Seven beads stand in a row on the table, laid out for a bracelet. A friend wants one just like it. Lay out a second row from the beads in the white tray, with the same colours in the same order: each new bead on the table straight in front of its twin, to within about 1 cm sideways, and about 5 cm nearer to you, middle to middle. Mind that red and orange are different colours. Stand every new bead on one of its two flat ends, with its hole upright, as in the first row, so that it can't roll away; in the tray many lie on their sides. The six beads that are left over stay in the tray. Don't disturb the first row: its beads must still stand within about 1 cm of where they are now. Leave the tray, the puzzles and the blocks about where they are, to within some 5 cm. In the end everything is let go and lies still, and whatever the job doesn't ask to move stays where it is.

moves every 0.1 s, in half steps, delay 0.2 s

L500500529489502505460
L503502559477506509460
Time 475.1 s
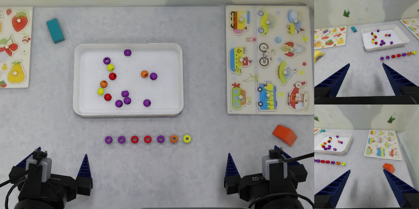C579 R558728272485559579599503517104e578663156 L453728271512559580599500485103e438668156

L503486569485504507460
L506490566485504507460e460568605
L511496569479506507468e450568636
L515494566481510508484
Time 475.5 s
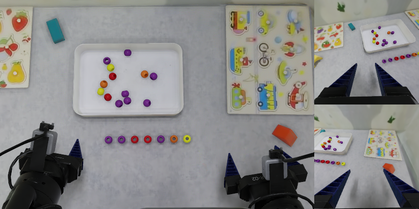C579 R558728272485559579599503517104e578663156 L453730281510572568598502483041e436680172

L517496566481508508500
L521500567475506508500
L522496563479506505500e488512640
L527502560481508506500e488494632
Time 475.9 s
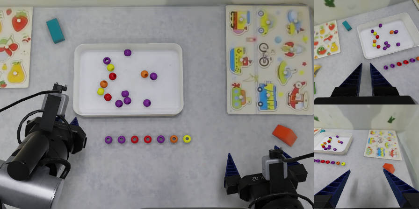C579 R558728272485559579599503517104e578663156 L456730292510582556597505476026e431688196

L531510559475510509500
L532506552479508505500
L535514546479508505500
L535526537475508506500e512464600
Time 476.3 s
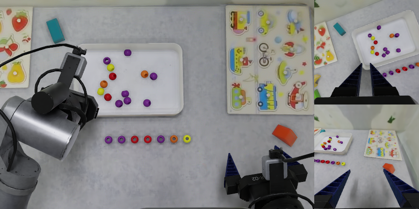C579 R558728272485559579599503517104e578663156 L462731304509591541595504470026e431688223

L534522534479508505500e506460591
L511512522489504506500
L510518510490502502500
L510524506488502501500
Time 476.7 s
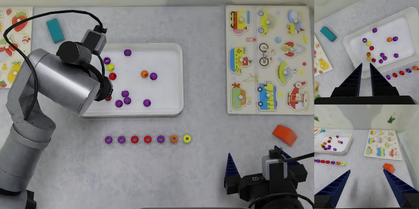C579 R558728272485559579599503517104e578663156 L468735311507596527594503465026e434683241

L510524506488504503500e497478533
L510520506492504502500e490476531
L501516506495504503500
L502512502494502501500
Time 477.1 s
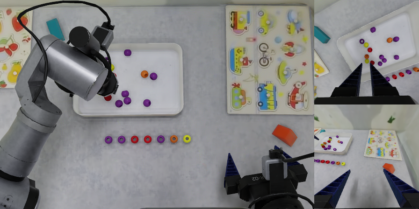C579 R558728272485559579599503517104e578663156 L470739313507598519593501463026e436680247

L505510503494502501500
L507510503
L509510502496502501500e496484517
L507510503494502499500e494482520
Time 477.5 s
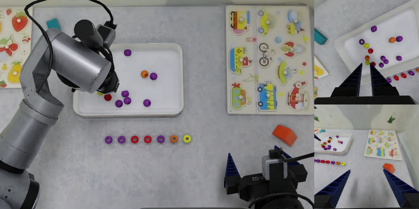C579 R558728272485559579599503517104e578663156 L470741314506599515592501462026e436677250

L497504505
hold
hold
hold
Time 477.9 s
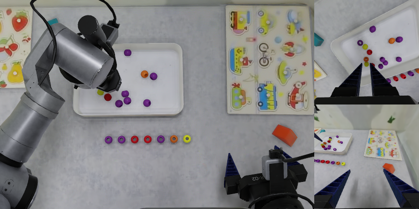C579 R558728272485559579599503517104e578663156 L471743314506599513592499461026e436675252

L502514500
L500522502
L500524500
L500520500
L502516498
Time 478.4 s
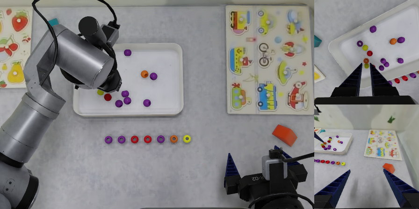C579 R558728272485559579599503517104e578663156 L471745314506599513592499461026e436675252

L502514500
L502514500
L502512500e495496503
L502512500e493496504
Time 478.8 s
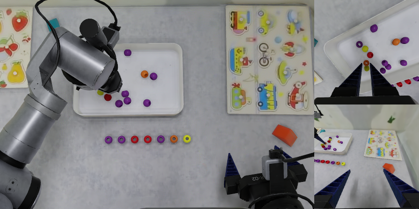C579 R558728272485559579599503517104e578663156 L471749314506599513592499461026e437676252

L496508501
hold
hold
hold
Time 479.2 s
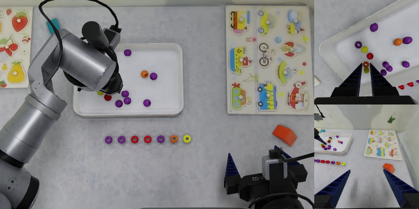C579 R558728272485559579599503517104e578663156 L471750314506599513592499461026e436675253

hold
L500500500500500500483
L500500500500500500483
L500500500500500500492
L500500500500500500492
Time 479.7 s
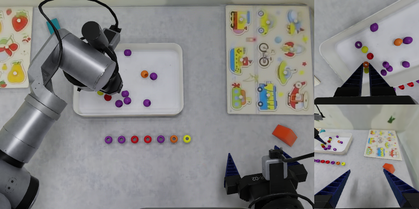C579 R558728272485559579599503517104e578663156 L471750314506599513592499461018e436675253

L500500500500500500492
L505478495502502498490
L510456490503506495490
L529450475508516488490
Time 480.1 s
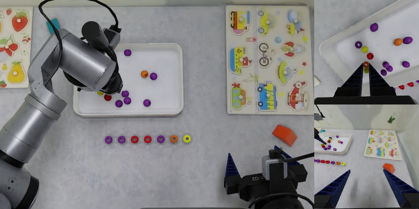C579 R558728272485559579599503517104e578663156 L471750314506599513592499461018e436675252

L542454460510524481490
L549468450512526479490
L549478450512524481490
L537486461509518486490
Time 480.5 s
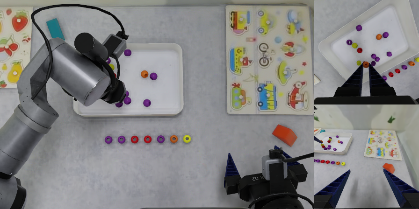C579 R558728272485559579599503517104e578663156 L479740307520597517585492447018e429678246

L539490461512518487490e476508466
L547492455513520485490e476510458
L541494454510518488490
L540496457512518487490
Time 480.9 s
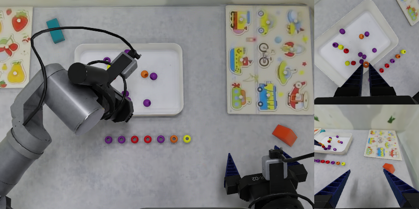C579 R558728272485559579599503517104e578663156 L487738299531593521577489437018e425680238

L547498453515520484490
L541500454512516487490
L539500455512516487490
L547502453515520486490
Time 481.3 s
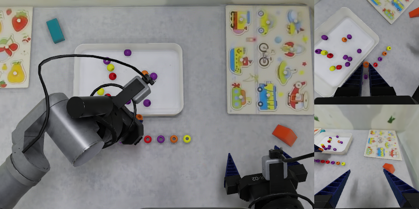C579 R558728272485559579599503517104e578663156 L496738290543587524567487427018e422683229

L539504455514516489490
L539506455516516488490
L545512451517518486490
L538512457512514489490
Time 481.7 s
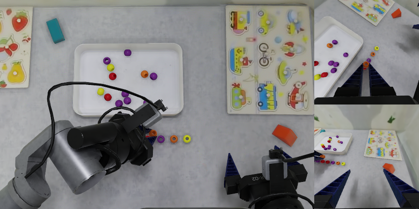C579 R558728272485559579599503517104e578663156 L505739280555579528555491417018e420685219

L529516465514512489490
L530518469518512488490
L521528467512510491490
L516518480507508494490
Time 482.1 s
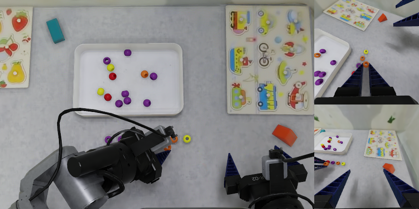C579 R558728272485559579599503517104e578663156 L512741273564571530546495411018e419685212

L508520488503506497490
L507518492
L503520495504502499490
L503516497
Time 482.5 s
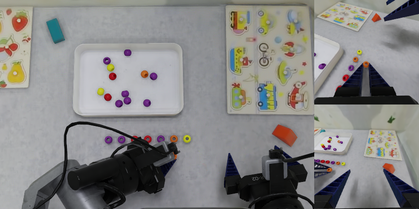C579 R558728272485559579599503517104e578663156 L515745269569566530541498409018e418685208

L503514495
L505510497502502500490
L505510497
L503510497502502500490
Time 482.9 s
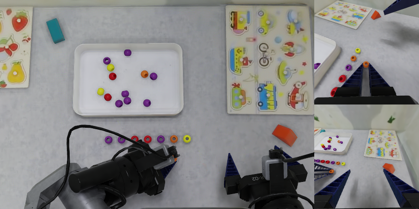C579 R558728272485559579599503517104e578663156 L516749268569565530541499409018e419685207

L504508499
L504504499
hold
hold
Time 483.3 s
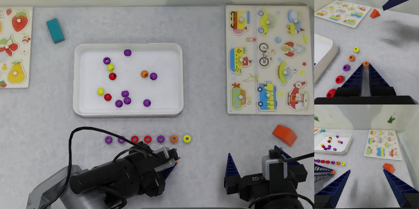C579 R558728272485559579599503517104e578663156 L516750268570565530540500408018e419685207

hold
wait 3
L500500500502500500514
L500500500502500500508
hold
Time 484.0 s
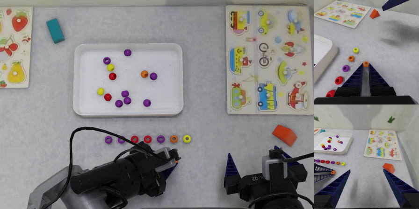C579 R558728272485559579599503517104e578663156 L517750268570565530540500408019e419685207

hold
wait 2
L497480503
L495460503
L474440522501500506500
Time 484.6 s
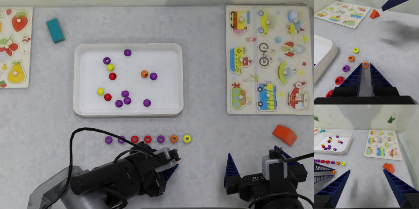C579 R558728272485559579599503517104e578663156 L517750268570565530540500408026e419685207

L457432536501500514500
L451444548505500511500
L451462548504500509500
L448478542503500512500
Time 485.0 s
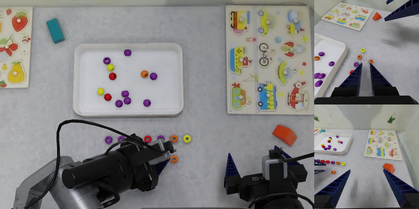C579 R558728272485559579599503517104e578663156 L510740272566569530539503408026e414683210

L451478546502500508500
L446486545500500508500
L445490547503500512500
L447494546503500512500
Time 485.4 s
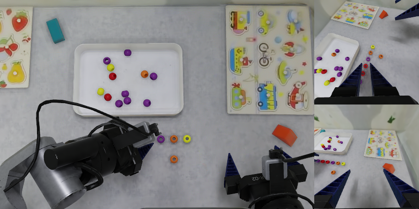C579 R558728272485559579599503517104e578663156 L498735281561573530539506408026e408677218

L443496547502500510500
L445498547502500510500
L447500548502500510500
L449504546500500510500
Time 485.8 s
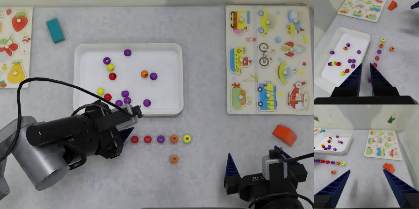C579 R558728272485559579599503517104e578663156 L489734289556577531538509408026e404673223

L450504542500498510500
L468502530501498506500
L478508523501500504500
L482514522501500506500
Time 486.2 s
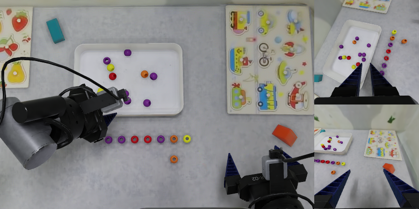C579 R558728272485559579599503517104e578663156 L478735297550581531537513408026e402669228

L484514520
L491512514499500504500
L492508512
L494506510
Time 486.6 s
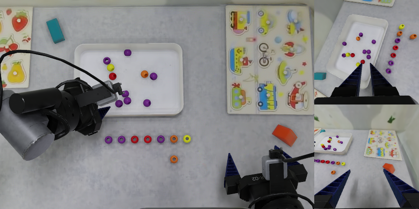C579 R558728272485559579599503517104e578663156 L475738301547582531537514408026e403668229

L493506508500500502500
L496506509
L496506509500500502500
L496506509
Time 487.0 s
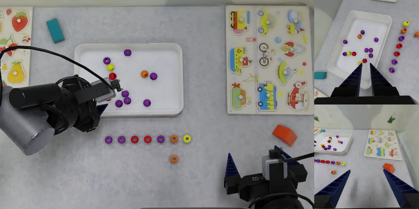C579 R558728272485559579599503517104e578663156 L474740303546583531536515408026e403669231

L497502507
hold
hold
hold
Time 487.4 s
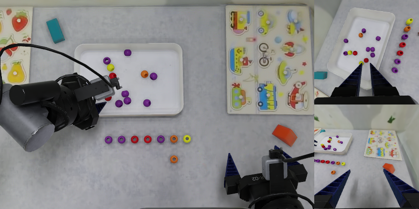C579 R558728272485559579599503517104e578663156 L473741304546583531536515408026e404669232

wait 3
L500504502500502502500
L502508502498504502500
L502512502497506503500
L502512502
L502512502498504500500
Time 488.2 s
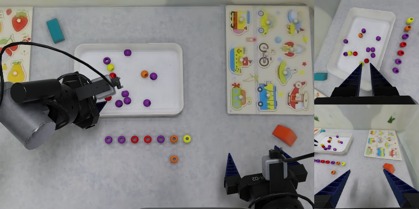C579 R558728272485559579599503517104e578663156 L473742305545584530534515407026e405669233

L502512500498504500500
L501512504498504502500
L504512501496504501500
L504512501496504501500
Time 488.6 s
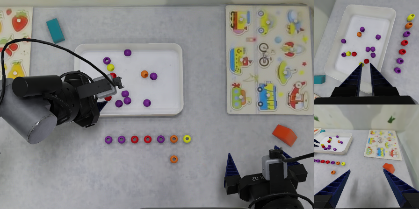C579 R558728272485559579599503517104e578663156 L473744305546585528531514406026e406669234

L500510500
L502510500
L504512499
L504512501
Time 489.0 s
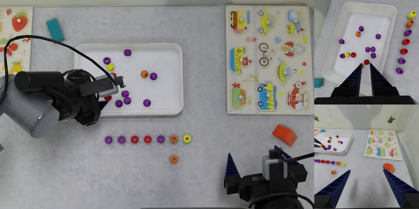C579 R558728272485559579599503517104e578663156 L474746306546585525529513405026e407670236

L503510503
L502510502
L502512502
L502512502
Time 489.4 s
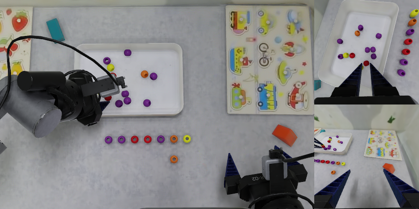C579 R558728272485559579599503517104e578663156 L474748306546585525529512405026e408670236

L502508502
hold
hold
hold
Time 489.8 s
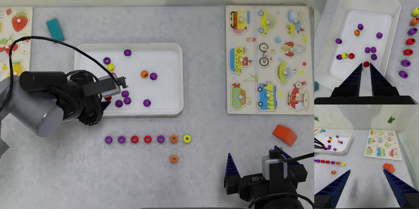C579 R558728272485559579599503517104e578663156 L475750306546585525529512405026e409671237

L500500500500502500483
L500500500500502500483
L500500498500500500492
L500500498500500500492
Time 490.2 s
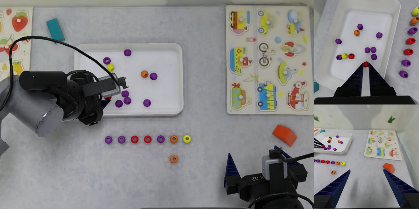C579 R558728272485559579599503517104e578663156 L475750306546585525528513405018e409671237

L500500498500500500492
L503480493496498501490
L504458489492494502490
L508452488482488504490
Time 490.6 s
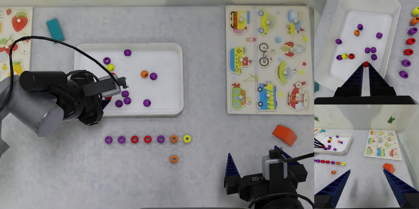C579 R558728272485559579599503517104e578663156 L475749306546586524529512405018e409671237

L509458484474484504490
L516466478472482504490
L514472472471480506490
L519476467471482508490
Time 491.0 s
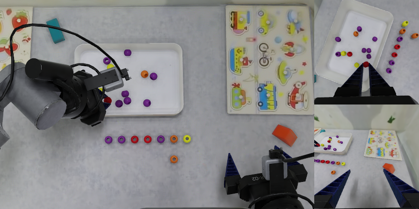C579 R558728272485559579599503517104e578663156 L476742302541590515539498408018e410668241

L519480467471482508490
L521486463471480508490
L516490462474480510490
L520494459472480512490
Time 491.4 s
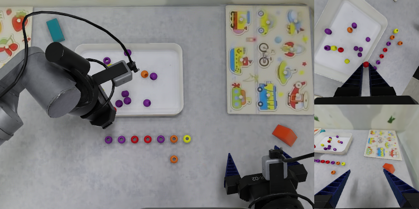C579 R558728272485559579599503517104e578663156 L480737294534594500553481418018e415668248

L520496459472480512490
L520498459474480512490
L518502459472480514490
L518504459473480516490
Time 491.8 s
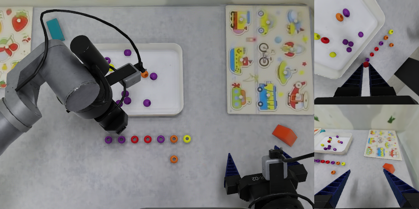C579 R558728272485559579599503517104e578663156 L483736286527595486567470432018e421668252

L518506459475480518490e528488527
L516510460475480518490e526484527
L513514464476480520490
L513518464476480520490
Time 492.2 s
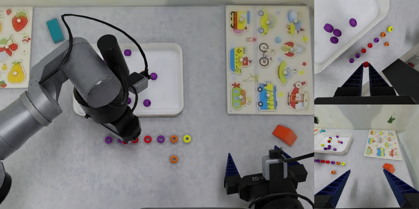C579 R558728272485559579599503517104e578663156 L488737276519593469582468453018e430668257

L513520466476480520490
L510526471476480522490e544488523
L507528478478482519490e544484525
L499520494489490515490
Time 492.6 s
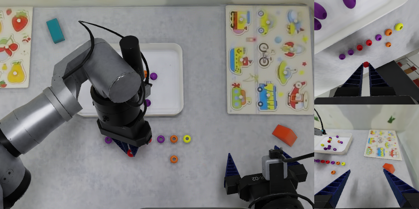C579 R558728272485559579599503517104e578663156 L491741269512589456591472469018e437668259

L501518496493494508490
L502518498497496505490
L500518498497498503490
L502514498e510488510
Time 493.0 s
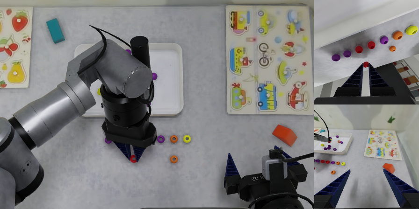C579 R558728272485559579599503517104e578663156 L491746267508586449595479479018e444667262

L502512500498498502490e506486511
L495512503
L500512498498498502490
L502510498498498502490
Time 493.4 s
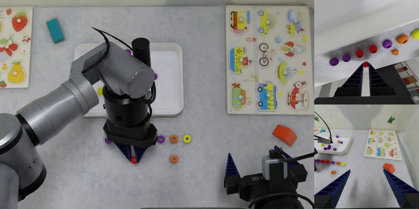C579 R558728272485559579599503517104e578663156 L492748267507585448596479480018e445666263

L500508498
L500504500
Le503492505
Le501492506
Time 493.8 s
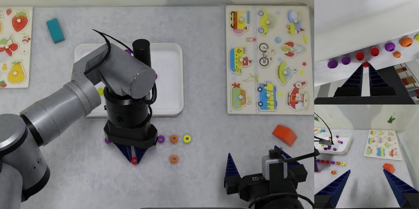C579 R558728272485559579599503517104e578663156 L492750266507585448596480481018e447666263

L497500503
hold
hold
hold
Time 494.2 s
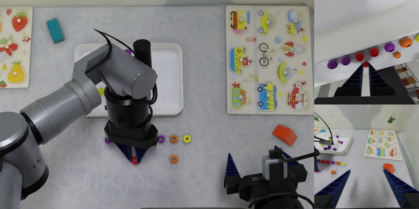C579 R558728272485559579599503517104e578663156 L492750266507585448596480481018e447665264

L500500500498500500514
L498500500498500500508
hold
hold
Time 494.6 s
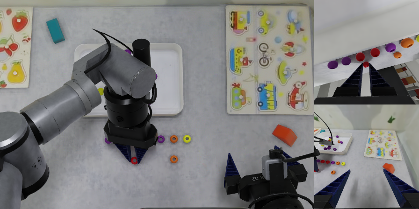C579 R558728272485559579599503517104e578663156 L492750266507585447596481481027e447665264

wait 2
L495480505502498502500
L492458512504496501500
L490452539515492505500
L489454560525486511500
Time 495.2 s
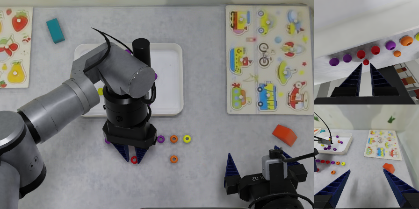C579 R558728272485559579599503517104e578663156 L490746267507585448597482482026e444663265

L491466570527484510500
L493480573526484509500
L494488557520488506500
L496492556517488504500
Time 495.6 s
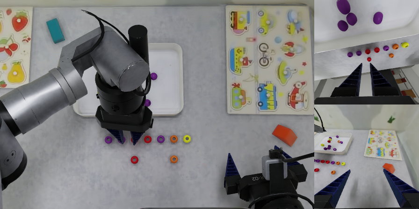C579 R558728272485559579599503517104e578663156 L488740280504594465599493491026e439658267

L495496569522484505500e501476512
L493496561520486506500e501478512
L490502556518488506500
L494506555517488504500
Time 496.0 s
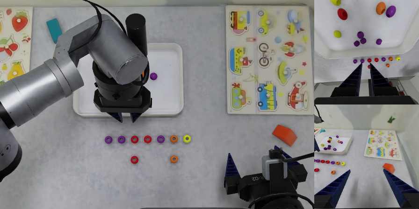C579 R558728272485559579599503517104e578663156 L487738291503597477600496499026e438655269

L494504548515488503500
L497504533511492502500
L498508527511492502500
L499512523511492502500
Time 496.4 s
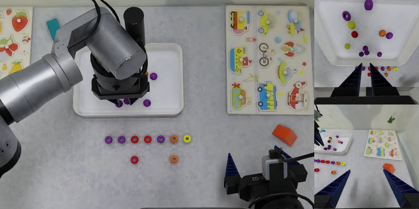C579 R558728272485559579599503517104e578663156 L486739301502599488600499506026e439653270

L500512516509494502500
L501512512506494501500
L502510510506496501500
L498510509504496501500
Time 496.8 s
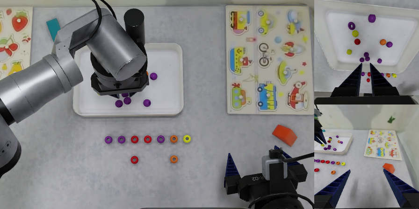C579 R558728272485559579599503517104e578663156 L485741306501600495599500512026e439653270

L500508508504498501500
L498508511504496501500
L500508508504496501500
L499506504
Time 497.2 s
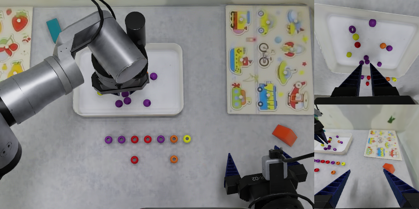C579 R558728272485559579599503517104e578663156 L485742308500600498599500514026e439654270

L500504500
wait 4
L502512500
L500520500
L498522498
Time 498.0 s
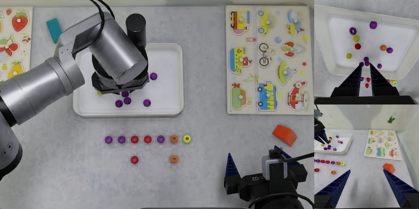C579 R558728272485559579599503517104e578663156 L485744308500600500599500515026e439654269

L496518501
L498514500
L496512501
L498512500
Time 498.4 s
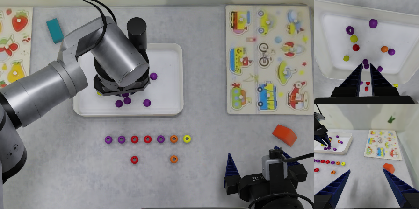C579 R558728272485559579599503517104e578663156 L485748308500600500599500515026e441656269

L498512500
L498512500
L498506500
hold
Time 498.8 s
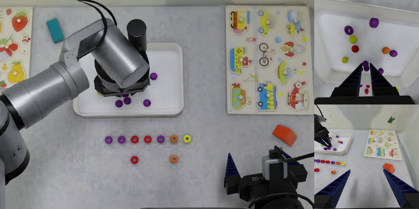C579 R558728272485559579599503517104e578663156 L485750308500600500599500515026e442657269

hold
hold
L498500502500500500483
L498500502500500500483
L500500500500500500492
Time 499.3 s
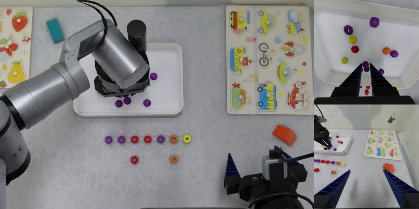C579 R558728272485559579599503517104e578663156 L485750308500600500599500515022e442657268

L500500500500500500492
L500500500500500500492
L500478498503502497490
L499456494507504496490
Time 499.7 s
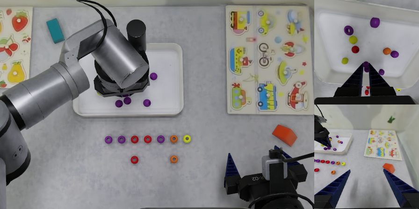C579 R558728272485559579599503517104e578663156 L485751308500600500599500515018e440656268

L497452486517512492490
L499458476526518486490
L496468462528520486490
L498474453528520486490
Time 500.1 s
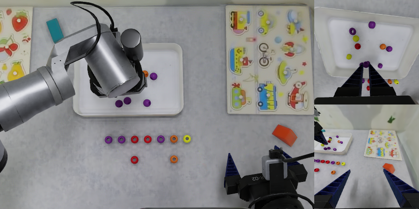C579 R558728272485559579599503517104e578663156 L484743307504599510599495510018e431654267

L497482447528520488490
L494486444528520490490
L493490438528520490490
L493494438528518490490e441518427
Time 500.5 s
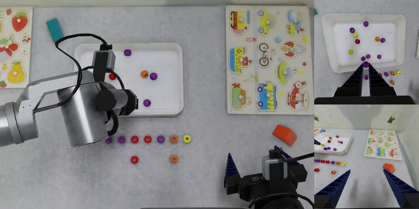C579 R558728272485559579599503517104e578663156 L483737300515594531599486494018e413653258

L492500436527516492490e448524421
L492500436527514492490
L490504437527516492490
L488510435529516494490
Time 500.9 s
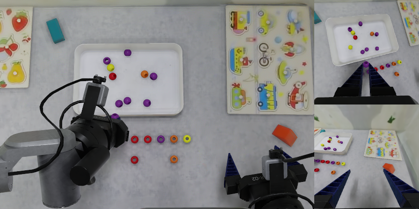C579 R558728272485559579599503517104e578663156 L480735289527581552596484476018e401657241

L486516437530512496490
L488522437528512496490
L486528444528510498490
L482534447529508500490
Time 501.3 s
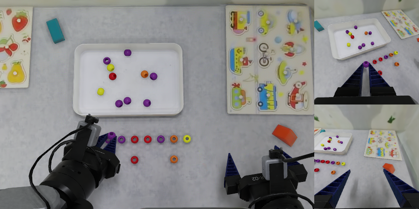C579 R558728272485559579599503517104e578663156 L479736278538564567591487461018e395661223

L488540455528508498490e511528412
L488542466524508499490e519528428
L486534481517504502490
L490528490509502502490
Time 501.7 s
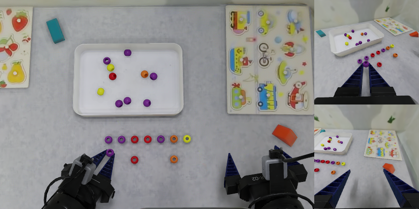C579 R558728272485559579599503517104e578663156 L477742270544547577588495453018e396665208

L497524495506500501490
L497522495
L497518495502500500490
L498514498
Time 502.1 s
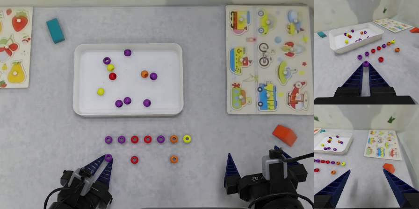C579 R558728272485559579599503517104e578663156 L477746269544543579588499452018e398668204

L498512498502500502490
L500510498
L500512498502500500490
L498510498
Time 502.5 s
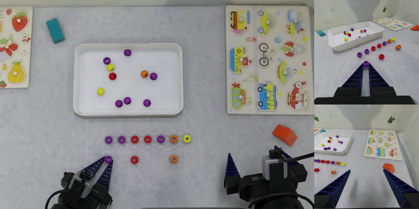C579 R558728272485559579599503517104e578663156 L476749268544542579587500451018e400670203

L498504500
hold
hold
hold
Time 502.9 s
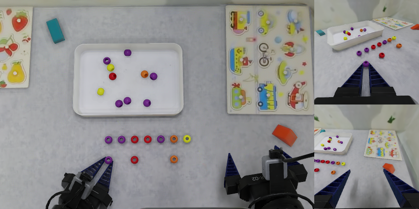C579 R558728272485559579599503517104e578663156 L476750268544541580587500451018e401671203

L500500500502500500514
L500500500502500500508
hold
hold
hold
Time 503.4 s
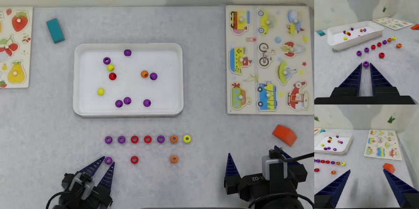C579 R558728272485559579599503517104e578663156 L476750268545540580587500451026e401671203

hold
L503476505498502502500
L506454511497502505500
L518448535495506507500
L529458549492510512500
L532454563495510513500
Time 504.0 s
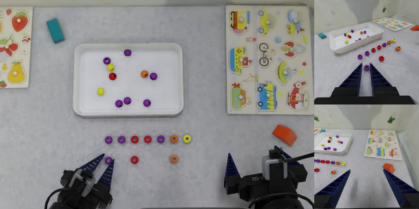C579 R558728272485559579599503517104e578663156 L477746270544544578587502450026e398668205

L536464562494512511500
L535476566494512511500
L535482566494512511500
L526484543497508507500
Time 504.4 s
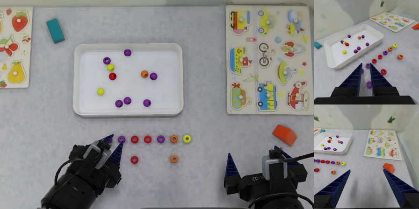C579 R558728272485559579599503517104e578663156 L483740281545554572582507443026e397666217

L524488544497508507500e516498546
L530498551494510511500e523496560
L534488572496510511500
L520494547497508507500
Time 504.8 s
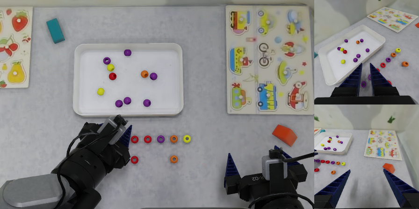C579 R558728272485559579599503517104e578663156 L489738293545561565577511437026e401665232

L520498547498508509500
L526508552492512512500
L531496565496512511500
L519498547498508509500
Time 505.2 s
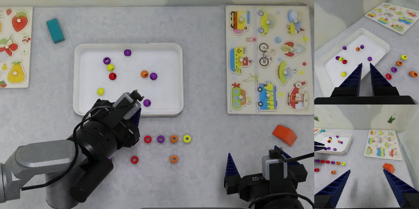C579 R558728272485559579599503517104e578663156 L494738301545566560572512432026e406662243

L518506535497508507500
L515514530495508507500e524494527
L513510530497508505500e524494523
L509508525498504502500
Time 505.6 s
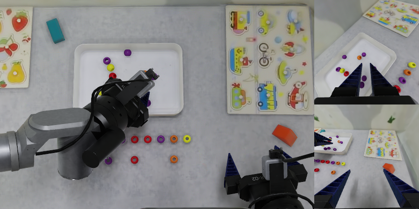C579 R558728272485559579599503517104e578663156 L498739310545571554567514427026e412658254

L507508521499504504500
L507508513497504503500
L505502513498504502500
L505504511
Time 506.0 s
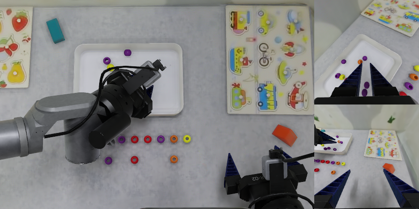C579 R558728272485559579599503517104e578663156 L500741315545573551564514424026e416657258

L506504509498502502500
L504506509498504502500
L506504511
L501502506
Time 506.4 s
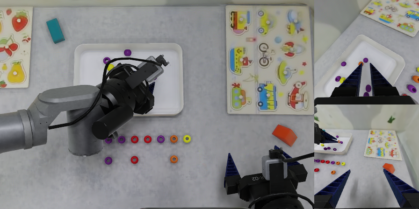C579 R558728272485559579599503517104e578663156 L501742317545575549562514423026e419655260

hold
hold
hold
L500506500
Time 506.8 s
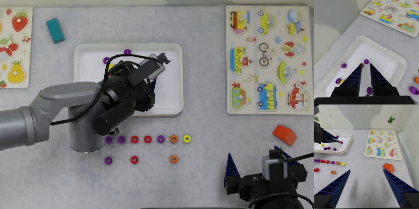C579 R558728272485559579599503517104e578663156 L502742318545575549561514422026e420655261

L500510502
L500512502
L500512502
L500514502
L500512502
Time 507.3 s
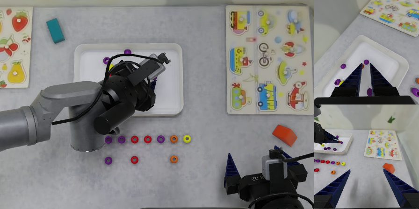C579 R558728272485559579599503517104e578663156 L502744318545575549561514422026e420656261

L500512502
L501512504
L501512504
L503512503
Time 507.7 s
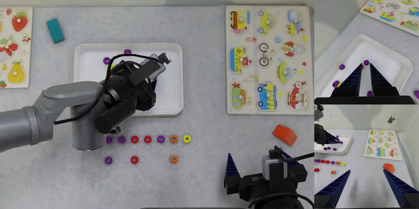C579 R558728272485559579599503517104e578663156 L502746319545575549561514422026e422657261

L502514502
L500514502
L500512502
L500508502
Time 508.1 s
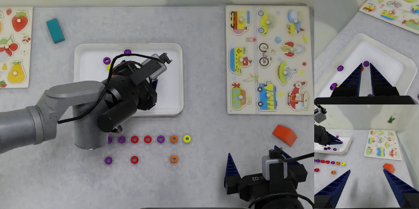C579 R558728272485559579599503517104e578663156 L503748320545575549561514422026e423658261

L500504500
hold
hold
hold
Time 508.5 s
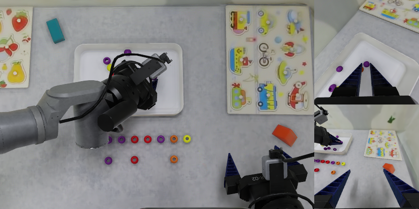C579 R558728272485559579599503517104e578663156 L503749320545575549561514422026e424659261

L500502498500500502483
L500502498500500502483
L502500498498500500492
L502500498498500500492
L500502500500500500492
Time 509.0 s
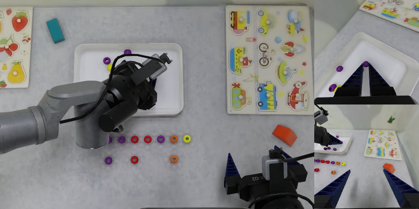C579 R558728272485559579599503517104e578663156 L503749320544575549561514422018e424659261

L500480492496500501490
L498458482490498502490
L496450472479496507490
L491458461467494509490
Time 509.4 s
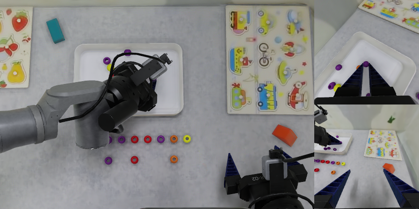C579 R558728272485559579599503517104e578663156 L502746318543577546562512422018e423655263

L486464456468494511490
L480472453468492513490
L480482445466492514490
L478484445466492514490e506484507
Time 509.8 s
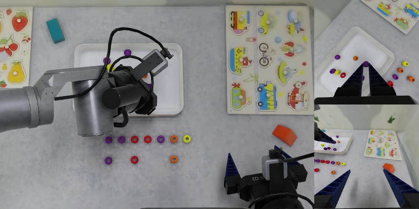C579 R558728272485559579599503517104e578663156 L500740309536589529565498424018e424645268

L475490442467492516490e507494505
L479492443468490513490
L479494443469490515490
L477496444469490515490
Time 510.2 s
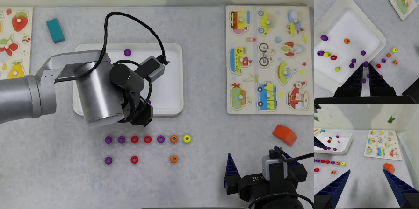C579 R558728272485559579599503517104e578663156 L494738293523597503572485432018e426641270

L477500444469490515490
L475504444467488517490
L478508445467490519490
L476514448469490519490
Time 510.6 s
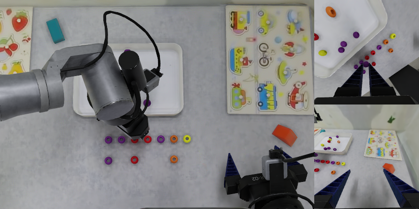C579 R558728272485559579599503517104e578663156 L489739280512597480579479442018e430642271

L488510472482494512490
L489514478484494512490
L488518472480492513490e528532496
L486520472480494513490e527534494
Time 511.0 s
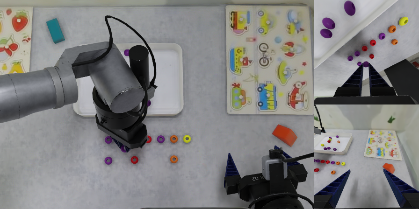C579 R558728272485559579599503517104e578663156 L486741272503593464584478450018e436646272

L495518485487496507490
L501518494495496503490
L497516497497498503490
L497514497497498503490
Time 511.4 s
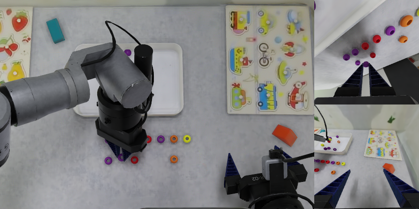C579 R558728272485559579599503517104e578663156 L484745268498590456586479454018e440651271

L499510496
L499510496497498503490
L500510498
L497508497
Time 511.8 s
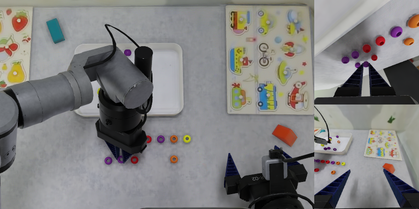C579 R558728272485559579599503517104e578663156 L484748267497589454587480456018e442653270

L497508497496500501490
L500504500
hold
hold
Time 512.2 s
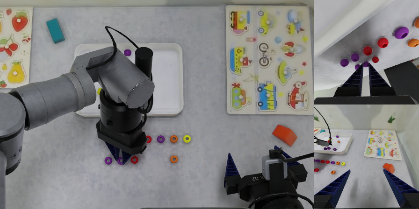C579 R558728272485559579599503517104e578663156 L483750266496588452588480456018e444655270

hold
L500498502500500500514
L500498502500500500508
hold
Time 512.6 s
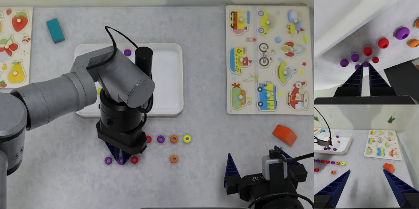C579 R558728272485559579599503517104e578663156 L483750266496588452588480456019e444655270

hold
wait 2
L497480507505496503500
L492458512508494507500
L491458524519490510500
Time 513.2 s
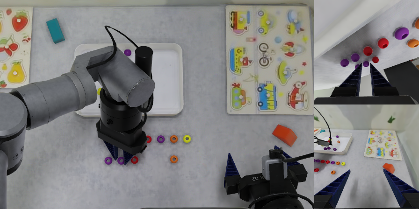C579 R558728272485559579599503517104e578663156 L483749266496588453589481458026e443653271

L493464532526484515500
L496472536528482514500
L495478542528480514500
L493482544528480514500
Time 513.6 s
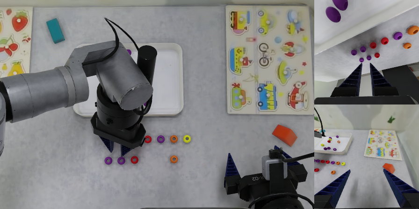C579 R558728272485559579599503517104e578663156 L481742272492593464594495465026e439646273

L494484548530480514500
L497488550529480512500
L497490552529480510500e500494502
L497492552529478510500e500498500
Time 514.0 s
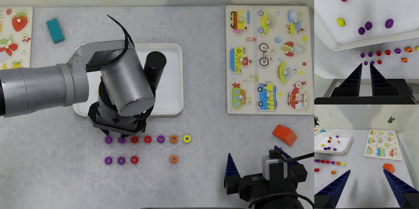C579 R558728272485559579599503517104e578663156 L480738282486597483598511482026e438640274

L499494549528478508500
L499496551530480506500
L499496551530480506500
L499498551532480505500
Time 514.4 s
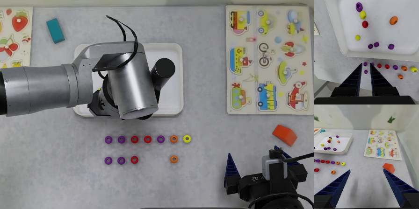C579 R558728272485559579599503517104e578663156 L479737293480598502598520502026e439639275

L499500553531480503500
L499502549531480503500
L499502551531480501500
L496502548531480501500
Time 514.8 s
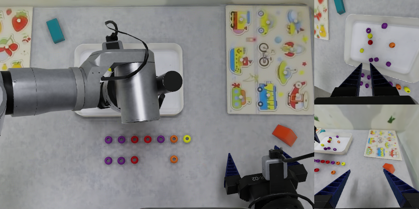C579 R558728272485559579599503517104e578663156 L479736306474593524595520525026e442639275

L494504548531480501500e509526494
L497506525518490500500e503522495
L498508517516490497500
L498506527520488498500
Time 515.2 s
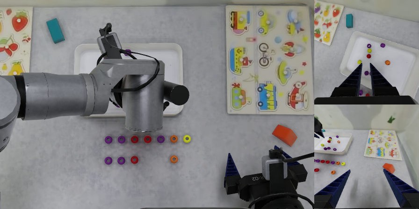C579 R558728272485559579599503517104e578663156 L478737315469587538591515539026e445642275

L498510521518488498500
L499506515512492499500
L496508509508496500500
L496510511510494498500
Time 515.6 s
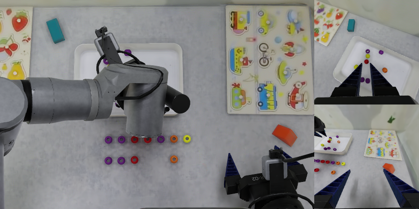C579 R558728272485559579599503517104e578663156 L478738320467582546587508548026e446645274

L495512507510494498500
L499510506510496498500
L499510506510496498500
L498508509508494498500
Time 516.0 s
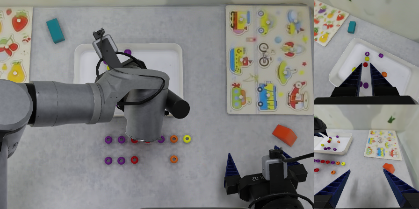C579 R558728272485559579599503517104e578663156 L477739322466579551586504551026e447646274

L497508507508494500500
L499504504
L498504498
hold
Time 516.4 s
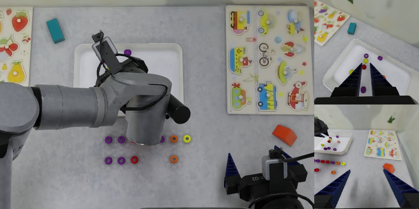C579 R558728272485559579599503517104e578663156 L477740323465576554584500554026e448648273

hold
L498506500
L497510503
L498512502
L498512502
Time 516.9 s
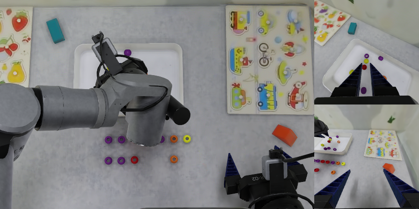C579 R558728272485559579599503517104e578663156 L476741324464576554584500555026e448649273

L500514502
L498514502
L498512502
L498512502
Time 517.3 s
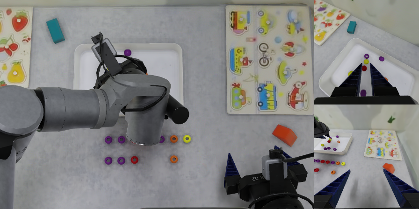C579 R558728272485559579599503517104e578663156 L476744324464576554584500555026e449650272

L500512502
L500510500
L500510502
L498512502
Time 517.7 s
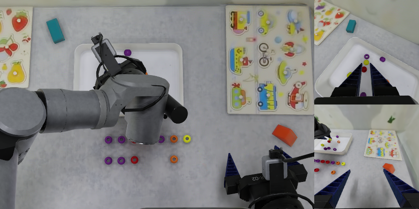C579 R558728272485559579599503517104e578663156 L476745325464576554584500555026e449652272

L498512502e494516493
L498514502e496516493
L500514500
L501510504
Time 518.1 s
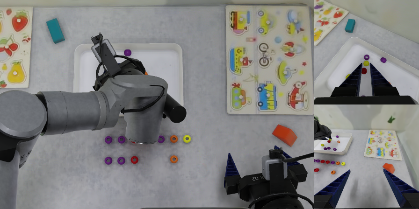C579 R558728272485559579599503517104e578663156 L475748325464576554584500555026e450654271

L499512504
L498508502
hold
hold
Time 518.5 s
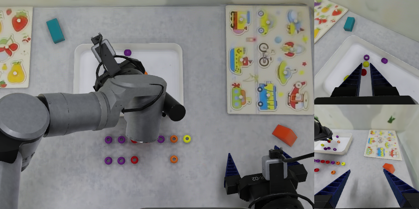C579 R558728272485559579599503517104e578663156 L475750326464576554584500555026e450655270

hold
L502502500500502498483
L502502500500502498483
L500500498500500500492
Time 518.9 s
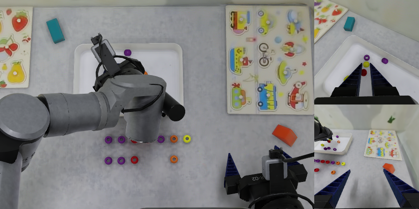C579 R558728272485559579599503517104e578663156 L475750326465576554584500554018e450655270

L500500498500500500492
L500500500500500500492
L505480495497500497490
L510458490497498495490
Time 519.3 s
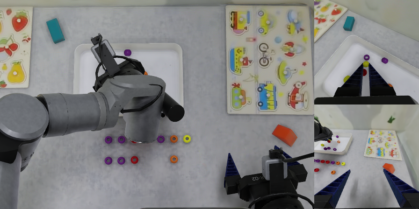C579 R558728272485559579599503517104e578663156 L475750326465576554584500554018e449654271

L526450478494494483490
L539460461487490470490
L543468454485488469490
L550474450487488468490
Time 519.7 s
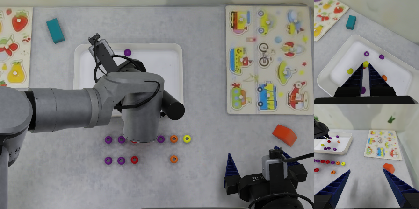C579 R558728272485559579599503517104e578663156 L478743322470582550582495557017e445651272

L534486468492494481490e478504495
L532492466490494482490e482512492
L541492452487490476490
L533492464490492482490
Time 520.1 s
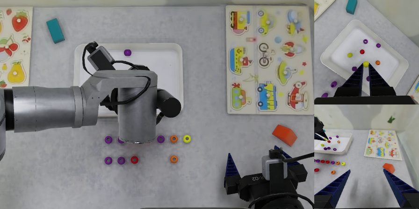C579 R558728272485559579599503517104e578663156 L486739312484590539575486564017e438649271

L535494464490492482490
L543494452487488476490
L534496460488492482490
L535498462488492482490
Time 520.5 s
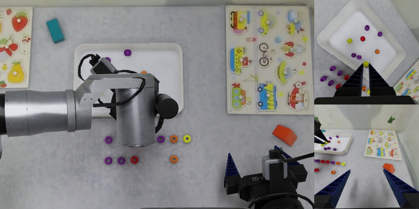C579 R558728272485559579599503517104e578663156 L494738303495595530568481571017e435651270

L545498451485488477490
L534498460488492482490
L533498462488492482490e490526484
L543500452483488479490e489534480
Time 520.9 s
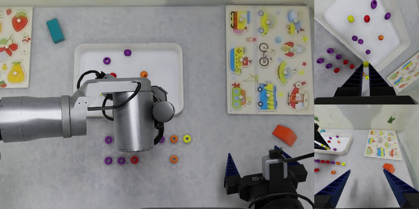C579 R558728272485559579599503517104e578663156 L501738295505597522562479576017e433653268

L536502459486490483490
L538502459486492483490
L544504449481488480490
L535504462486492485490
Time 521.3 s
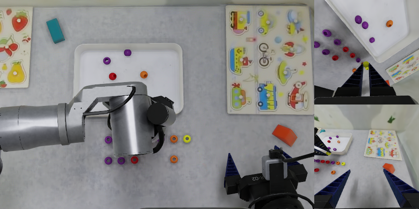C579 R558728272485559579599503517104e578663156 L509739286518598512553480583017e431659265

L533508464484492483490
L543510454479488478490
L528510467487490487490
L523514474487492488490
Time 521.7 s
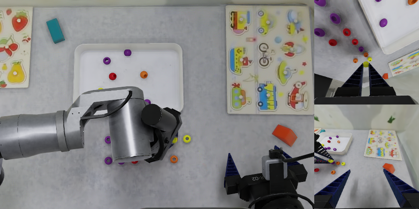C579 R558728272485559579599503517104e578663156 L517741276531595501544485588017e430663261

L527516474484492485490
L523518473485492487490e500532471
L513512487490494492490e500524480
L508514492495496495490
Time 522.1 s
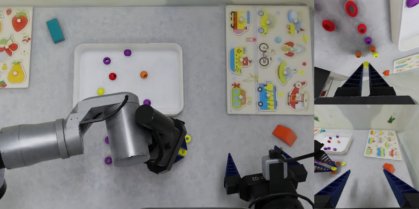C579 R558728272485559579599503517104e578663156 L521743271538592494539489591017e430667258

L507516496497496497490
L505518495
L503516497498500498490
L503512497
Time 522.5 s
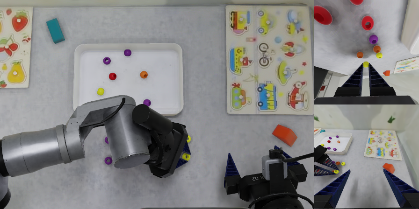C579 R558728272485559579599503517104e578663156 L523746269542591492536492593017e430671255

L503510497498498498490
L503510495
L503512495498498498490
L503510497
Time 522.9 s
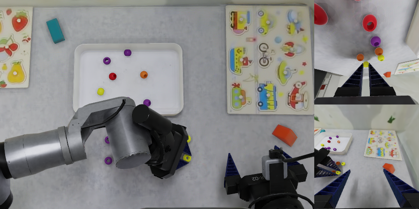C579 R558728272485559579599503517104e578663156 L524749268542590491536492593017e431672254

L500506500
hold
hold
hold
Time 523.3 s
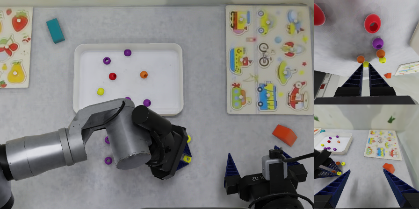C579 R558728272485559579599503517104e578663156 L524750268543590491535493593017e431673253

L502500500500500500514
L500500500500500500508
hold
hold
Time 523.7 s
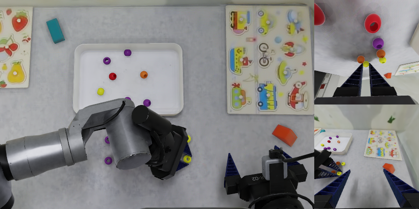C579 R558728272485559579599503517104e578663156 L524750268543590490535493593026e431672253

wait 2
L493476506498498502500
L488454511499496504500
L476452532502492510500
L462464543503488516500
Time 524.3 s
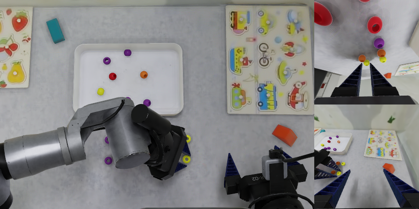C579 R558728272485559579599503517104e578663156 L523748268542590490534495594025e430671254

L456466551504486520500
L456474553504486518500
L455482557503488516500
L451488556504486518500
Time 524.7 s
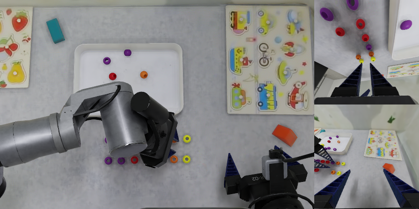C579 R558728272485559579599503517104e578663156 L514740278530595495525497597025e429665259

L469492537503490512500e503496503
L469494537503492512500e502500502
L459496546503488514500
L452494560505486515500
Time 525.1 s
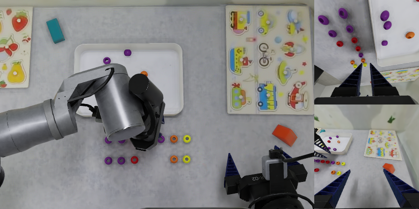C579 R558728272485559579599503517104e578663156 L505739286520598498518498598025e429662261

L468496540504490509500
L468498540504490509500
L457498548505488513500
L449498558506486517500
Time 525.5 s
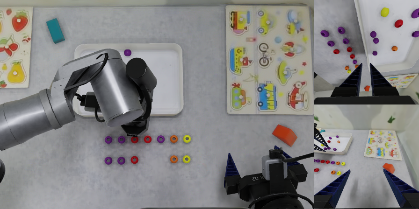C579 R558728272485559579599503517104e578663156 L499738294513599502512496599025e429660263

L467498538505490511500
L469500535505490511500
L458504544505488513500
L456504551507486515500
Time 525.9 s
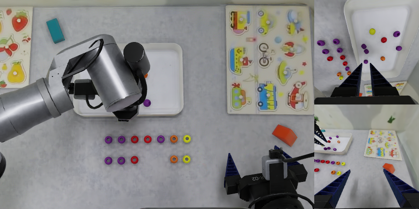C579 R558728272485559579599503517104e578663156 L490738303504600506504494600025e430658265

L469504535505490511500
L477506526504492509500
L479510525504492509500
L482512520504492509500e516510499
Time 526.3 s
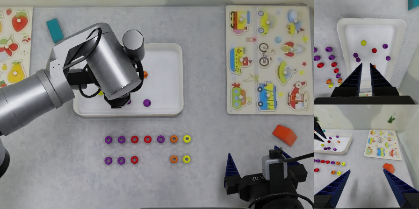C579 R558728272485559579599503517104e578663156 L483739312495599510496490599025e433657266

L485508518504494507500e512510497
L490508510503494503500
L490506510503496503500
L493506508501496504500
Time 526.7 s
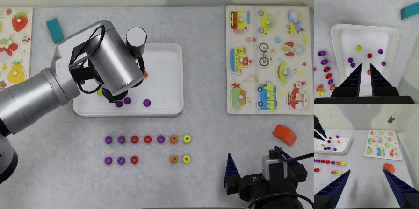C579 R558728272485559579599503517104e578663156 L479741316489599512492487599025e435658267

L494504510
L494502510503498503500
L494502510503498503500
L497504507
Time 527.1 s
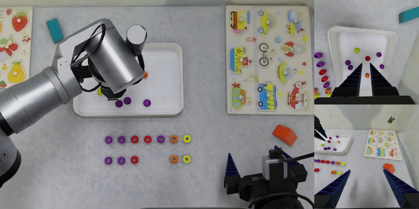C579 R558728272485559579599503517104e578663156 L477743318485598513490485598025e437658267

L497500505
L498500502
hold
hold
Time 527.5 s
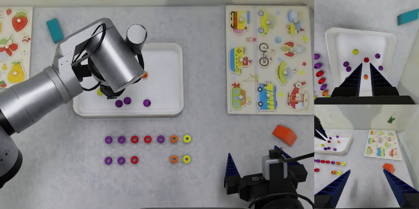C579 R558728272485559579599503517104e578663156 L477743318485598513489485598025e437658267

L501510504502500498500
L499518504501500496500
L496522501499500496500
L498518502499500496500
L500514502499500496500
L502512500499498496500
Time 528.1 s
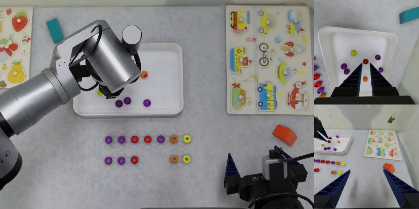C579 R558728272485559579599503517104e578663156 L476746320487598514490485598025e437659266

L502512500501498496500
L502512500
L498510502499500496500
L498504502
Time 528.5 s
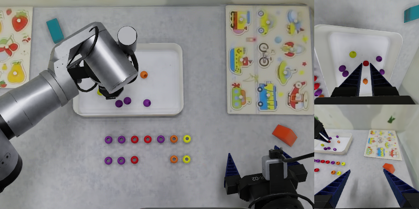C579 R558728272485559579599503517104e578663156 L476749320490599514489485598025e436660265

hold
hold
hold
L502500500500500500484
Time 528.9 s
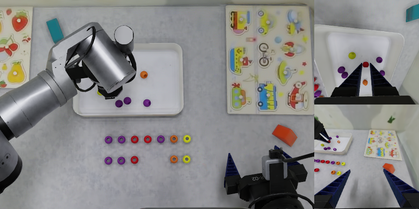C579 R558728272485559579599503517104e578663156 L476750320491599514489485598025e436661265

L500500500500500500484
L500500500500500500491
L500500500500500500492
L500500500500500500492
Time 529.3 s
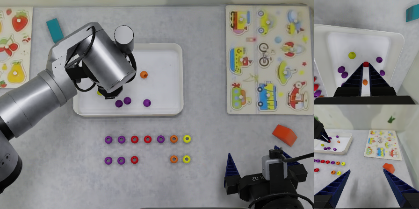C579 R558728272485559579599503517104e578663156 L476750320491599514489485598018e436661265

L504480491500500498490
L507458484501500496490
L517456466501502485490
L525462447497502478490
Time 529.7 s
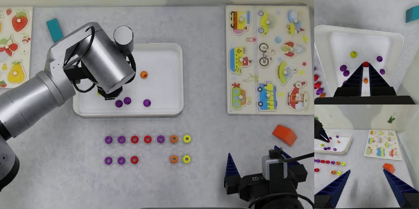C579 R558728272485559579599503517104e578663156 L477746318492599514488485598018e432660264

L524470443497502478490
L527476445499502478490
L531486436499502478490
L531488434497500478490e462524455
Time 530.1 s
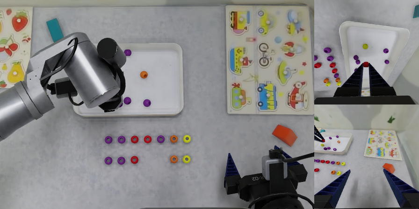C579 R558728272485559579599503517104e578663156 L482739308508599513487488598018e422660259

L533492433497502478490e467528452
L529498436499500478490
L529500434499500478490
L529502434498502480490
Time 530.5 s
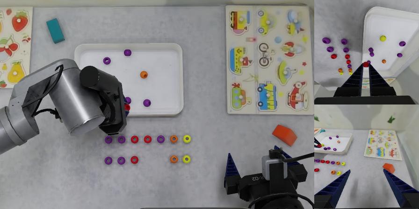C579 R558728272485559579599503517104e578663156 L487738296522597511486492599018e415664251

L531506434498502480490
L531508436499500478490
L527518437499500478490
L523522444498500480490
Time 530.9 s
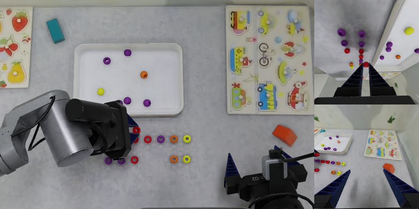C579 R558728272485559579599503517104e578663156 L494739282537592510485495599018e409668241

L518524451496500482490e492522446
L516520462499502486490e496520454
L510510479498500492490
L504514491
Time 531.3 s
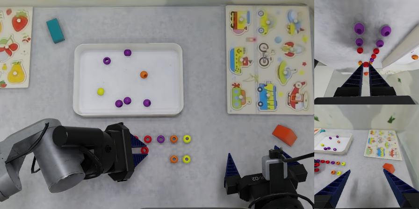C579 R558728272485559579599503517104e578663156 L498743271550586509485498599018e406671231

L505520495499500496490
L502524491
L500520492
L503514493500500498490
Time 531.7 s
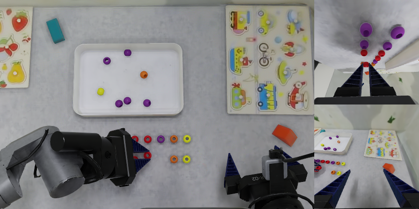C579 R558728272485559579599503517104e578663156 L499746269553584509485499599018e406673227

L503512495
L503514493500500498490
L505512493
L503514493500500498490
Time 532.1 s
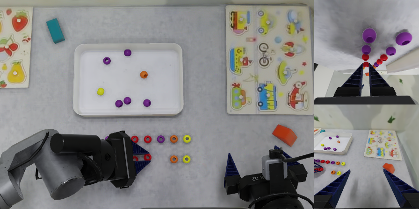C579 R558728272485559579599503517104e578663156 L500749269554584509485499599018e406674226

L503508495
L499504496
hold
hold
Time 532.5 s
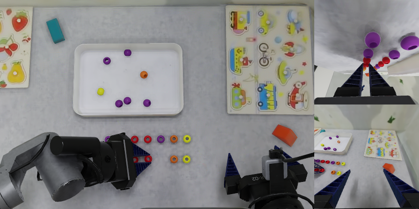C579 R558728272485559579599503517104e578663156 L500750268555583509485500599018e406674225

hold
L502478502
L503456505498502500490
L510438537495502503490
L514432564492500508490
L518450580495500507490
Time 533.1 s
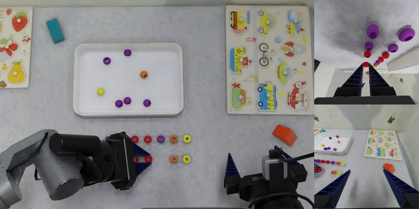C579 R558728272485559579599503517104e578663156 L500745268554584506485502599018e407673228

L515476579495500505490
L512488571493500508490e546500553
L514494575495500507490e552502550
L516502574495498505490
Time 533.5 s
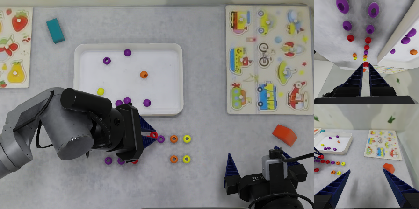C579 R558728272485559579599503517104e578663156 L503737282550587501486507599018e413670242

L512506573493498506490
L511518567493500506490
L509528559495498507490
L506528546493498508490
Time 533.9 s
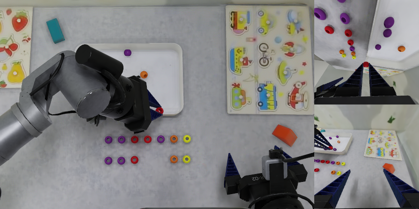C579 R558728272485559579599503517104e578663156 L507737297547588497486511598018e424670253

L506524536493500506490
L503512522
L500516508
L501522504
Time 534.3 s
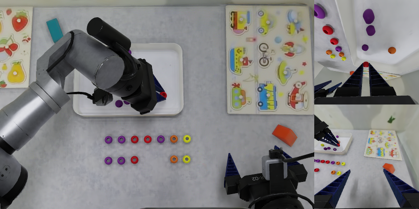C579 R558728272485559579599503517104e578663156 L508742306543590494484514598018e435668259

L501522504
L501516504
L503514503
L503512503
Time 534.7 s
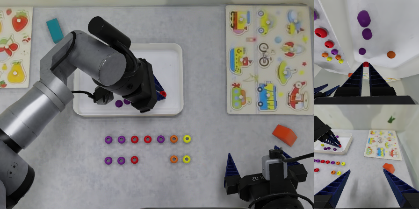C579 R558728272485559579599503517104e578663156 L508747307543590494484514598018e438668260

L502510502
L500510502498500500490
L502510502
L501506504
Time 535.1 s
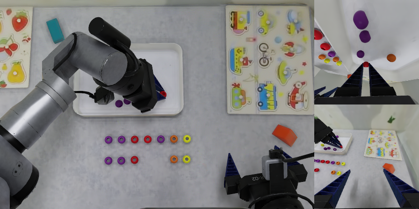C579 R558728272485559579599503517104e578663156 L509749307543590493485515598018e439669260

hold
hold
hold
hold
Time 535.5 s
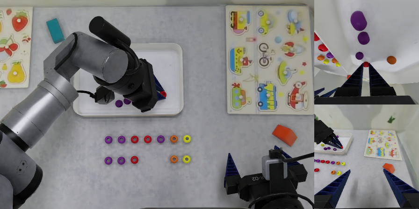C579 R558728272485559579599503517104e578663156 L508750308543590493484515598018e441669260

L502500500500500500514
L502500500500500500508
hold
hold
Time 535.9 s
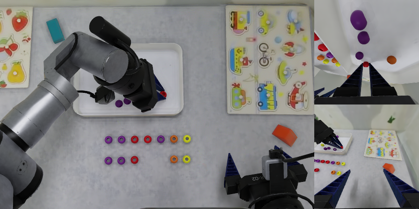C579 R558728272485559579599503517104e578663156 L509750308543590493484515598027e441669260

hold
hold
L499476504
L498452509
L500462508
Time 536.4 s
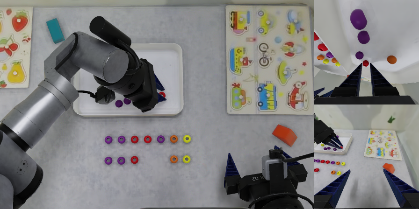C579 R558728272485559579599503517104e578663156 L509749308543590493484516598026e440668260

L500486502
hold
hold
hold
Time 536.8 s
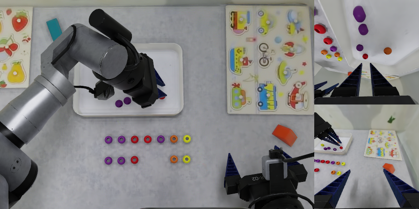C579 R558728272485559579599503517104e578663156 L509744309543590493485515598026e438667261

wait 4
L498492498508502510500
L493484497514506519500
L498486492516510517500
L496494493514508515500
L494500489511506514500
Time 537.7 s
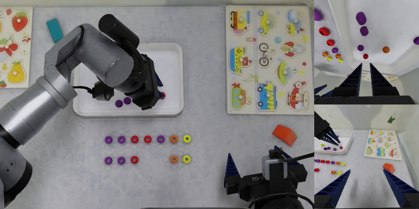C579 R558728272485559579599503517104e578663156 L508741309534594499485506599026e437666262

L497498495508504508500
hold
hold
hold
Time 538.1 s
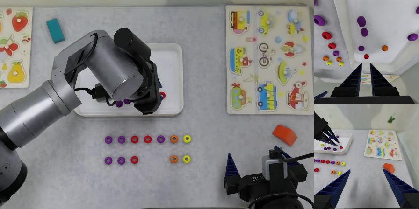C579 R558728272485559579599503517104e578663156 L507741307528596503488500599026e436665262

hold
L500516502
L502528502
L504530499
L504524499
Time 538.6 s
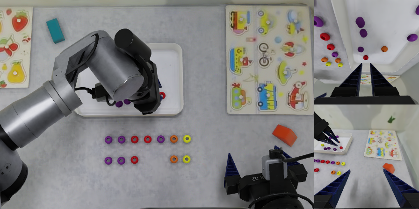C579 R558728272485559579599503517104e578663156 L507744308527596504488500599026e436666261

L504520499
L504516499
L502514498
L502514500
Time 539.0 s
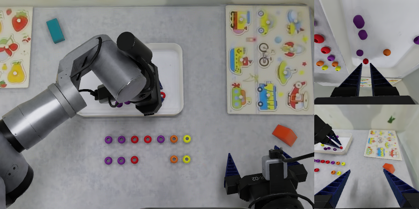C579 R558728272485559579599503517104e578663156 L507747308527596504488500599026e438667261

L502514500
L504514499
L502510498
L502506498
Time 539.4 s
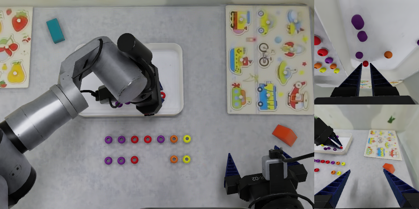C579 R558728272485559579599503517104e578663156 L507750308527596504488500599026e439668261

hold
hold
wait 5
L500500500500500500483
L500500500500500500483
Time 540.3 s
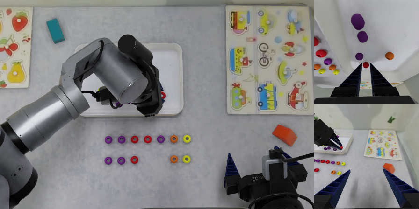C579 R558728272485559579599503517104e578663156 L508751307527596504488500599026e440668260

L500500500500500500491
L500500500500500500492
L500500500500500500492
L499476496
L499454494
L493438469
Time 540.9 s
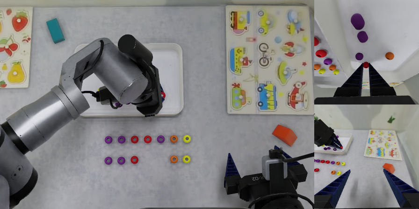C579 R558728272485559579599503517104e578663156 L508750307527596503488500599018e439668260

L491430442
L488454429502500498490
L489474431
L486486427
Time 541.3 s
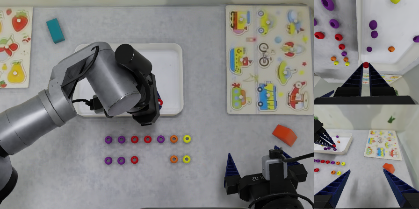C579 R558728272485559579599503517104e578663156 L506739299527596504487500599018e430667259

L487494429500500498490e466522458
L486504427e469526452
L485506430
L486518436
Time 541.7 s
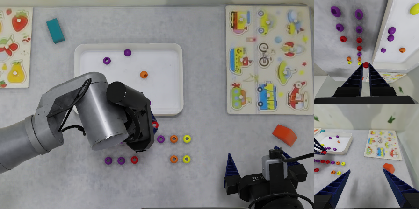C579 R558728272485559579599503517104e578663156 L503737285528596505486499599018e422669251

L488530443500500498490
L492528453
L492522463
L495512479
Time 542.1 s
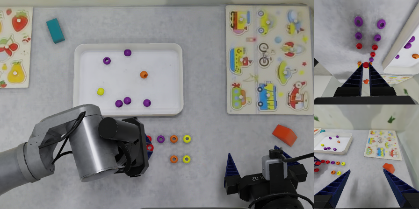C579 R558728272485559579599503517104e578663156 L500741273529596505486499599018e417673243

L498514490e498510482
L499518496e502512481
L497520497
L498516498
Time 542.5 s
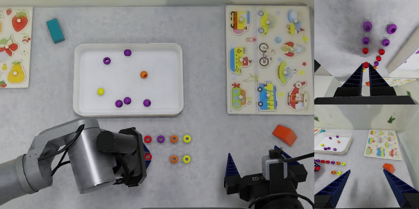C579 R558728272485559579599503517104e578663156 L500746268529595504486500599018e416675239

L500514498
L499512496
L499512496
L499512496
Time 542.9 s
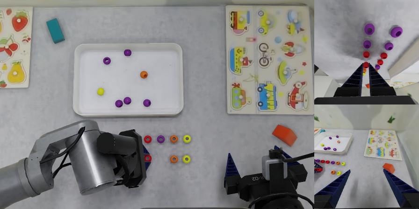C579 R558728272485559579599503517104e578663156 L499748268530595505486500599018e416676237

L500510498
L498506498
hold
hold
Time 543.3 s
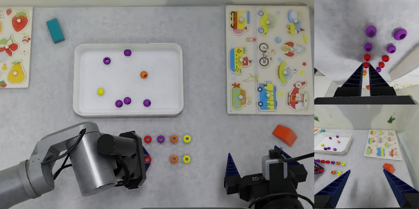C579 R558728272485559579599503517104e578663156 L499750268530595504486500599018e416677237

hold
hold
L500500502500498498514
L500500502500498498508
hold
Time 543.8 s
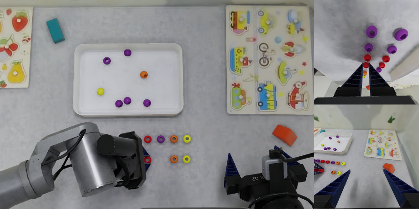C579 R558728272485559579599503517104e578663156 L499751267530595504486500599019e416677236

hold
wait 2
L498480502
L497458505
L488438531502492498500
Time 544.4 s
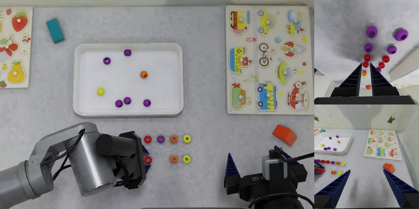C579 R558728272485559579599503517104e578663156 L499750267530595504485500599026e416676236

L479432554503486497500
L473448565505486497500
L473466565503490497500
L472478561502490500500e497492507
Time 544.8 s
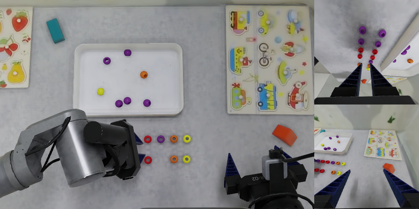C579 R558728272485559579599503517104e578663156 L495738276531595507478500597026e413672239

L473484563502490498500e499496504
L472490561501490496500
L469490562502488498500
L471492564502490500500
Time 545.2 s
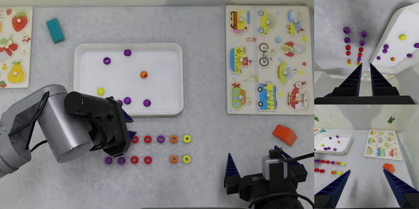C579 R558728272485559579599503517104e578663156 L490735287532594510472499596026e411670241

L471494566502490498500
L471496564502490498500
L469498564502490498500
L471500566502488498500
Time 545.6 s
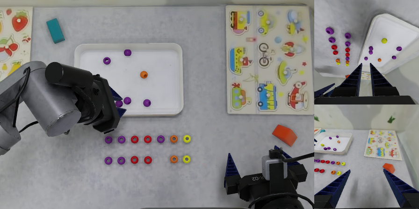C579 R558728272485559579599503517104e578663156 L484733300533594513466499594026e411668244

L473502565502488498500e518504515
L475504563501490496500e522506516
L474508561501490496500
L477508556502490498500
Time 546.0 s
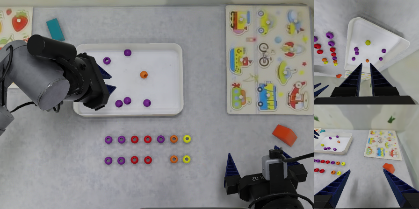C579 R558728272485559579599503517104e578663156 L477734314534593516458499591026e413667247

L487504536500494498500
L494510528500494498500
L495518526502494498500
L496518521502494498500
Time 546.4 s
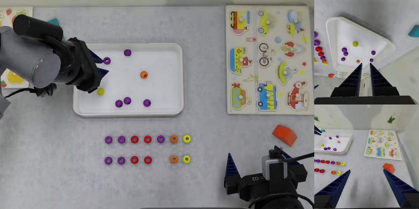C579 R558728272485559579599503517104e578663156 L473736322534592518454499589026e416666250

L496514517
L500510516
L499508515500496500500
L500506510
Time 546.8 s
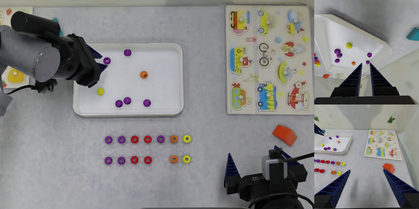C579 R558728272485559579599503517104e578663156 L472739326534592520451499587026e419667251

L500506508
L502506510502498498500
L502506510
L501504506
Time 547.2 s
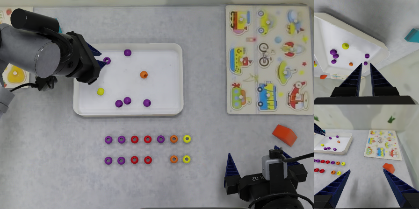C579 R558728272485559579599503517104e578663156 L471741328534592521449499586026e420667252

hold
L505498503
L504498501
L504498501
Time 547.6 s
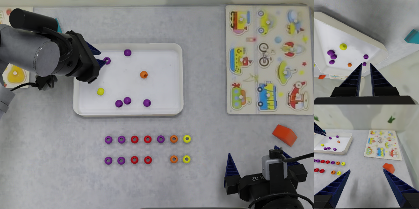C579 R558728272485559579599503517104e578663156 L471741329535591521449500586026e421668253

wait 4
L505514503
L505526503
L502530500
L500526500
L500520500
L498518500
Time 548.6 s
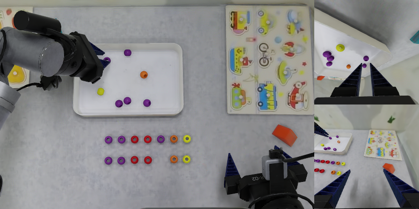C579 R558728272485559579599503517104e578663156 L473745330535591521449500586026e423669253

L498516500
L498516498
L498514498
L498516498
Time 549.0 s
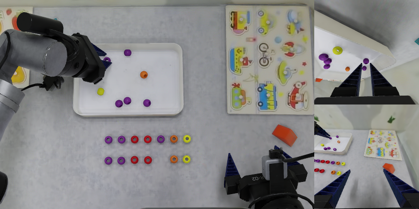C579 R558728272485559579599503517104e578663156 L473748330535591521449500586026e425669254

L498512500
L498506498
L498502498
L498504498
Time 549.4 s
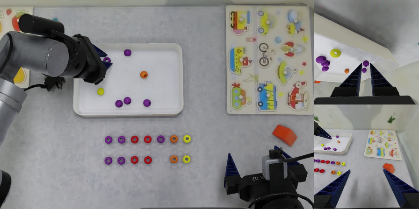C579 R558728272485559579599503517104e578663156 L474750330535591521449500586026e426670254

L495504497
L495504497
L498502498
hold
hold
hold
L496504499
L495506497
L495504497
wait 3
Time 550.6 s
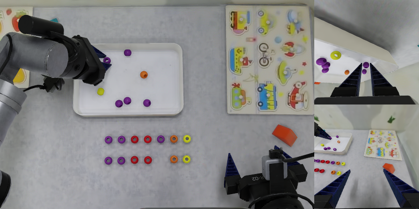C579 R558728272485559579599503517104e578663156 L473751330535591521449500586026e426670254

hold
L500500500500500500483
L500500500500500500483
L500500500500500500491
L500500500500500500492
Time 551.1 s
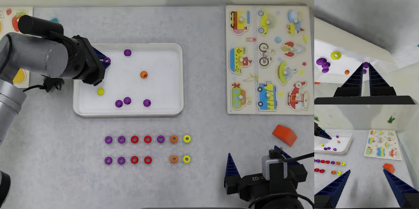C579 R558728272485559579599503517104e578663156 L473751330535591521449500586018e425670253

L500500500500500500492
L503478495
L508456488
L522452469500504500490
L531460452
L533468446502506498490
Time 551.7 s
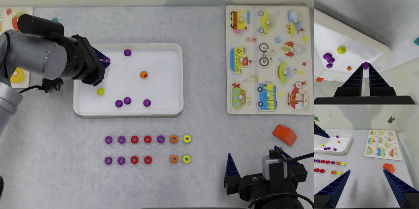C579 R558728272485559579599503517104e578663156 L474744327535592521449500586018e422669251

L536478441502506498490
L535486437
L539488434500506500490
L524492458
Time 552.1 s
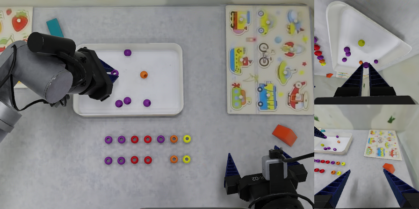C579 R558728272485559579599503517104e578663156 L480739317536591521451500587018e417671246

L524494458e501518477
L527496447500502500490e501522469
L543494435
L526496460
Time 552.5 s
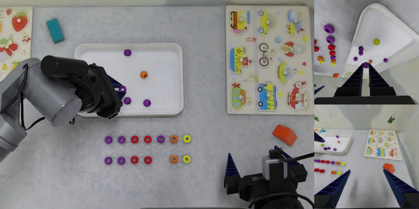C579 R558728272485559579599503517104e578663156 L486738305536591520453500588018e415674241

L527500457500504498490
L531502446500504498490
L538504432
L526500458
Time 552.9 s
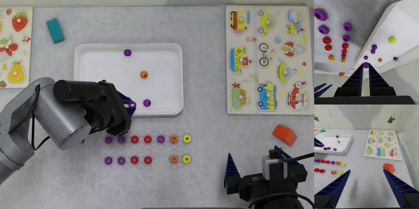C579 R558728272485559579599503517104e578663156 L492738295537591519455500589018e415677236

L526502458500504498490
L532506448
L540510432500504498490e520528459
L526506458e516520470
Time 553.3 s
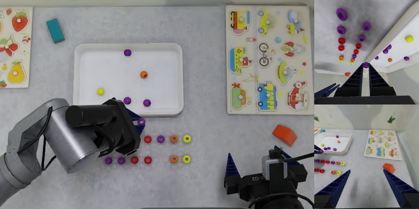C579 R558728272485559579599503517104e578663156 L496739287538591519456500590018e416679231

L524514458500504498490
L525520456
L532520448498504498490
L526514461
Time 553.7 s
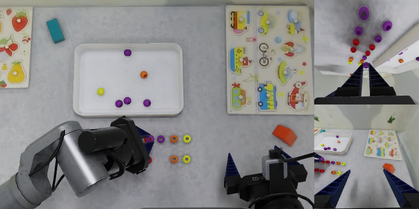C579 R558728272485559579599503517104e578663156 L502741277538590519458499591017e419683225

L516508478
L509512486
L508518492
L508522490500502498490
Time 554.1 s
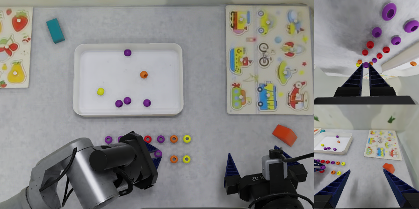C579 R558728272485559579599503517104e578663156 L506745270539590518459500591017e421685221

L505518493
L503514493e509506486
L501512494e509508486
L503512495
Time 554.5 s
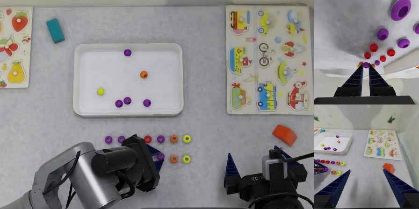C579 R558728272485559579599503517104e578663156 L507748269540590518460500592017e421686219

L502512498
L503510497
L503508497
L503504497
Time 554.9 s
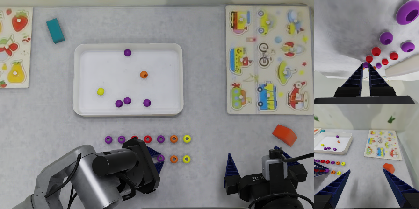C579 R558728272485559579599503517104e578663156 L507750268540590518460500592017e422686217

hold
hold
hold
hold
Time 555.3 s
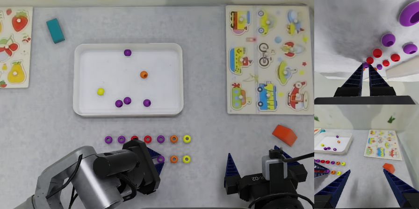C579 R558728272485559579599503517104e578663156 L507751268540590517460500592017e422686217

hold
hold
hold
L500500500500500500514
L500500500500500500508
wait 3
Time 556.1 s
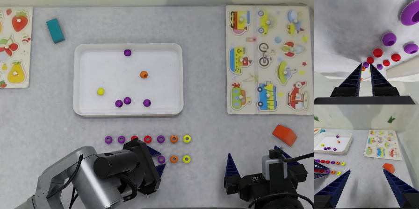C579 R558728272485559579599503517104e578663156 L507751268540590517460500592026e422686217

hold
L500474500
L500450500
L492420502
L483406498
L490440502e498498502
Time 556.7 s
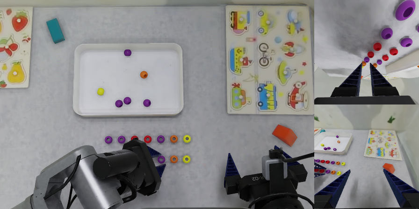C579 R558728272485559579599503517104e578663156 L507742267540590517460501592025e422686218

L499480504e507504494
hold
hold
hold
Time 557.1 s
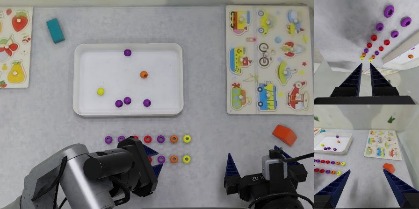C579 R558728272485559579599503517104e578663156 L506735267540590517460500592025e421685219

hold
hold
hold
hold
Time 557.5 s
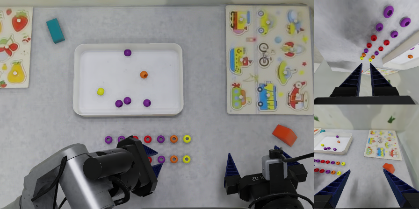C579 R558728272485559579599503517104e578663156 L505735267540590517460500592025e421685219

hold
hold
hold
hold
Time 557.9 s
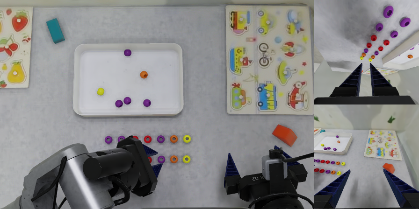C579 R558728272485559579599503517104e578663156 L505735267540590517460500592025e421685219

hold
hold
hold
hold
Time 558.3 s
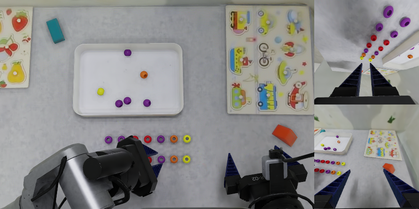C579 R558728272485559579599503517104e578663156 L505735267540590517460500592025e421685219

done
